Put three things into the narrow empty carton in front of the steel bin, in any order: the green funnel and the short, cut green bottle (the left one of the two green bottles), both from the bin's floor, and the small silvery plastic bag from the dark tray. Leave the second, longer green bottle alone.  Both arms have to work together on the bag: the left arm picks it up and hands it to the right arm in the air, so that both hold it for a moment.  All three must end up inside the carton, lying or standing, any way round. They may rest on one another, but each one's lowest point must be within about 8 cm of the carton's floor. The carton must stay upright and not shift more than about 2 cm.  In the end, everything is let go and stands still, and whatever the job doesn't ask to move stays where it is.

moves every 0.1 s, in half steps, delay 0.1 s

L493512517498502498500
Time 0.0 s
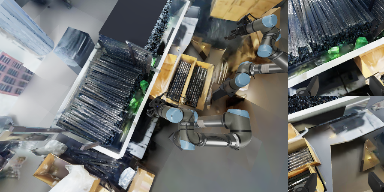C574 R679755455465586537572500570087 L517755304466586537573500568088

L487526534497504495500
L475550564496510491500
L468562581494512489500
L462572597494514487500
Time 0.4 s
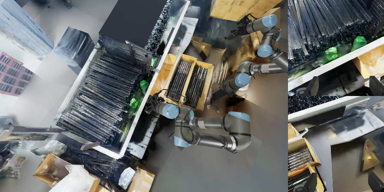C574 R679755455465586537572500570087 L513764316473589536577498564088

L462572597493514486500
L462572598493514484500
L460574598493514484500
L460574598494514487500
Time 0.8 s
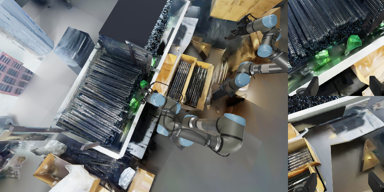C574 R679755455465586537572500570087 L506777334485593534582492557088

L460574598494514487500
L462572598493514486500
L460572598493514486500
L463574595493514486500
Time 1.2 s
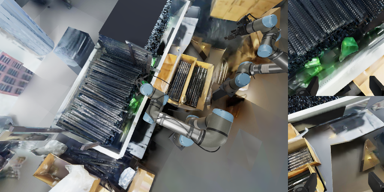C574 R679755455465586537572500570087 L499791352496595531586487549088

L466576589494512487500
L480574567496508491500
L489570547
L498570528500500502500
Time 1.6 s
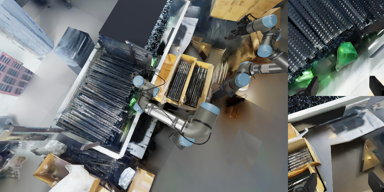C574 R679755455465586537572500570087 L495803363502596529588484546088

L502574521
L506574520502500502500
L508574520
L511572525501500504500
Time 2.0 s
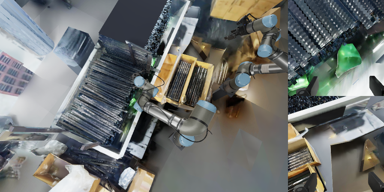C574 R679755455465586537572500570087 L496816367501596529588485545088

L513570529501498504500
L512568531501498504500
L512568531503498505500
L513564529
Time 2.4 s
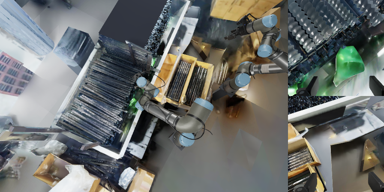C574 R679755455465586537572500570087 L498830373498595531588487546088

L511558527501498504500
L505534515
L503516507
hold
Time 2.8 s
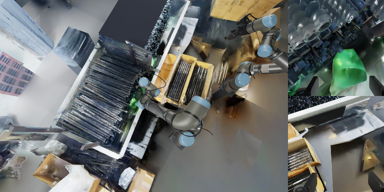C574 R679755455465586537572500570087 L499835376496595531588488547088

hold
L499508504502504502500
L499516506501506504500
L500520508501508504500
L500520508499508504500
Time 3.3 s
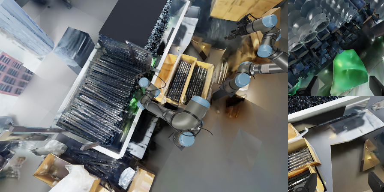C574 R679755455465586537572500570087 L499838377495595532589490544088

L500516508499506504500
L500518508499504504500
L500518508
L502522509502502502500
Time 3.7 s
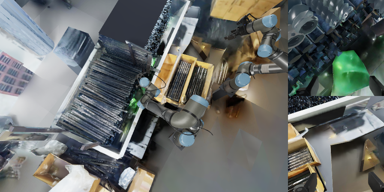C574 R679755455465586537572500570087 L499841378494595531591492541088

L502520509
L503518507
L500518508500502502500
L500520508
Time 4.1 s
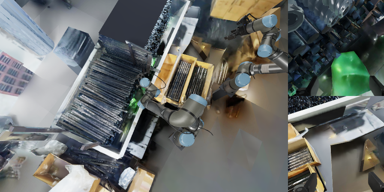C574 R679755455465586537572500570087 L500844379493594532591493541088

L502522509
L502520509500500502500
L502518509
L501518506
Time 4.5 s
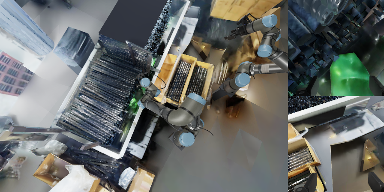C574 R679755455465586537572500570087 L500848381492594532591494540088

L501520506502498500500
L501522506
L502522509
L502518509
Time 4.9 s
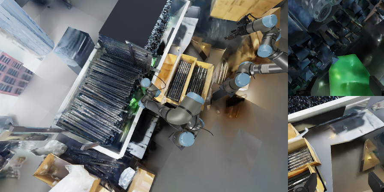C574 R679755455465586537572500570087 L500851382492594533591494541088

L500518508
L498518508500500502500
L496520507
L498520508
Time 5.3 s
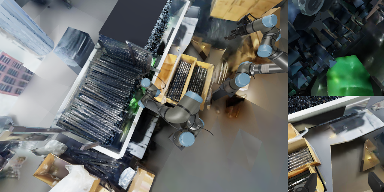C574 R679755455465586537572500570087 L500855384491594532591495541088

L499514506
L499512506
L497514505
L496516507
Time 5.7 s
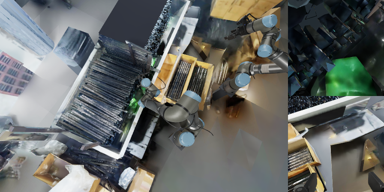C574 R679755455465586537572500570087 L500858385491594532591495541088

L496518507
L496518507
L497516505
L497508505
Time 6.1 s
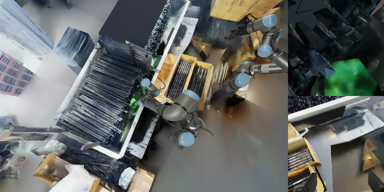C574 R679755455465586537572500570087 L500861386491594532591495541088

hold
hold
hold
hold
L500500500502500502460
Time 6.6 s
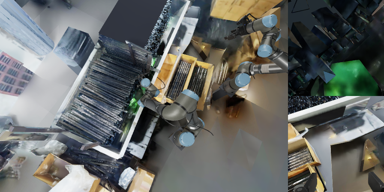C574 R679755455465586537572500570087 L500861386491594532591495541088

L500500500502500502460
L502500498500500500460
L502500500500500500460
L502500498500500500460
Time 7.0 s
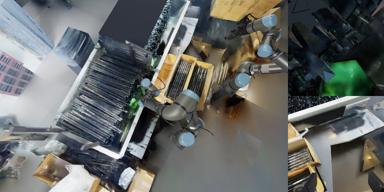C574 R679755455465586537572500570087 L500861386490594533591495541070

L500500500500500500460
hold
hold
hold
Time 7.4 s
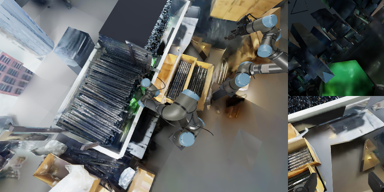C574 R679755455465586537572500570087 L500861386490594533591495541070

hold
L504484493
L505466487
L505452483
L503450484
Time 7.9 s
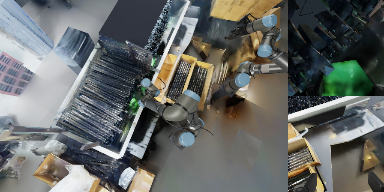C574 R679755455465586537572500570087 L500857384490594533591495541070

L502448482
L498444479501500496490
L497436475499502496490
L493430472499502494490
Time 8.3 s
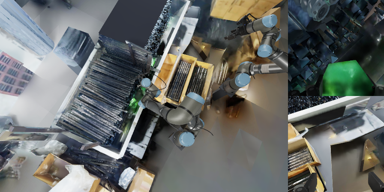C574 R679755455465586537572500570087 L500847380492594532591493541063

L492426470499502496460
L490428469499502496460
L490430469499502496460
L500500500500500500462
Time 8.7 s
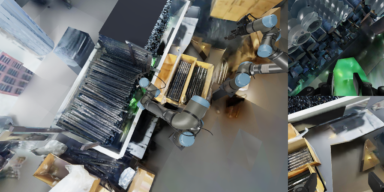C574 R679755455465586537572500570087 L498834375496595531591491540015

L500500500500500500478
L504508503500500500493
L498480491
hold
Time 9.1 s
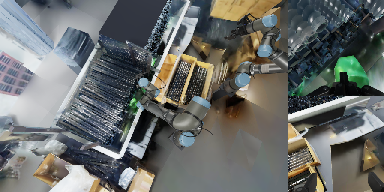C574 R679755455465586537572500570087 L499835375496595531591491540001

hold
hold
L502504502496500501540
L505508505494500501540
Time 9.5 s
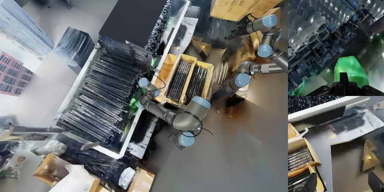C574 R679755455465586537572500570087 L499835375496595531591491540003

L507514505492500500540
L507514505492498498540
L505514505492498498540
L505514505492498498540
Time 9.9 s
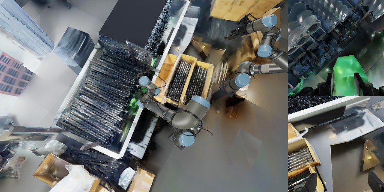C574 R679755455465586537572500570087 L500837376496597525591493541060

L505514503492500498534
L507514505490500500522
L507514505490500500509
L507514505492498500500
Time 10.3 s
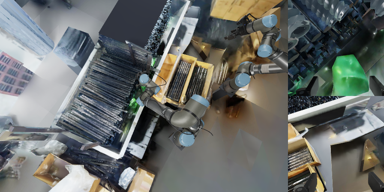C574 R679755455465586537572500570087 L501840377496598520591495541088

L504510503
L502504500
hold
hold
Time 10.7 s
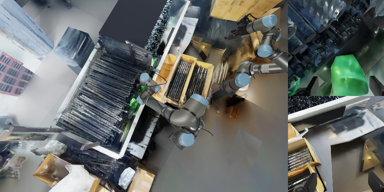C574 R679755455465586537572500570087 L501841377496598519591496542088

hold
L502508502498502500500
L502516502
L503522505
L501522504500502500500
L502518502
L502518502
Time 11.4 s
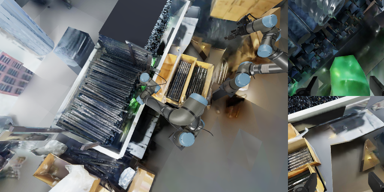C574 R679755455465586537572500570087 L501844378496598518591496541088

L504518503500502500500
L503524505
L503524505
L504518503
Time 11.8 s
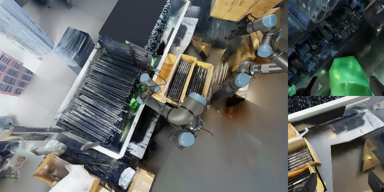C574 R679755455465586537572500570087 L502848378496598518592496540088

L504518503500502502500
L503520505
L501524504
L501522504
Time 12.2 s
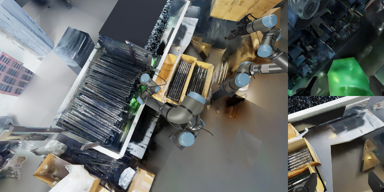C574 R679755455465586537572500570087 L502851379496598518592497539088

L502518502
L502518502
L502520502
L501524504500502502500
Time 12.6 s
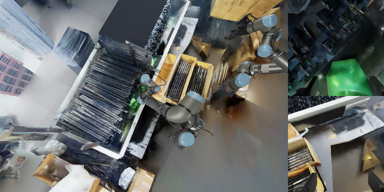C574 R679755455465586537572500570087 L502854380496598518592497539088

L501522504
L501520504
L502522502
L502518502
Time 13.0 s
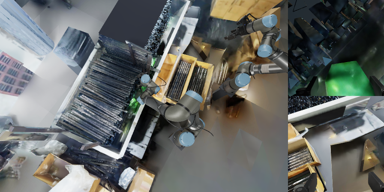C574 R679755455465586537572500570087 L502857380495598518592498538088

L502520502
L499520504
L499518504
L500510502
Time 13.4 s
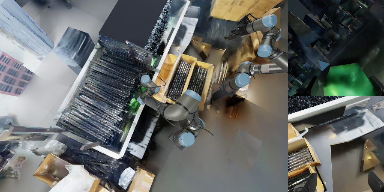C574 R679755455465586537572500570087 L502861381495598518592498538088

hold
hold
hold
L500500500500500500460
L500500500500500500460
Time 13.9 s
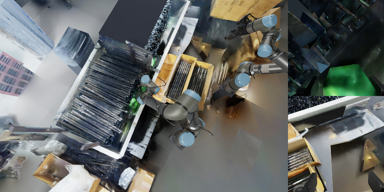C574 R679755455465586537572500570087 L502861381495598518592498538086

L500500500500500500460
L500500500500500500460
L502496500500500500460
L500498500502500500460
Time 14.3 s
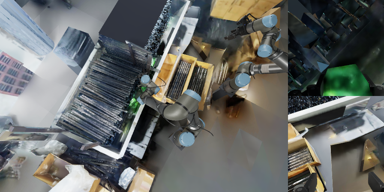C574 R679755455465586537572500570087 L502861381495598518592498538067

L500496498500500500460
hold
hold
hold
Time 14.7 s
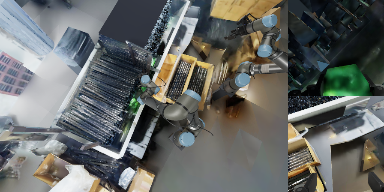C574 R679755455465586537572500570087 L502861381495598518592498539067

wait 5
L500490500
L500482498502498498490
L499474496
L499476496
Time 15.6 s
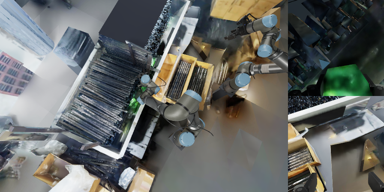C574 R679755455465586537572500570087 L502857380495598519592497539067

L499472494
L497466493
L496458491
L496454489500500498490
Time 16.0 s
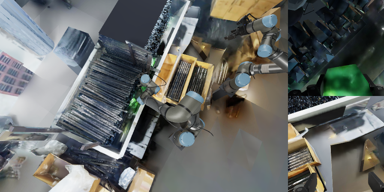C574 R679755455465586537572500570087 L502852379495598519592497539067

L496450487
L494446487499500496490
L493440484
L491432484499500496490
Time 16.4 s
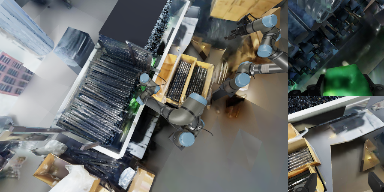C574 R679755455465586537572500570087 L501842377497598518592495539067

L494430480
L491428482498502498490
L492430480498502498490
L489428482
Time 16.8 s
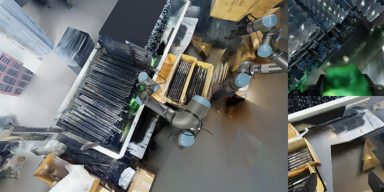C574 R679755455465586537572500570087 L500829373499598517592494538067

L492428480501500496490
L493428482
L493428482
L493428484498500498490
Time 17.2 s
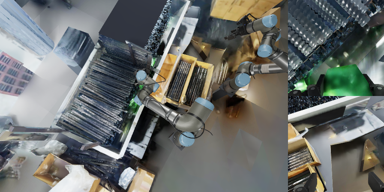C574 R679755455465586537572500570087 L498814369501598517592492538067

L493434486
L494442491
L497468495
L498486498
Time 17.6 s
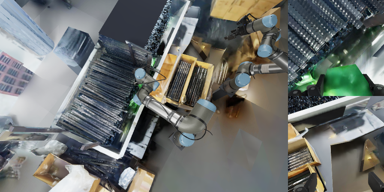C574 R679755455465586537572500570087 L497805368502599517592492538067

hold
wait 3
L518498502500476502490
L534494503499452504490
L548492505499434506490
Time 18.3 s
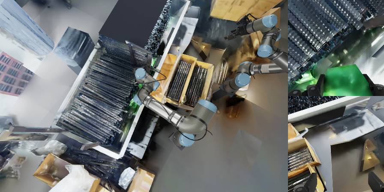C574 R679755455465586537572500570087 L501805368497599516583493555067

L546492503501434506490
L548492503501434506490
L548490503500434508490
L548492505498434508490
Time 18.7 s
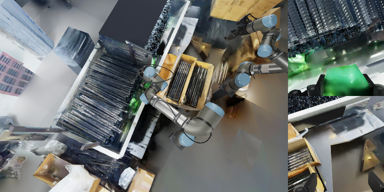C574 R679755455465586537572500570087 L508803368488598514558496581067

L548492503498434508490
L548492503501434506490
L551490502501432506490
L549492502501432506490
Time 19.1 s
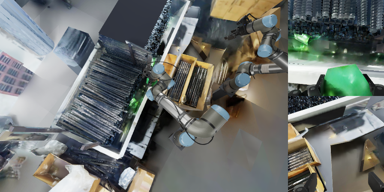C574 R679755455465586537572500570087 L518802369478598505514498599067

L549492502499432506490
L548490503499434506490
L548490503499434506490
L548492503500434508490
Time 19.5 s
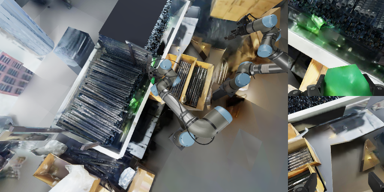C574 R679755455465586537572500570087 L526800369475597496477498597067

L549494502500434508490
L545496499500434508490
L542498496499434506490
L534502494499434506490
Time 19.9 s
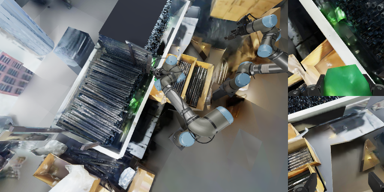C574 R679755455465586537572500570087 L535799369474595485439496579067

L527502495499434506490
L522504494501432506490
L522504494500432508490
L522506492499432506490
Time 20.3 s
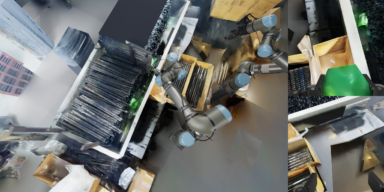C574 R679755455465586537572500570087 L539799367479595475412493546067

L522506492499434506490
L520508492499434506490
L518510491500434508490
L516510491500432508490
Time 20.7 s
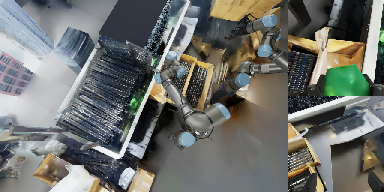C574 R679755455465586537572500570087 L544801365489594467401488500067

L516512491501434506490
L514526489499444504490
L515538487499456504490
L507560483498472502490
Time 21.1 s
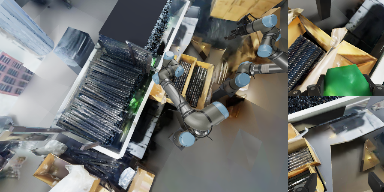C574 R679755455465586537572500570087 L546806363498593464406485468067

L501572484498484502490
L495582485498490500490
L494582487498490500490
L492578488498488498490
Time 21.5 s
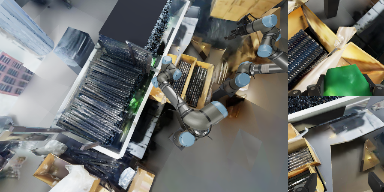C574 R679755455465586537572500570087 L546818361500593463409485461067

L494572491498488498490
L493564493498490500490
L495560493498492500490
L495556495498492500490
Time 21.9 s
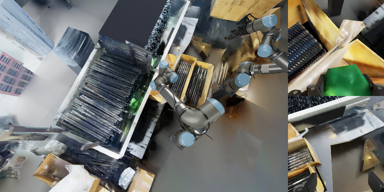C574 R679755455465586537572500570087 L545831359503593463412485455067

L495556495498492500490
L497556495498494500490
L497558495498494500490
L497556495
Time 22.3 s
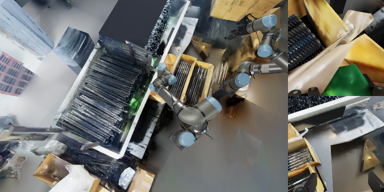C574 R679755455465586537572500570087 L544840358505592462413485453067

L497556495
L497556493
L496558491500502502490
L493556493502504502490
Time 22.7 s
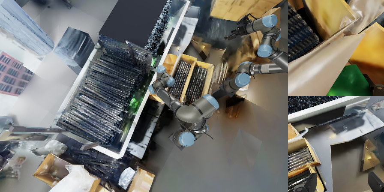C574 R679755455465586537572500570087 L543851357504592462414484452067

L493556493501506504490
L492556490501506504490
L490556490503508507490
L492546490503508505490
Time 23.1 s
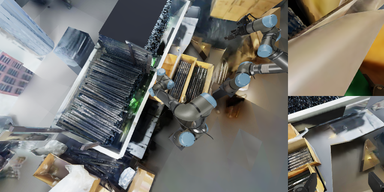C574 R679755455465586537572500570087 L542860356500593464412483455067

L491538492501506504490
L493528493500504502490
L493528495501504504490
L493526495
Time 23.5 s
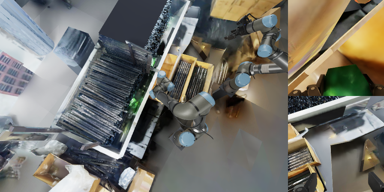C574 R679755455465586537572500570087 L540865355497594465411481458067

L493526495501504504490
L495518495
L499510496
L500502498
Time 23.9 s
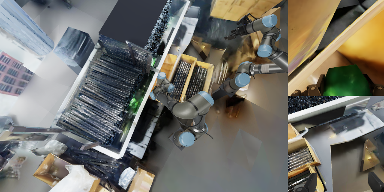C574 R679755455465586537572500570087 L539868354495594466411480459067

hold
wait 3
L500502500500500500514
L500502500500500500511
L500502500500500500511
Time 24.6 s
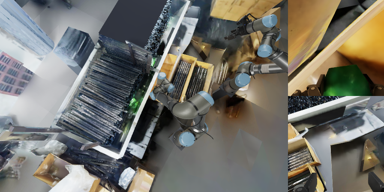C574 R679755455465586537572500570087 L539868354495594465411480459076

hold
hold
hold
hold
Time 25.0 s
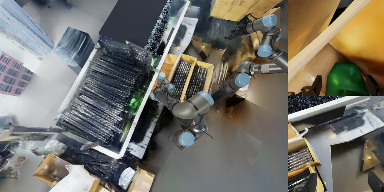C574 R679755455465586537572500570087 L539868354495594465411480459078

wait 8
L499480506501488506500
L496460511502476513500
L495440517505470517500
L495438515505474517500
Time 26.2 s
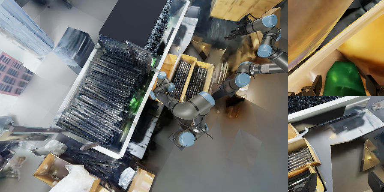C574 R679755455465586537572500570087 L539861356493594466419475447078

L497430514505478515500
L496424511504482513500
L496414507504488511500
L497412505502492509500
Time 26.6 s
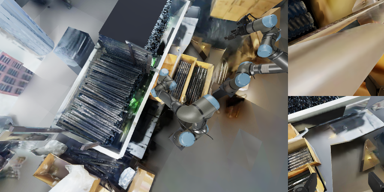C574 R679755455465586537572500570087 L539850357490594467427470439078

L498408502503500505500
L498410500502506502500
L501410496500512500500
L501410496500514500500
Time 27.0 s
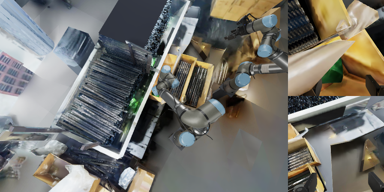C574 R679755455465586537572500570087 L539832357487594468425469441078

L502410500498516498500
L504408501499518496500
L507410505497518495500
L509410508499518494500
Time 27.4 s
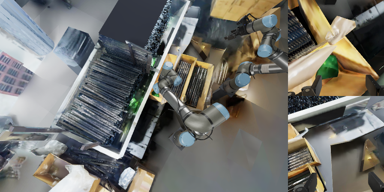C574 R679755455465586537572500570087 L539818357486594468419471449078

L504408509499514494500
L499402506501512494500
L470428478506482499500
L444456452513454505500
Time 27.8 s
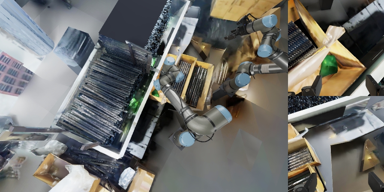C574 R679755455465586537572500570087 L537802356489595469418474448078

L419482435519434506482
L416486439519436506482
L409496447519436506484
L403502454517436505500
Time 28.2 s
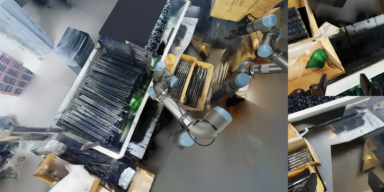C574 R679755455465586537572500570087 L523800346496597477443478421060

L398508461517436505500
L395508465517436505500
L394512467517436505500
L394512467517436505500
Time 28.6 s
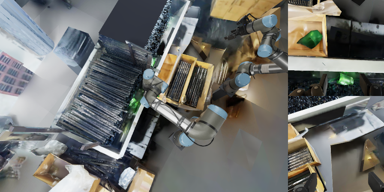C574 R679755455465586537572500570087 L502802339500599488486488402060

L394512467519436506500
L392510466519436508500
L410522472515444505500
L427538475511454504500
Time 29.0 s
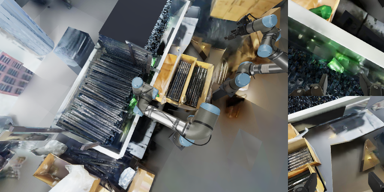C574 R679755455465586537572500570087 L484806333499600499524499403060

L460556484506476501500
L480568488502490500500
L496574491
L496574491500496500500
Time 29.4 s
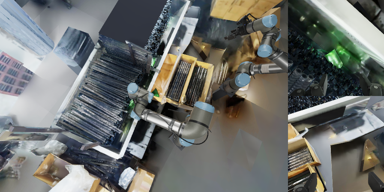C574 R679755455465586537572500570087 L480816331498600500531501405060

L494574489
L493574486
L493574486500496498500
L493574486
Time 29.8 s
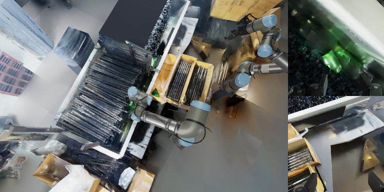C574 R679755455465586537572500570087 L479831329499600500533501406060

L492568490498494498500
L494562491
L495536493
L499514496
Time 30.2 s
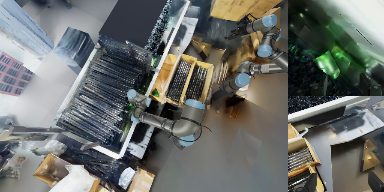C574 R679755455465586537572500570087 L478841328500600500535500406060

hold
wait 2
L499516504502498500500
L498534508
L498552510502496500500
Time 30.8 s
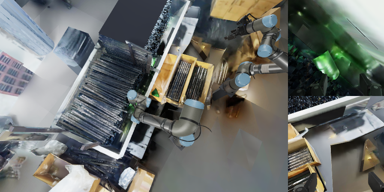C574 R679755455465586537572500570087 L478843328499600500536501407060

L497554505500494498500
L497550504
L498546502
L498528500
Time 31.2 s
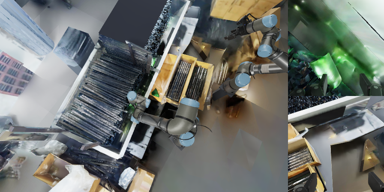C574 R679755455465586537572500570087 L477853329500600500538500408060

L500512500
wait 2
L500502500
L500504500
L500506500
L500508500
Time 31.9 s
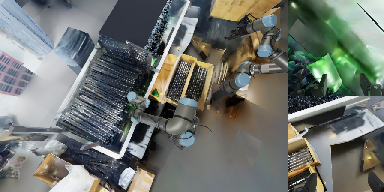C574 R679755455465586537572500570087 L477854329500600500538500408060

L500508500
L500506500
L500500500
hold
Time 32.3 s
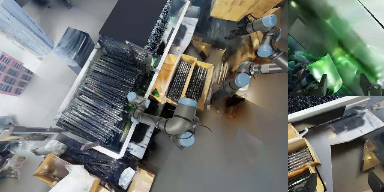C574 R679755455465586537572500570087 L477855329500600501538501408060

L498498500
hold
hold
L507500497499500496500
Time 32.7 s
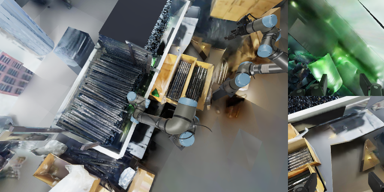C574 R679755455465586537572500570087 L477854329500600500538500408060

L511500496497500493500
L513498494496500491500
L511498496496500491500
L511498496496500491500
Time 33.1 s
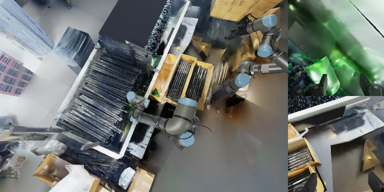C574 R679755455465586537572500570087 L479854328505600498538496408060

L511500496497500493500
L511500498497500493500
L509500498497500493500
L509498498497500493500
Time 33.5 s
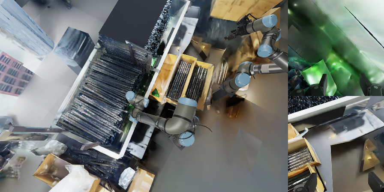C574 R679755455465586537572500570087 L481854327510599496538493408060

L509500498
L507500497499500496500
L504498499
L504498499497500495500
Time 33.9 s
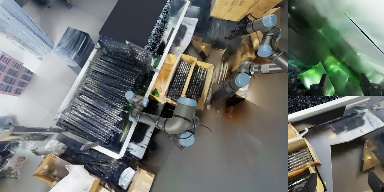C574 R679755455465586537572500570087 L482854327513599495538491408060

L504500499
L504500499499500496500
L506500499
L506500499499500496500
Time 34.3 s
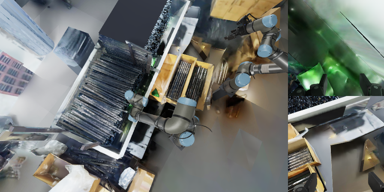C574 R679755455465586537572500570087 L483854327515599495538489408060

L505500497
L505498497497500495500
L507500497
L504498499499500496500
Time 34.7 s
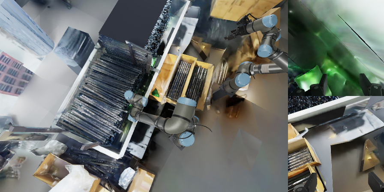C574 R679755455465586537572500570087 L484854326518598493537487408060

L504502499499500496500
hold
hold
hold
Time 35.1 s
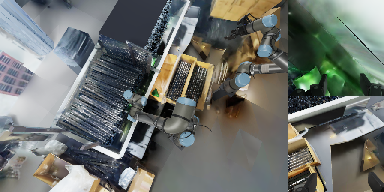C574 R679755455465586537572500570087 L485854326519598493537486408060

hold
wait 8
L499486506501492504511
L495470513500486508510
L496466530503468517509
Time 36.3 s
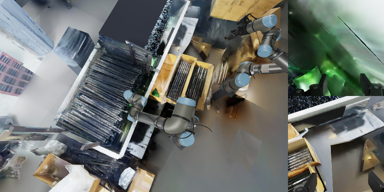C574 R679755455465586537572500570087 L484851327517598494543487411071

L500472541504456523500
L501476545506446530500
L503476545504446529500
L501484527503466517500
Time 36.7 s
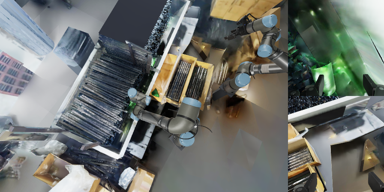C574 R679755455465586537572500570087 L484847334502600500568498426071

L502494513501486506500
hold
hold
hold
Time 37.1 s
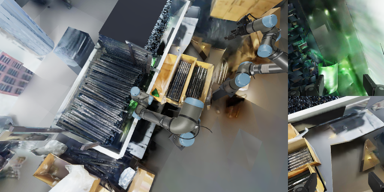C574 R679755455465586537572500570087 L484847336499600500572501430071

hold
L493502486500518500490
L481504474500534502490
L473506462500546502490
L471506464500546502500
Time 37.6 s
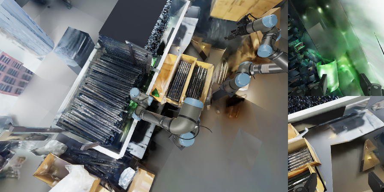C574 R679755455465586537572500570087 L480848331499600500556501417060

L474512466500542500500
L477516471500538500500
L487526483500522500500
L493530493500510500500
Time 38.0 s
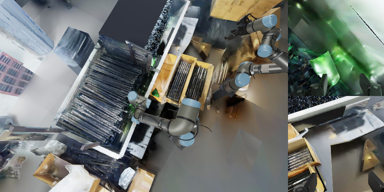C574 R679755455465586537572500570087 L477851327498600500538501408060

L500522500
L500510500
L500502498
hold
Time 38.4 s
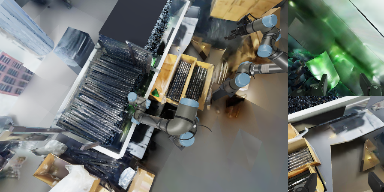C574 R679755455465586537572500570087 L477853327498600500538501407060

L500504500
L500504500
L500506500
L500506500
L500508500
L500508500
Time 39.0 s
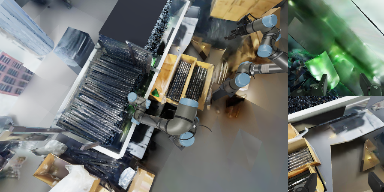C574 R679755455465586537572500570087 L476854327498600500538501407060

L500500500
L500500500
hold
hold
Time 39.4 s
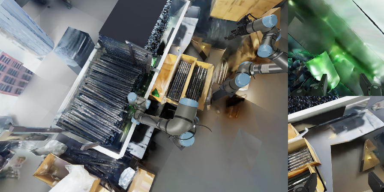C574 R679755455465586537572500570087 L476854327498600500538501407060

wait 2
L509500508498500498500
L518498514497500493500
L523498519496500491500
L521498516496500491500
L516500511497500493500
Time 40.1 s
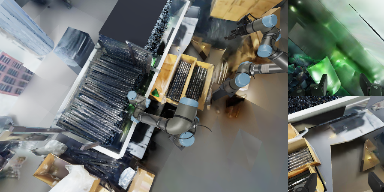C574 R679755455465586537572500570087 L480853330503600498538497407060

L514500511497500493500
L514500511499500494500
L516500513497500493500
L514500511499500494500
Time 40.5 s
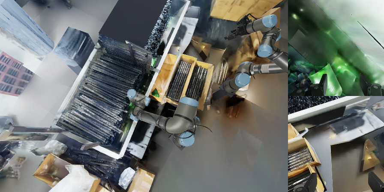C574 R679755455465586537572500570087 L482853332507600497538495408060

L512500511497500495500
L512500511499500496500
L513500509497500495500
L511500508
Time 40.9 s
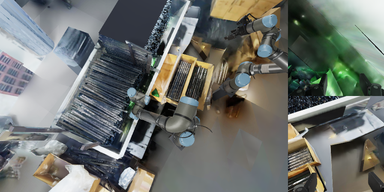C574 R679755455465586537572500570087 L485853333510599496537492408060

L509500508499498496500
L509500508
L509500506499500496500
L509500506
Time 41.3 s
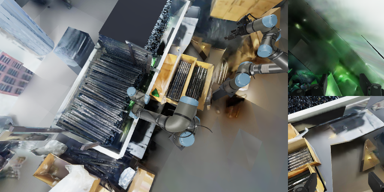C574 R679755455465586537572500570087 L486853335513599495538491408060

L507500505499500496500
L505502505
L503502505
L505502503
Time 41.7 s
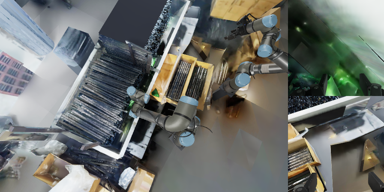C574 R679755455465586537572500570087 L487853335514599495538489408060

L505500503498500498500
L505500503
L505500505
L505502503
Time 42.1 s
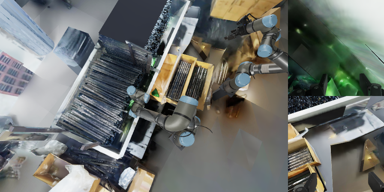C574 R679755455465586537572500570087 L488853336515599494538488408060

L505502503498500498500
L505502503
L505500505
L505500505500500498500
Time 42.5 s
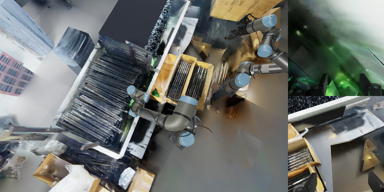C574 R679755455465586537572500570087 L489854337517598493537487408060

L504500503
hold
hold
hold
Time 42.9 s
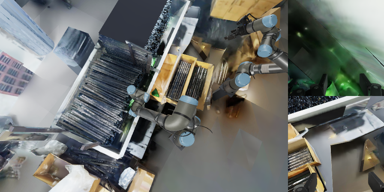C574 R679755455465586537572500570087 L489854337517598494538488408060

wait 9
L484494491503496507500
L467488479505494515500
L453488470506490522500
L451496468507490524500
L462508476505492517500
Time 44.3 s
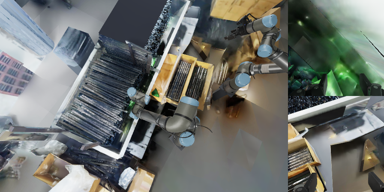C574 R679755455465586537572500570087 L482853333507600498543495410060

L475514483504496511500
L489510494
L497506495
hold
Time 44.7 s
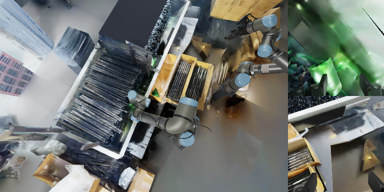C574 R679755455465586537572500570087 L479854331502600499545499411060

hold
L500502502
L500504502
L500506500
L500504500
L502506500
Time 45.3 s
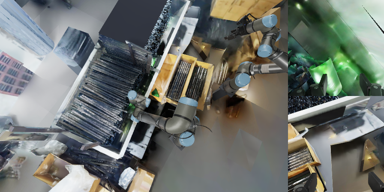C574 R679755455465586537572500570087 L479855331502600499545499411060

L500506500
L502508500
L500500500
hold
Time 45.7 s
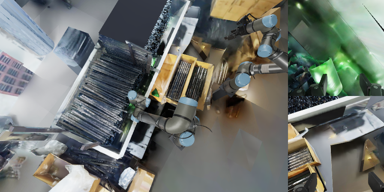C574 R679755455465586537572500570087 L479855331502600499545499411060

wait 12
L500502500
hold
hold
hold
hold
hold
hold
L500502500
hold
hold
hold
hold
hold
hold
hold
hold
L502488500500500500463
L502472500500500500463
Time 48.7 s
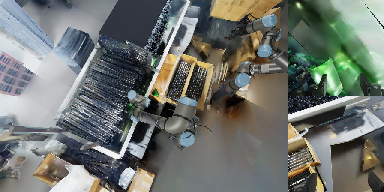C574 R679755455465586537572500570087 L479855331502600499545499411057

L502460500500500500465
L500456502502500502481
L503462507503480507500
L504464511504460511500
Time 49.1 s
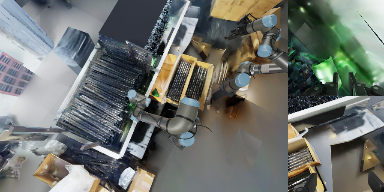C574 R679755455465586537572500570087 L479849331501600500547499412022

L509468514503442515500
L509468516503440517500
L509476518505438517500
L504484519505438515500
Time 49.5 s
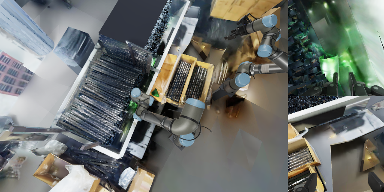C574 R679755455465586537572500570087 L481844334490599500579508439022

L502496519505440515500
L500502522503440515500
L498512522503440517500
L496514522503438517500
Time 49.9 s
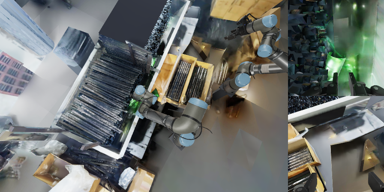C574 R679755455465586537572500570087 L481844338480598497595518474022

L495524513504458513500
L496532507504476509500
L496540499503494505500
L495538497501498504500
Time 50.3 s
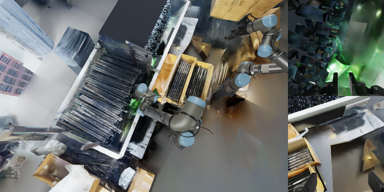C574 R679755455465586537572500570087 L480850339475597495596524489022

L495536495501500504500
L495532495
L498518498
L498508498
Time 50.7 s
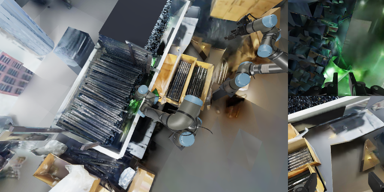C574 R679755455465586537572500570087 L480855339474596496596526489022

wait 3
L498502500500502500500
L498504500
L498506500
L498506500
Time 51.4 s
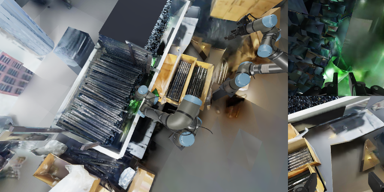C574 R679755455465586537572500570087 L480856339473596496596526488022

L498506500500500502500
L498506500
L498506498
hold
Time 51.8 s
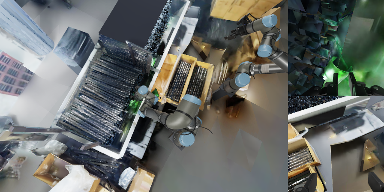C574 R679755455465586537572500570087 L479857339472596496596527488022

L500504500
L500500500
hold
L500498500
L500496500
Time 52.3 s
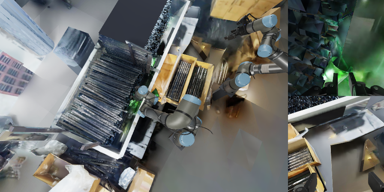C574 R679755455465586537572500570087 L479857339473596496596527488022

hold
hold
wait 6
L511500508499500496500
L519500516498498489500
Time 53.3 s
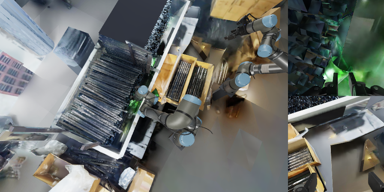C574 R679755455465586537572500570087 L479856339473596496596526488022

L519502518498498489500
L519502518498498487500
L521504518498500487500
L521504516498500487500
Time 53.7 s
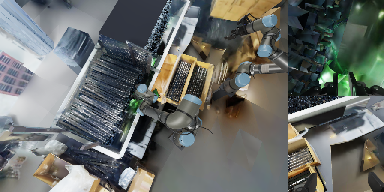C574 R679755455465586537572500570087 L483856342481598494598518489022

L519506516498500487500
L521506516498498487500
L521506518498498487500
L519506516498498489500
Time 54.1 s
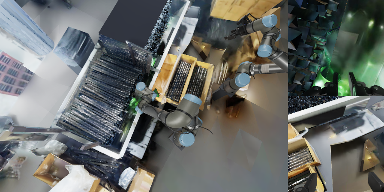C574 R679755455465586537572500570087 L486857345488599493599511489022

L516506513498500489500
L516506513498500489500
L516506513498500491500
L514506513498498491500
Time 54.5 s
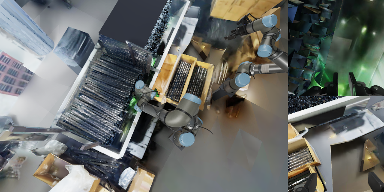C574 R679755455465586537572500570087 L489857347495600492599504489022

L514506511497498493500
L513506509499500494500
L513508509499500494500
L509508508499500494500
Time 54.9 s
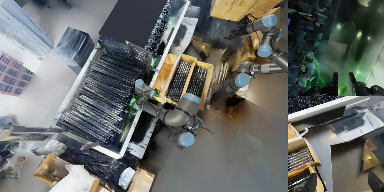C574 R679755455465586537572500570087 L491858349499600491600500490022

L509506506
L507506505499500496500
L509506506
L507506505499500496500
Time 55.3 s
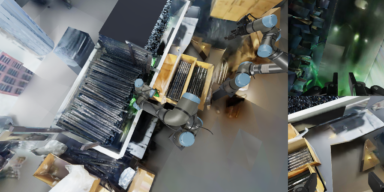C574 R679755455465586537572500570087 L492858350502600491599498490022

L507506504
L505508503499500496500
L507508504
L507508504499500496500
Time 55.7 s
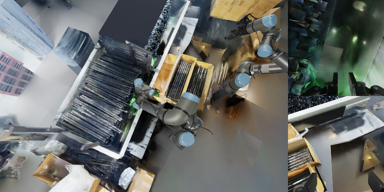C574 R679755455465586537572500570087 L493859351503599490599496490022

L507506504
L507508504499498496500
L505506505
L505508505
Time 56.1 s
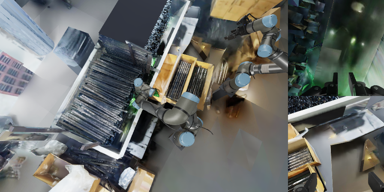C574 R679755455465586537572500570087 L494860351505599490599494491022

L505506503500500498500
L507508504499500496500
L507508504
L504506503
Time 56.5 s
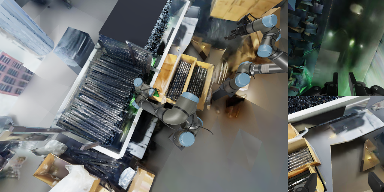C574 R679755455465586537572500570087 L495860352507599490599492491022

L504504501
L502506500
L502508500
L500500500
L500500500
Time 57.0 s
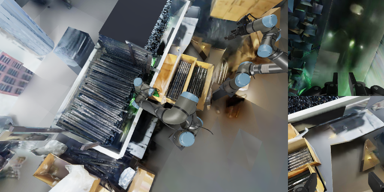C574 R679755455465586537572500570087 L495861352507599490599492491022

hold
hold
hold
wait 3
L485500503514496511518
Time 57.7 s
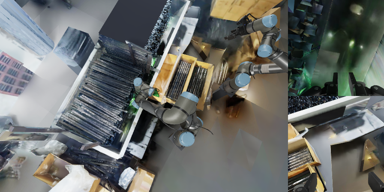C574 R679755455465586537572500570087 L495861352507599490599492491022

L468496506529494520518
L461496502538488526516
L461496502538486526500
L465500499538482524500
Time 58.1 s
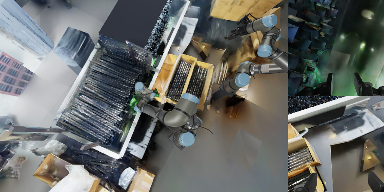C574 R679755455465586537572500570087 L488860353491599513600509499040

L464500499540482524500
L478500498526488515500
L492500498511496506500
hold
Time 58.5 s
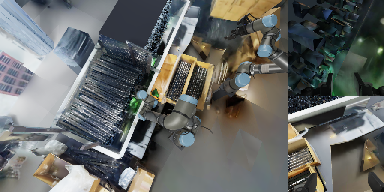C574 R679755455465586537572500570087 L484860353481595526598518507040

hold
hold
L498500500
L496500497500498502500
L494500499
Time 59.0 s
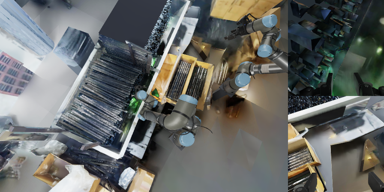C574 R679755455465586537572500570087 L484860353481595526598518507040

L495502497502498502500
L496502499
L495502497502498500500
L496502497
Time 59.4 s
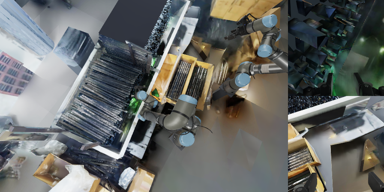C574 R679755455465586537572500570087 L483860353480594526598518508040

L495500497502498502500
L496500499
L496502497
L496502497502498500500
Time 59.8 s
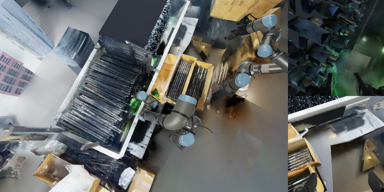C574 R679755455465586537572500570087 L482861352479594527598519509040

L495502497
L494502499
L496502499502498500500
hold
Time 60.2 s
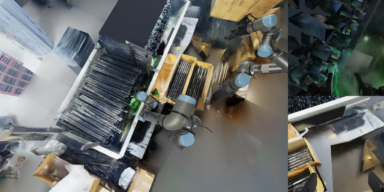C574 R679755455465586537572500570087 L481861352478594528598519510040

hold
hold
hold
L504502491497500495500
L507500483495498493500
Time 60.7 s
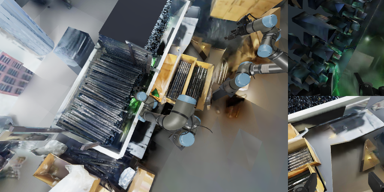C574 R679755455465586537572500570087 L481861352479594528598519511040

L507498485495498493500
L507496487495498493500
L509498485496498491500
L505496487495498493500
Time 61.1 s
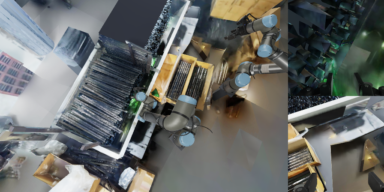C574 R679755455465586537572500570087 L483861348485596524598513512040

L507496487495498493500
L509496485492498490500
L509494487494498491500
L500494488495498495461
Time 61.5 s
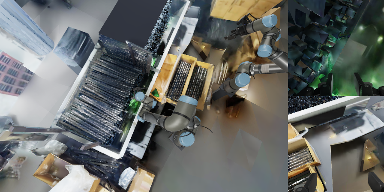C574 R679755455465586537572500570087 L485861346490597520599508512039

L496496489496496499461
L488496489497496505463
L481496494500494510480
L480496498502496511495
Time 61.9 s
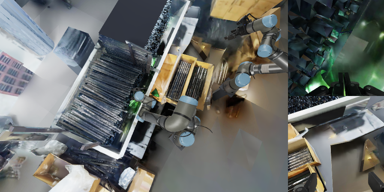C574 R679755455465586537572500570087 L483861344486597519598511515000

L482500496502496511500
L480500496502496513500
L483502495502496511500
L487500491501496506500
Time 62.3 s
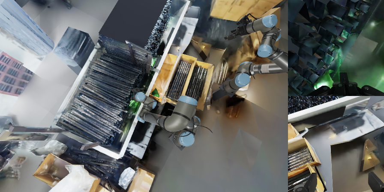C574 R679755455465586537572500570087 L480861344479596519597517517000

L493502484497496504500
L500502482496496499500
L506500481495496497500
L510500482495496495500
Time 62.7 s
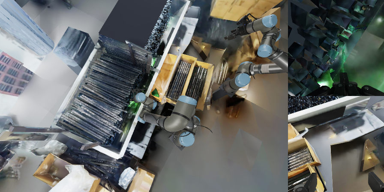C574 R679755455465586537572500570087 L480861340479596517597517520000

L510498482491498494500
L510498480489500494500
L507496483491500494500
L507498483491500496500
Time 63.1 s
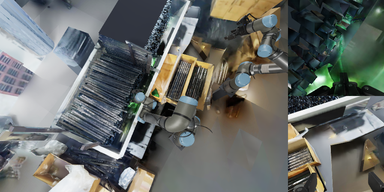C574 R679755455465586537572500570087 L482862337483598511597514519000

L507498483489500496500
L505496483489500496500
L504496491495500497500
L500496498
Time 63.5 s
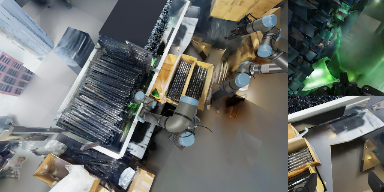C574 R679755455465586537572500570087 L483862334486599505597513519000

hold
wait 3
L506496513
L511496529
L513496539502502500539
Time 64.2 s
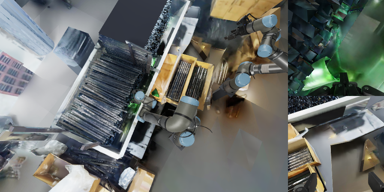C574 R679755455465586537572500570087 L484861337486599506597513519000

L511498537502504500539
L509498536508506500537
L507498538511508498524
L501498537515510499511
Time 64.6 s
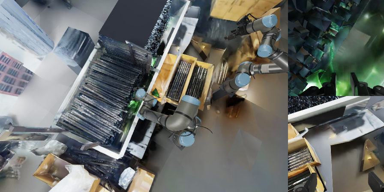C574 R679755455465586537572500570087 L485860344486598510598512516040

L497500534516512499500
L487500532523512507500
L480504529528514512500
L485504515518508512500
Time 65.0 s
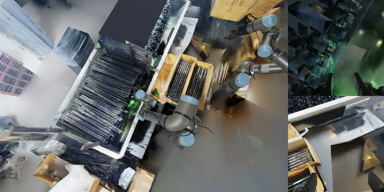C574 R679755455465586537572500570087 L483859350484596525598514510040

L495504505507504505500
hold
hold
L498502500
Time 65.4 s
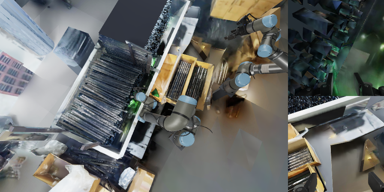C574 R679755455465586537572500570087 L482860350482594529598516509040

L496504499502500500500
L494504499
L495504497504500503500
L496504497
L496504497501500504500
L496504499
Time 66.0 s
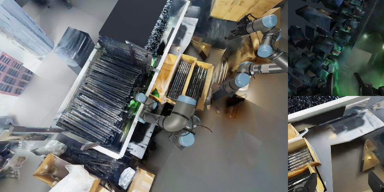C574 R679755455465586537572500570087 L481860350480593530598518509040

L495504497
L496504499502500500500
L494504499504500503500
L494504499
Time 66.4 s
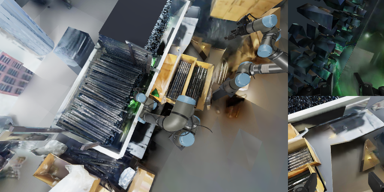C574 R679755455465586537572500570087 L480860350479593531598519510040

L496504497
L495504497502500502500
L494504499
L496504497
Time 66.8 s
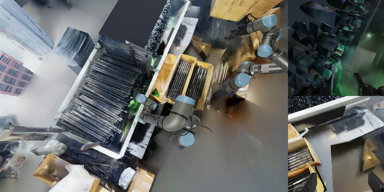C574 R679755455465586537572500570087 L479861350477592532597520510040

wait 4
L497500493
L494500487498500502500
L496500481
L496498479496498501500
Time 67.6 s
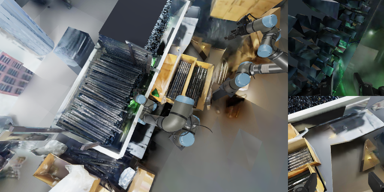C574 R679755455465586537572500570087 L479861347477592531597521510040

L498498477492494498500
L502498478487492493500
L503498486491494494500
L505496487491494494500
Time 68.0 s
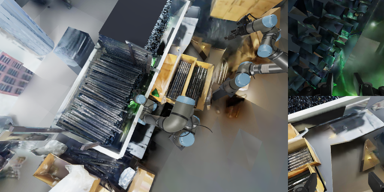C574 R679755455465586537572500570087 L479861344479595525598518512040

L505498485491492494500
L505498487491494494500
L504498489493494495500
L507498485493492495500
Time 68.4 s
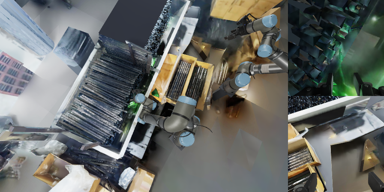C574 R679755455465586537572500570087 L480862341482596520598516515040

L505498487495492497500
L505498487495492497500
L507500487493492496500
L507500487493492495500
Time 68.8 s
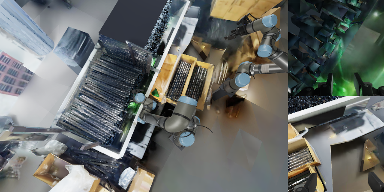C574 R679755455465586537572500570087 L481862338484598514597513520040

L506498489493492496500
L507498485493492495500
L505498487495492497500
L501498494
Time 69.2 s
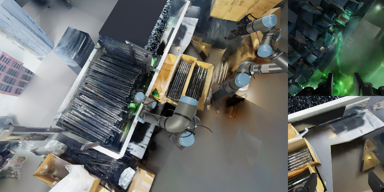C574 R679755455465586537572500570087 L483862336486599509596511524040

hold
hold
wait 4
L501482506498502500500
L504464511
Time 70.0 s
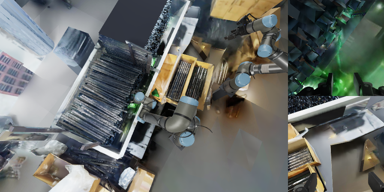C574 R679755455465586537572500570087 L483861336486599509596511524040

L503436505495510495500
L503424495492516490500
L499418485488524489500
L499422485488526489500
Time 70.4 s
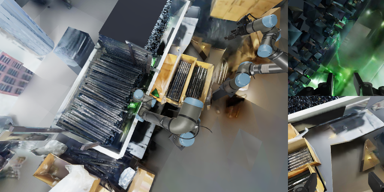C574 R679755455465586537572500570087 L483849336491599505599508515040

L497438485489544494500
L494450487491558494500
L493462484491568494500
L491462484491566494500
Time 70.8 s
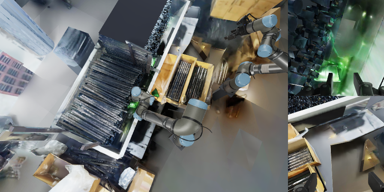C574 R679755455465586537572500570087 L483838333497600500597503477040

L491466484491566494500
L489470484493566496500
L488480487495566495500
L489490492495566495500
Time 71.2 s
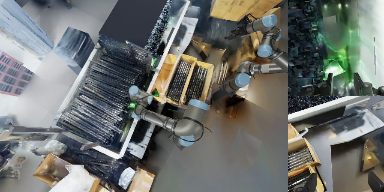C574 R679755455465586537572500570087 L481833330499600496579498439040

L489498494495568495500
L489502494497568495500
L489504496497568493500
L489504496497566493500
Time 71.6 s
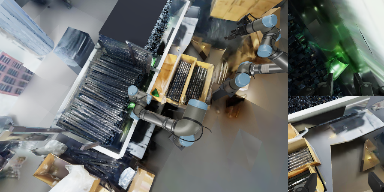C574 R679755455465586537572500570087 L479833329500600494551495414040

L489508496495566493531
L489508494497566495531
L487520495497568495529
L485530495499568496516
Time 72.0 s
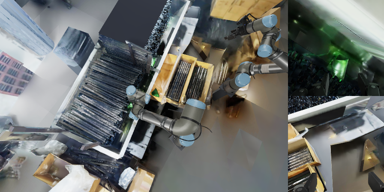C574 R679755455465586537572500570087 L477835328500600492505492400069

L485540495499568494500
L486542497501566494500
L492528498501542496500
L498514500500516498500
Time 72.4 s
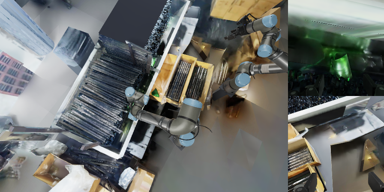C574 R679755455465586537572500570087 L475841328500600492471493405071

hold
hold
hold
hold
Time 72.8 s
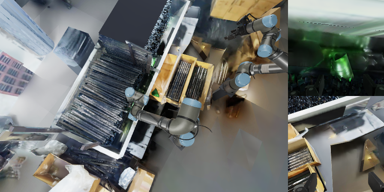C574 R679755455465586537572500570087 L475841328500600492472493404071

L498510498504496499500
L499516496509494498500
L499522494511490498500
L499522494511490498500
L499516496506492499500
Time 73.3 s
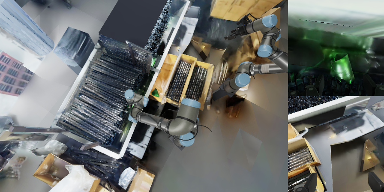C574 R679755455465586537572500570087 L474844327502600498477498403071

L501516496
L502518498
L502524498500502498500
L500524500
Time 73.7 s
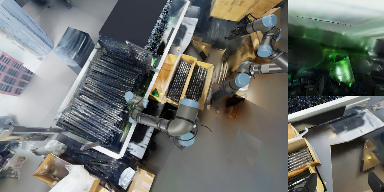C574 R679755455465586537572500570087 L474847326502600499478500402071

L500518500
L500518500498500498500
L500520500
L500524500
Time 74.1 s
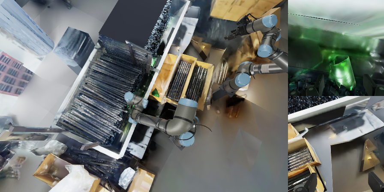C574 R679755455465586537572500570087 L474851326504600499477500403071

L500522500
L502518500
L502518500498500498500
L502518500
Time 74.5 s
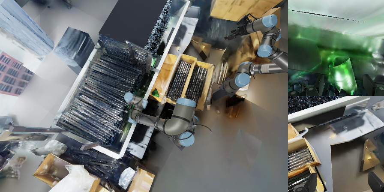C574 R679755455465586537572500570087 L474854326504600499477499403071

L500522500
L500522500
L502518500
L502518500500498498500
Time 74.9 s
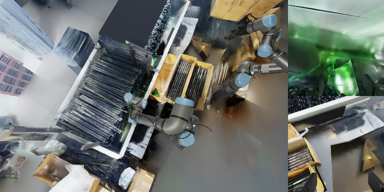C574 R679755455465586537572500570087 L474858326505600498478499403071

L502520500
L502524500
L500522500
L502522500
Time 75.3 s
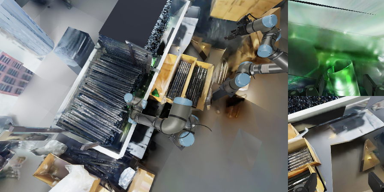C574 R679755455465586537572500570087 L474862326505600498478500402071

L502518498
L502510498
hold
hold
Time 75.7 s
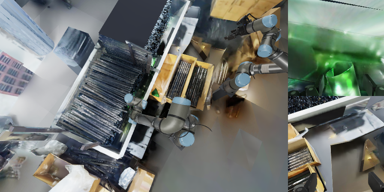C574 R679755455465586537572500570087 L475863326505600498478500402071

hold
L500502500498500500460
L500502500498500500460
L500500500500500500460
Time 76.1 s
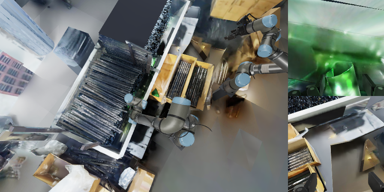C574 R679755455465586537572500570087 L475863326506600498478499402052

L500498502500502500460
L500498502500502500460
L500498500500500500460
L500500500500500500460
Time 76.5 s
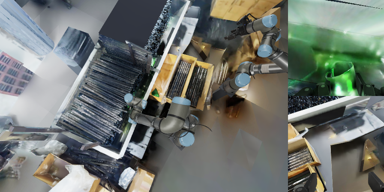C574 R679755455465586537572500570087 L475863326506600498478499402044

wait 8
L509496498496504497490
L515490495493510493490
L520484494491512492490
L515478495493512493490
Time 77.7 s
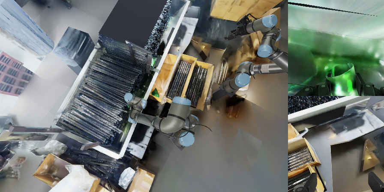C574 R679755455465586537572500570087 L477862325509599494473497404043

L513468496497504495490
L508456500498498498490
L507450504498494500490
L507448505498494500490
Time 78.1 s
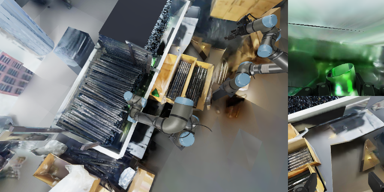C574 R679755455465586537572500570087 L479855325512599492473495404043

L507444507500494500490
L508438510500492502490
L509430514502492502490
L513424519500494502490
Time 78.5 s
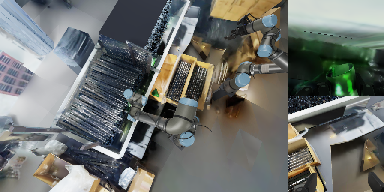C574 R679755455465586537572500570087 L481845327512599492477494403043

L512420521502496502490
L511420525501498504490
L510422522
L509422524501500504490
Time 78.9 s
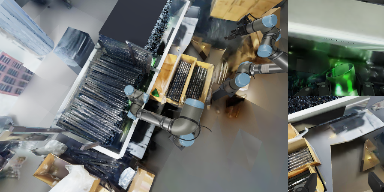C574 R679755455465586537572500570087 L483831331510599492478495403043

L510420522
L508418522501502504490
L507418518
L507420516503502505490
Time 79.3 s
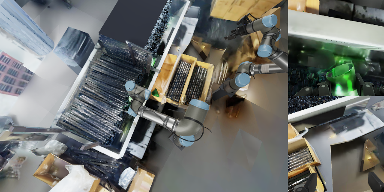C574 R679755455465586537572500570087 L484815335508599493477495403043

L506426511
L504432509
L501458504
L500480502
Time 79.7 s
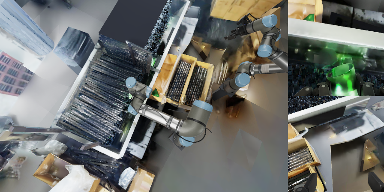C574 R679755455465586537572500570087 L485805336507600494477495403043

hold
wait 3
L523498509502496500490
L544496515502490500490
L576494527502482500490
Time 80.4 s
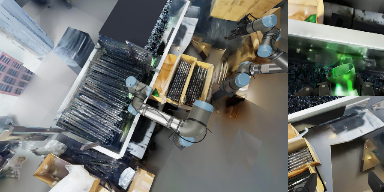C574 R679755455465586537572500570087 L488805337507600495479496402043

L591492532504476499490
L606492539504474499490
L607492538504474499490
L606492539504474499490
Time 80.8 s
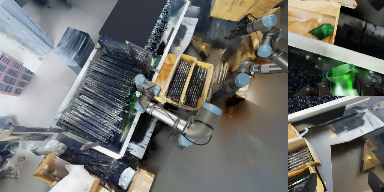C574 R679755455465586537572500570087 L506803344508600498495498400043

L607492538504474499490
L604492539504474499490
L603492537504474499490
L580494528504480499490
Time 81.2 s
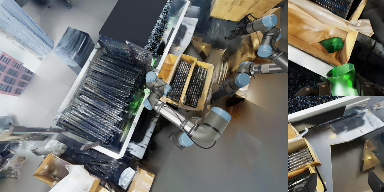C574 R679755455465586537572500570087 L525802351509600502512501401043

L559496520502486500490
L527498509502494500490
L511500504
hold
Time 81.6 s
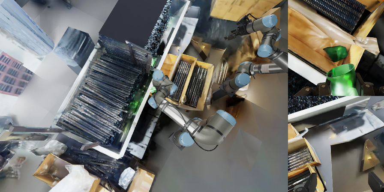C574 R679755455465586537572500570087 L533801354509600504518503402043

hold
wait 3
L516520509515496495490
L533538519533492490490
L544554525541492488490
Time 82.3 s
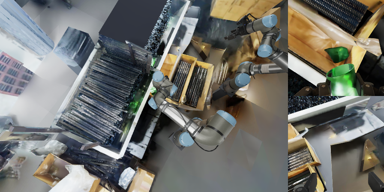C574 R679755455465586537572500570087 L536805356512598517521514403043

L540556526541492490490
L528566524524498494490
L518572522511500498490
L510574522
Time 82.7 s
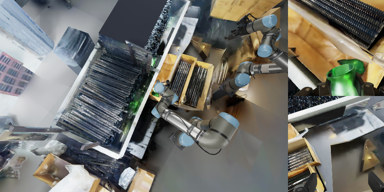C574 R679755455465586537572500570087 L541816360515594531523527406043

L508576520500502500490
L507568518
L507562516500504500490
L507556516
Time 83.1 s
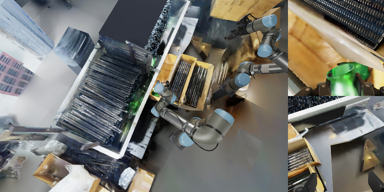C574 R679755455465586537572500570087 L542829363515594531521527406043

L507558514
L507558514498502500490
L506558513
L505558515498500498490
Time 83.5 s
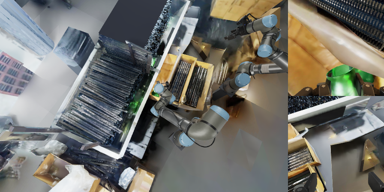C574 R679755455465586537572500570087 L543840366516594530520527406043

L507558514
L509558514499498496490
L509556514499498496490
L507556514497494495490
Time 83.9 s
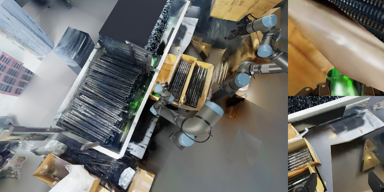C574 R679755455465586537572500570087 L544849368517594530522526406043

L509556514497494495490
L509554514497492495490
L508548512497492495490
L508540512497492495490
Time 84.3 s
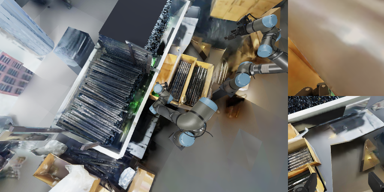C574 R679755455465586537572500570087 L545859371518594529528523407043

L508534510497492495490
L504526509499494496490
L505522507499494496490
L503518507499496496490
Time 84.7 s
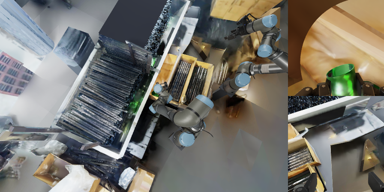C574 R679755455465586537572500570087 L546864372520594529532521408043

L503518507496494497490
L503518507498494498490
L505518505498494498490
L504512503
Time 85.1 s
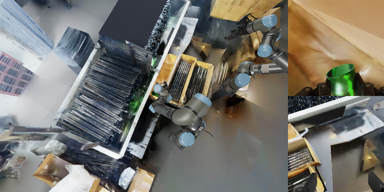C574 R679755455465586537572500570087 L547867373520594528536520409043

L502506500
hold
hold
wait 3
L500500502498500500520
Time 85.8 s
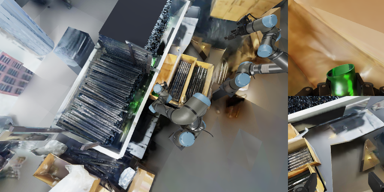C574 R679755455465586537572500570087 L547867373521594528536520409042

L500500500500500500520
L500500500500500500520
L502500500500500500512
hold
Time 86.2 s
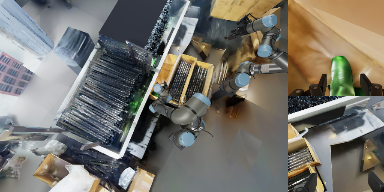C574 R679755455465586537572500570087 L547867373521594528536519409062

hold
hold
hold
hold
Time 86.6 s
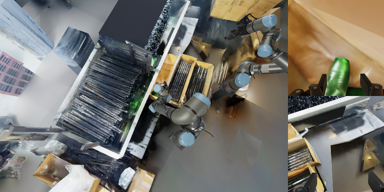C574 R679755455465586537572500570087 L547867373521594528536519409062

hold
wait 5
L495480497503508505500
L489460492506518509500
L486442487507522514500
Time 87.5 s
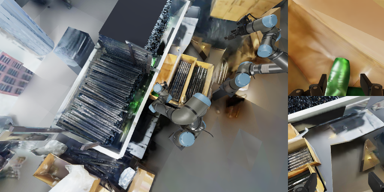C574 R679755455465586537572500570087 L546863373519594528529522407062

L487442485506520511500
L489436484506516511500
L487430481506516509500
L488420479504512509500
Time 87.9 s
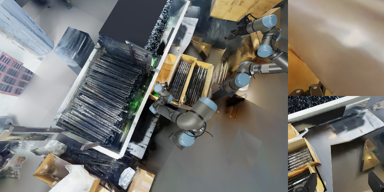C574 R679755455465586537572500570087 L544851370516594530517527405062

L488418477503508507500
L490414480503504507500
L490414478
L490414478502498502500
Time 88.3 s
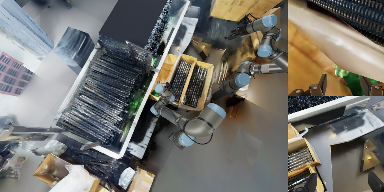C574 R679755455465586537572500570087 L543838366514594531513529405062

L490414478500494500500
L492416478500492500500
L492414478500492500500
L493416476500492500500
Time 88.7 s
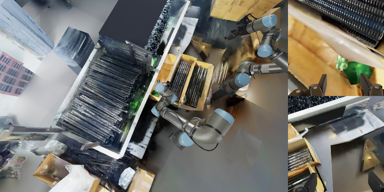C574 R679755455465586537572500570087 L541820361513594531518529406062

L491416476500492498500
L489412473500492498500
L488404469500492498500
L476434434496490499526
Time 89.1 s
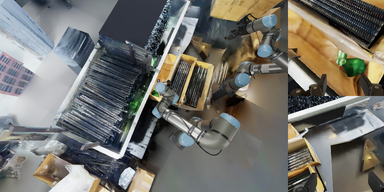C574 R679755455465586537572500570087 L539804356512594531523528407063

L465468399494488499526
L456498373494486501524
L456500371494486501511
L456504371494486501500
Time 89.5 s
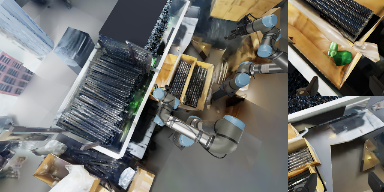C574 R679755455465586537572500570087 L532802334510595528531524408088

L456504371492488500500
L456506373494488501500
L456506373494488501500
L456506373494486499500
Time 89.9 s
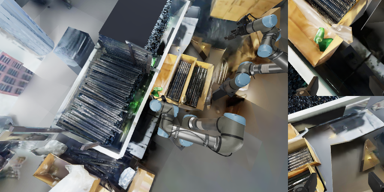C574 R679755455465586537572500570087 L524803314507596525537521410088

L456504371492488500500
L456504371492488500500
L456506371494488501500
L456506371494486499500
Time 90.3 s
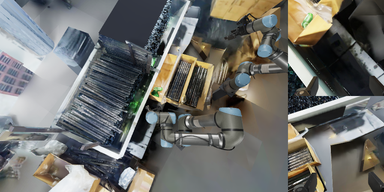C574 R679755455465586537572500570087 L515804287505598521545516412088

L456506373494488499500
L456504373492488500500
L456504371494488501500
L456504371494486501500
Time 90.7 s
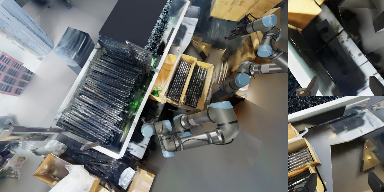C574 R679755455465586537572500570087 L507805264504598517552513416088

L456504371494486501500
L454504373492488500500
L454504371492488500500
L454508373494488501500
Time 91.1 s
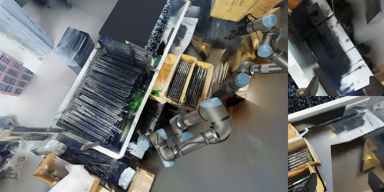C574 R679755455465586537572500570087 L499805241502599513559509420088

L454510373494486501500
L452516374494488501500
L450520374492488500500
L449528378492488500500
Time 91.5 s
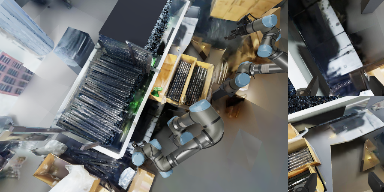C574 R679755455465586537572500570087 L490808218501600509565506424088

L447532379494486501500
L445540385496490499500
L445544387496492499500
L444550393496494499500
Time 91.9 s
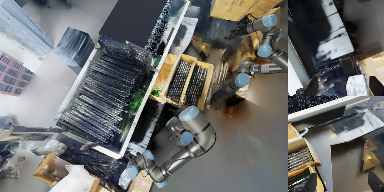C574 R679755455465586537572500570087 L480816197501600506570503429088

L444552393496492501500
L443560397496494501500
L442564401496494499500
L439568404496494499500
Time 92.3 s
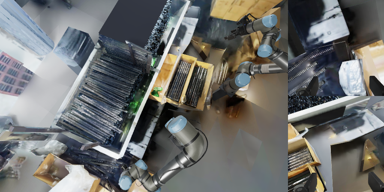C574 R679755455465586537572500570087 L471825181501600503572502431088

L439568404498492500500
L441570405496494501500
L441570407496494501500
L444568411496494499500
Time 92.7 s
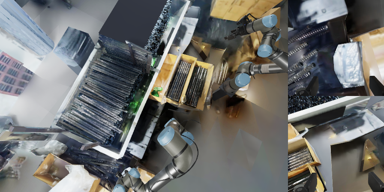C574 R679755455465586537572500570087 L460837163500600501575500434088

L446564414498494500500
L462548435
L472534454498496502500
L488516479
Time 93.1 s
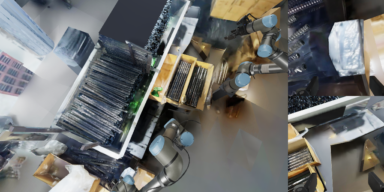C574 R679755455465586537572500570087 L451847151500600499577499436088

L494508489
hold
hold
L509512506500500500460
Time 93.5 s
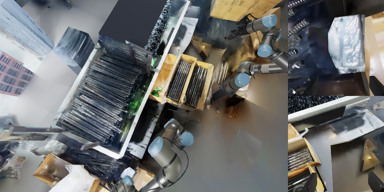C574 R679755455465586537572500570087 L451847150500600499578499437088

L517524516502500500460
L524534523502498498460
L524530523500498500460
L522530523500498500460
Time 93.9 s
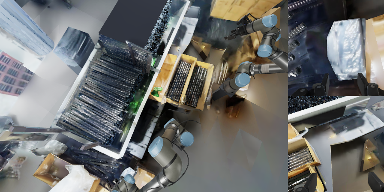C574 R679755455465586537572500570087 L455853153501600500578499438044

L524530523500500500460
L522530523502498500472
L524530523500498500488
L520532520
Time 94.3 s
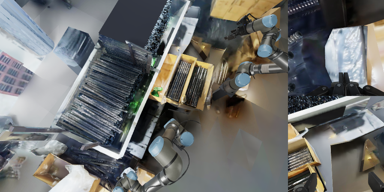C574 R679755455465586537572500570087 L459859157501600500579500438001

L519532518
L511544514
L510558512
L505562507
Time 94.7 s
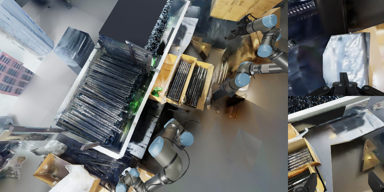C574 R679755455465586537572500570087 L461868160501600500579500438001

L503556505
L500532502
L500514502
hold
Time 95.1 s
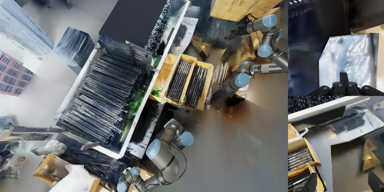C574 R679755455465586537572500570087 L462873160501600500579500438001

hold
L500502500
L500504500
L500506500
L500506500
L500506500
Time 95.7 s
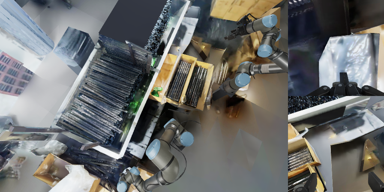C574 R679755455465586537572500570087 L462874160501600500579500438001

L500506500
L502506502
L502506502
L502508502
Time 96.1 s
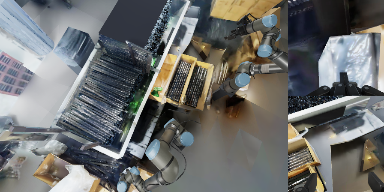C574 R679755455465586537572500570087 L462875160501600500579500438001

L500506500
L500506500
L500506502
L500500500
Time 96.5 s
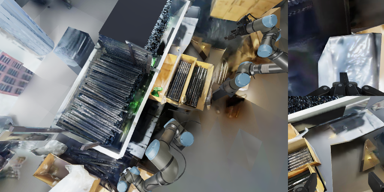C574 R679755455465586537572500570087 L461875160501600500579500438001

L500500500
L500498500
L500496500
L500494500
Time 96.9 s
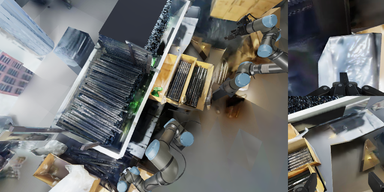C574 R679755455465586537572500570087 L461875160501600500579499438001

L502494500
L500494500
L500496500
L503498507
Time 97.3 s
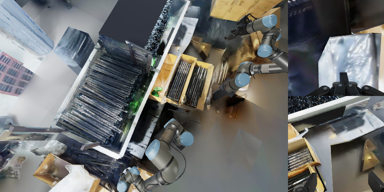C574 R679755455465586537572500570087 L462875161501600500579499438001

L504498513
L503500517
L501500516
L501502515
L503502515
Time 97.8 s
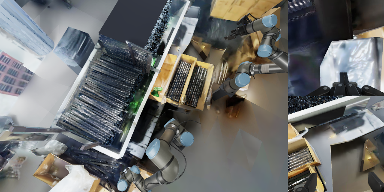C574 R679755455465586537572500570087 L462875163501600500579500438001

L504502513
L504500513
L504500513
L504500511
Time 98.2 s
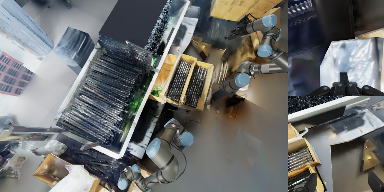C574 R679755455465586537572500570087 L462875165501600500579500438001

L504500511
L502500509
L502500509
L501500506
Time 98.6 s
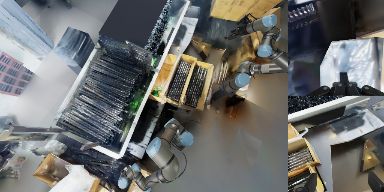C574 R679755455465586537572500570087 L463875166501600500579500438001

L503500507
L503500507
L502500509
L502500509
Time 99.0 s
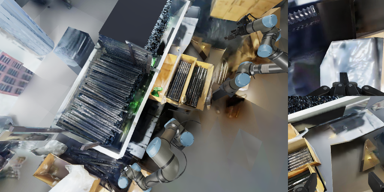C574 R679755455465586537572500570087 L463875167501600500579500438001

L502502509
L503502507
L502500509
L502500509
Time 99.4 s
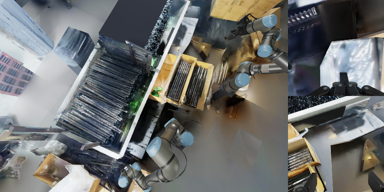C574 R679755455465586537572500570087 L463876168501600500579500438001

L502500509
L501500506
L501500504
hold
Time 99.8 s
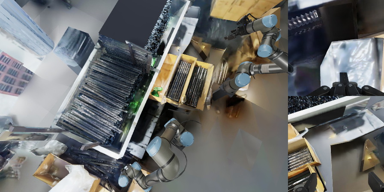C574 R679755455465586537572500570087 L463876169501600500579500438001

hold
hold
L500500500
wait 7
L498484498500500500540
L497468493500500500540
L490464478500500500540
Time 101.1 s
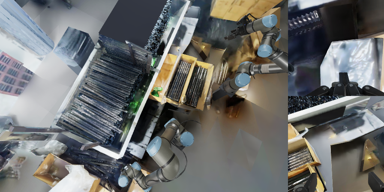C574 R679755455465586537572500570087 L463873168501600500579499438022

L485470462500500500540
L481478453500500502540
L483480454500500500540
L483482454500500500534
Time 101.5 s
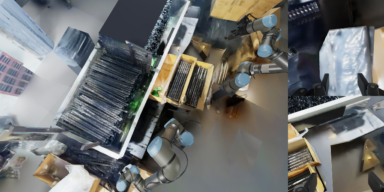C574 R679755455465586537572500570087 L460868161501600500579500438073

L481480453500500500522
L483482454500500500509
L481482453
L482484456
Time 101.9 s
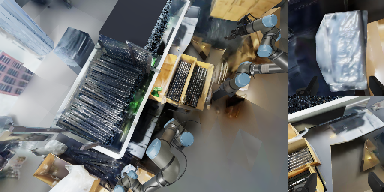C574 R679755455465586537572500570087 L457865153501600500579500438088

L484484458
L491490476
L496496489
hold
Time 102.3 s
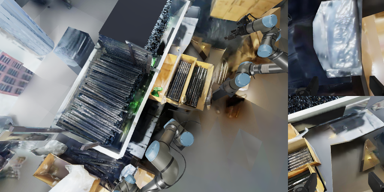C574 R679755455465586537572500570087 L454863148501600500579500438088

hold
L497520493
L494542487500500502500
L494558487
L496560491
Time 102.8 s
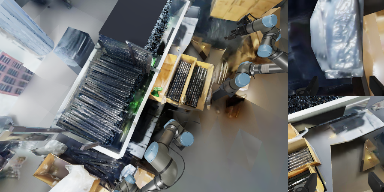C574 R679755455465586537572500570087 L454870146500600500579500438088

L498558498
L500552500
L502530500
L502514500
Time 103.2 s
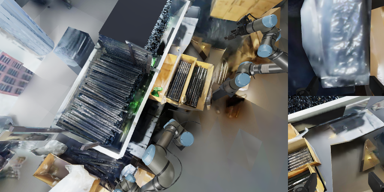C574 R679755455465586537572500570087 L453878146500600500579500438088

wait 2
L500502500
L500504500
L500506502
L500506502
L500504502
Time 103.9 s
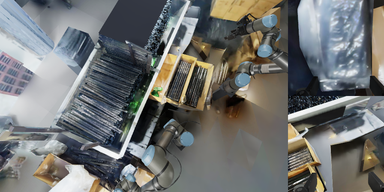C574 R679755455465586537572500570087 L454879146500600500579500438088

L500504500
L500506500
L500506502
L500506502
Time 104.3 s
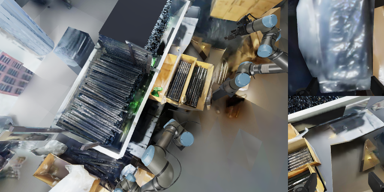C574 R679755455465586537572500570087 L454880146500600500579500438088

L500504502
L500506502
L500506502
L500506502
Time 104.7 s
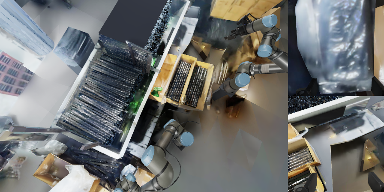C574 R679755455465586537572500570087 L454881146500600500579500438088

L500506502
L500504502
L500506502
L500500500
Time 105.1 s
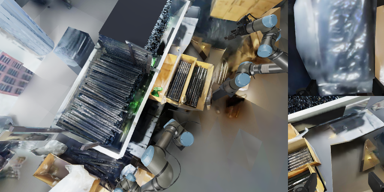C574 R679755455465586537572500570087 L454881146500600500579500438088

hold
L502498500
L500496500
L500494500
L500492500
L498494500
L498494500
L498492500
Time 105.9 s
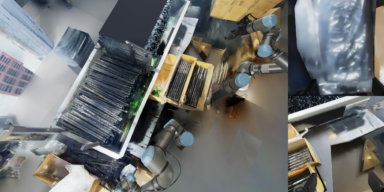C574 R679755455465586537572500570087 L454881146500600500579500438088

L500488500
L498488500500500500460
L498492498500500500460
L498496498500500500460
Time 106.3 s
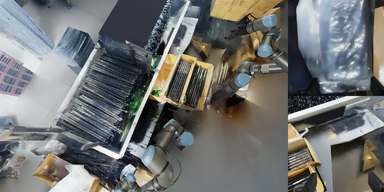C574 R679755455465586537572500570087 L453880146500600500579500438078

L500498500500500500460
L500498500500500500460
L500498500500500500460
L500498500500500500460
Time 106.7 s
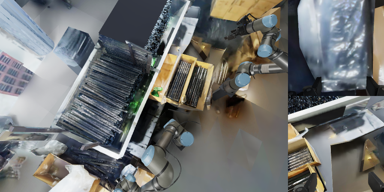C574 R679755455465586537572500570087 L453880146500600500579500438075

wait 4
L500486500
L500474500
L500464500
L500462500
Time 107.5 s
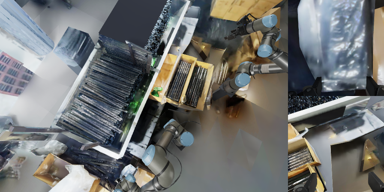C574 R679755455465586537572500570087 L454876146500600500579500438075

L500444500
L498426500
L498410498
L498408500
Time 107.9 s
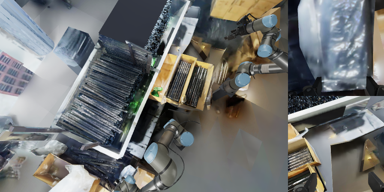C574 R679755455465586537572500570087 L454862146500600500579500438075

L500422500
L500438500
L500468500
L498486500
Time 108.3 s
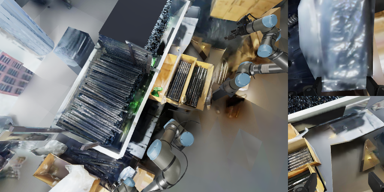C574 R679755455465586537572500570087 L454852146500600500579500438075

hold
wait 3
L507480507
L513458515
L524422525502498498490
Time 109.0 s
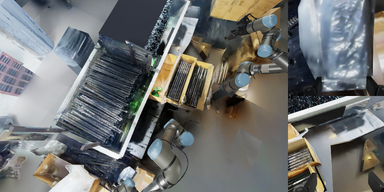C574 R679755455465586537572500570087 L455847148500600501579500438075

L529402530
L533386537505496497490
L535384540505498497490
L540392553507496497490
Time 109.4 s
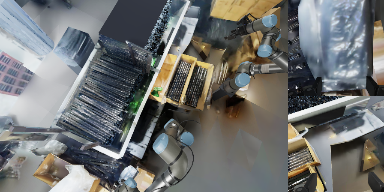C574 R679755455465586537572500570087 L460830154502600503580500440075

L543400562
L548416579507496497490
L550428587507496495490
L553446600509496496490
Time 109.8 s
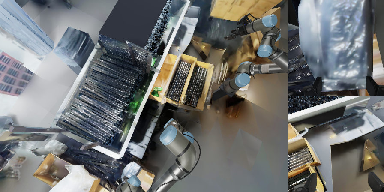C574 R679755455465586537572500570087 L469813167504600507581501441075

L555456605507496495490
L553466611507496495490
L553468611507496495490
L555470611507496497490
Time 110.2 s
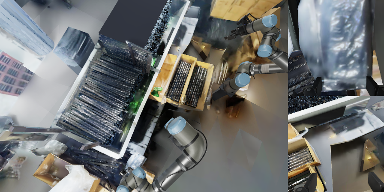C574 R679755455465586537572500570087 L480806189507599512583501444075

L555470611507496497490
R485502491496498501474 L553472613507496495490
R471502482492496500474 L553474613509496496490
R440504464485490501475 L553478614509496496490
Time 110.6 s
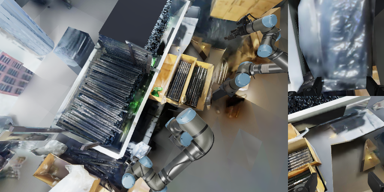C574 R677755454464587534571501570071 L488801206509598516584501446075

R420504453481488502490 L553480614507496497490
R400508441475484503500 L553482614507496495490
R394508438473484503500 L553482614507496495490
R393508434473484503500 L550484616509496496490
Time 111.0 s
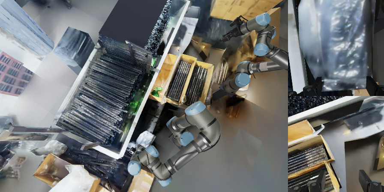C574 R658756442460590516563514576061 L499797230511597522586502448075

R393506434473484503500 L550486616509496496490
R392506436473484505500 L550490616509496496490
R390506437473484505500 L550492616509496494490
R390506435473484505500 L548494618509496496490
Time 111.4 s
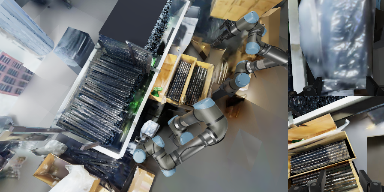C574 R639758431458590496555529578061 L508795251513595528587502451075

R390504435473484503500 L548496618509494494490
R392506436473484503500 L548498620509494496490
R392506436473484503500 L548498620509496494490
R392506436473484505500 L548498620509496496490
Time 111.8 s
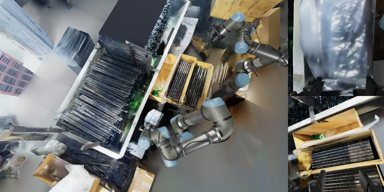C574 R619759419457587476546544577061 L516794273516593534588502453075

R392506436473484503500 L546498617509496494490
R392506436473484503500 L546500617509494496490
R391506433473484503500 L546500617509496496490
R392506436473484505500 L548500618509496496490
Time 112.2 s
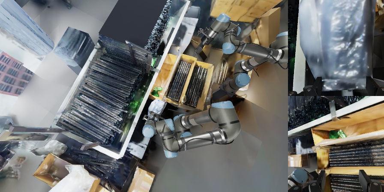C574 R602760409459582459539556573061 L524794292517591539590502456074

R392506436473484505500 L548498618509496494490
R392504436473482503500 L546498617509494494490
R393506434473482503500 L546498617509494496490
R392506436473484503500 L548500618509496496490
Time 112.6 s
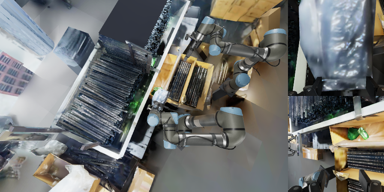C574 R580761395463571440529570565061 L533793316519587545591502459074

R394506436471484504500 L548500618509496494490
R405504444475486503500 L548500618507496493490
R416504451479486504500 L546498617507496493490
R443504466487492502500 L542498606507496495490
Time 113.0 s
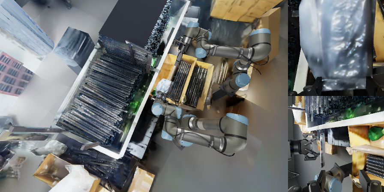C574 R564762386467561428523579556061 L541793335520585549592500461074

R462502476490494500500 L539500593507496495490
R485502491 L526500564505496497490
R493500496 L518502542
L507500518
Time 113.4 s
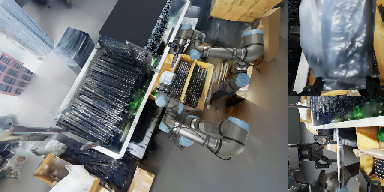C574 R560762384469557424521582553061 L546793348521583552593500463074

L504500509
hold
hold
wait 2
R493514482500500500487
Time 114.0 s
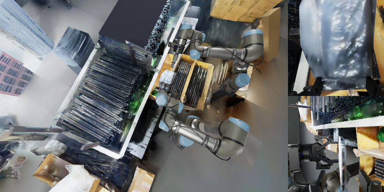C574 R560762383469557424521582553061 L547793349521582553593500463074

R486526467500500500487
R483536454500500500479
R482536458500500500491
R485530462500500500492
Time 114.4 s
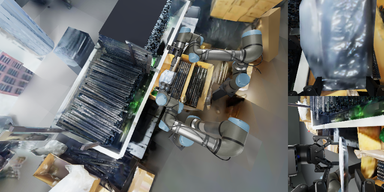C574 R557767377469557424521582553039 L547793349521582553593500463074

R488526469
R493516482
R497508493
R500502500500500500460
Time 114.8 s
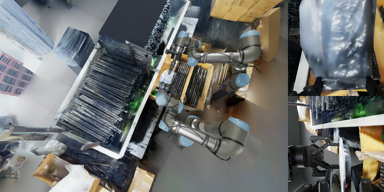C574 R555770373469557424521582553040 L547793349521582553593500463074

R500502500500500500460
R500500500500500500462
R500500500500500500477
R500500500500500500490
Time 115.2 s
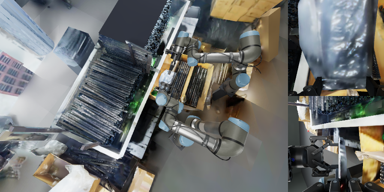C574 R555770373469557424521582553006 L547793349521582553593500463074

R500500500500500500494
R500500500500500500495
R500500500502500500495
R500500500502500500495
hold
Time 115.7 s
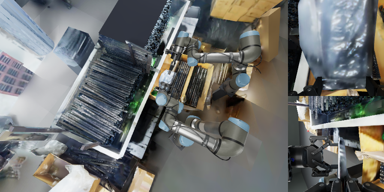C574 R555770373469558424521582554005 L547793349521583552593500463074

hold
hold
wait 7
L498500500502500500514
L498500500502500500514
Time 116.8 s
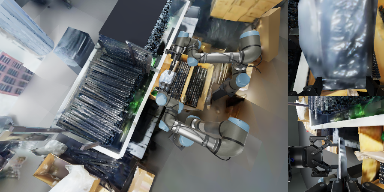C574 R555770373469558425521582554005 L547793349521582553593500463077

L500500500502500500514
L500500500500500500507
hold
hold
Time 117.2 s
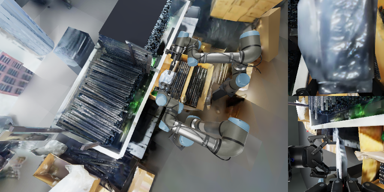C574 R555770373469558425521582554005 L547793349521582553593500463088

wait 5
L494484489
L490466478
L485450462
L486448458
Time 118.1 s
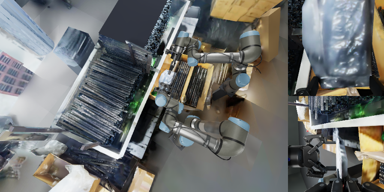C574 R555770373469558425521582554005 L545788346521582553593500463088

R507500524504518491495 L477450440
R515498550508534481495 L472454427
R524498574512550472495 L465456411
R525496580513554468495 L463456407
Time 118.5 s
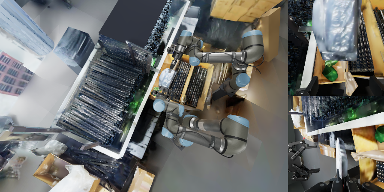C574 R557770380463564433538577552005 L540779333521582553593500463088

R526498585513556466495 L463460407
R526496587513556466495 L465462411
R526498587514556468495 L475472432
R528496585514558468495 L482478449
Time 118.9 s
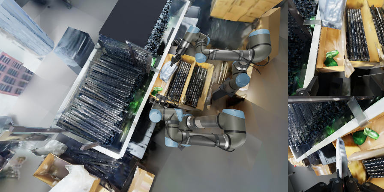C574 R562770396458578454570561538005 L534772317521582553593500463088

R528496585514558468495 L493490476
R528494585513558466495 L496494489
R526494585513556466495
R528494585513556468495
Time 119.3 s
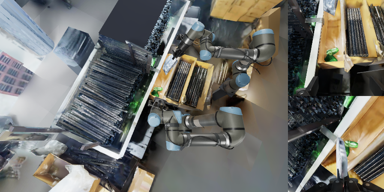C574 R568769413464591479592539509005 L533771314521582553593500463088

R528498585514556468495
R528500585515556466495
R524506576515556466495
R521516567513558466495
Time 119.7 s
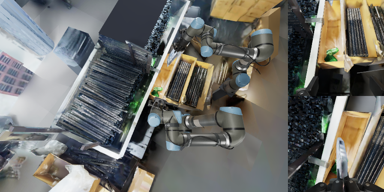C574 R573770428480598498596519478005 L533771314521582553593500463088

R517550556511542476495
R513580547507526485495
R509614528503508495495
R502624513
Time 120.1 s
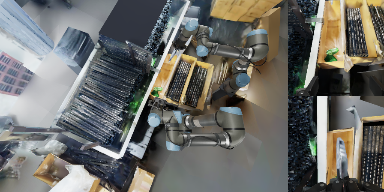C574 R575785435489599504592512463005 L533771314521582553593500463088

R498626502
R496620501
R496614501
R495612503
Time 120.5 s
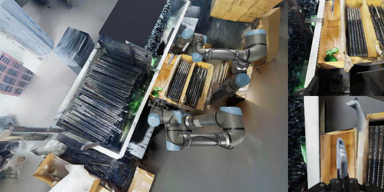C574 R575804436489599504592512463004 L533771314521582553593500463088

R493610503
R493610503
R493602503
R493594503
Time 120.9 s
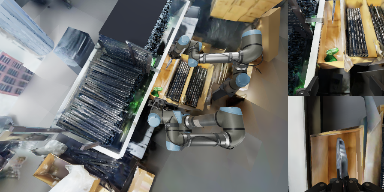C574 R573823436489599504592512463004 L533771314521582553593500463088

R491584502
R491582502
R493564503
R495550503
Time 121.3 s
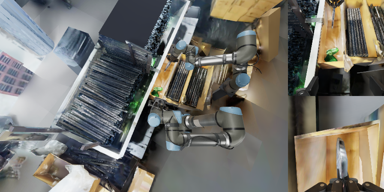C574 R572838436489599504592512463004 L533771314521582553593500463088

R497536504
R498536502
R498522502
R500512500
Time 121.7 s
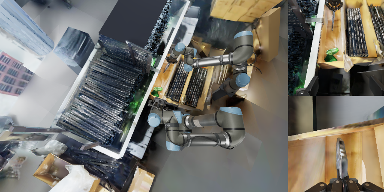C574 R571843437489599504592512463004 L533771314521582553593500463088

R500502500500500500520
R500502500500500500520
R500500500500500500520
R500500500500500500509
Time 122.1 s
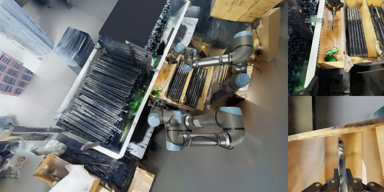C574 R571844437489599504592512463024 L533771314521582553593500463088

hold
hold
hold
hold
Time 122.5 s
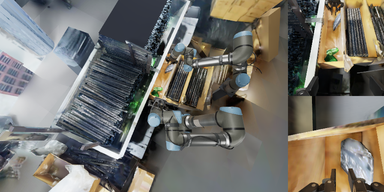C574 R571843437489599504592512463025 L533771314521582553593500463088

hold
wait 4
R502482498
R504464499
R504446499
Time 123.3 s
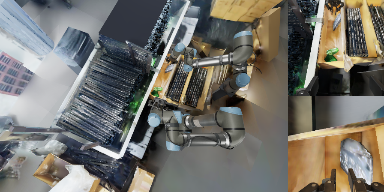C574 R572840437489599504592512463025 L533771314521582553593500463088

R504442499
R505436497
R505434497
R505416497
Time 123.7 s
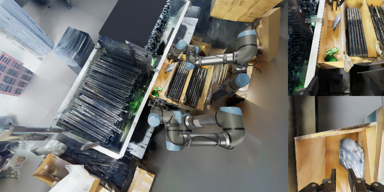C574 R573829436489599504592512463025 L533771314521582553593500463088

R509402496
R514388493500500500528
R518386491500500500528
R520390490500500502527
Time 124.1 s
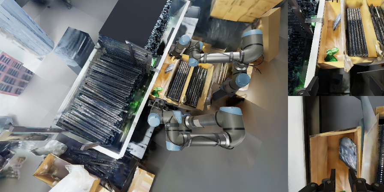C574 R576810435489599504592511463044 L533771314521582553593500463088

R522394490500500502514
R518418491
R514436493
R505470495
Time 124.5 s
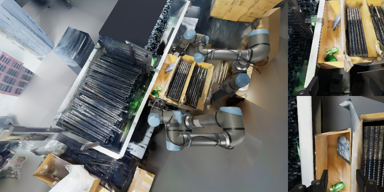C574 R580796434489599504592512463052 L533771314521582553593500463088

R500484498
hold
hold
hold
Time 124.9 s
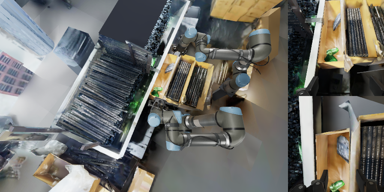C574 R580795434489599504592512463052 L533771314521582553593500463088

hold
hold
hold
hold
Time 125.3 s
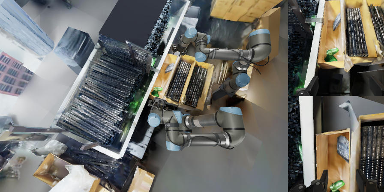C574 R580795434489599504592512463052 L533771314521582553593500463088

hold
hold
hold
hold
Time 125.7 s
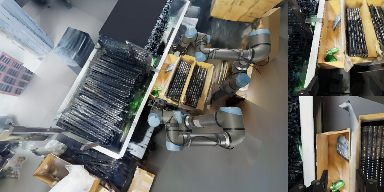C574 R580795434489599504592512463052 L533771314521582553593500463088

hold
hold
hold
hold
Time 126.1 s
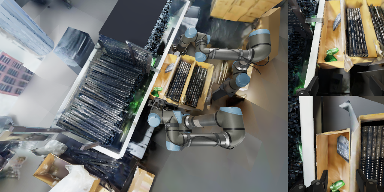C574 R580795434489599504592512463052 L533771314521582553593500463088

done
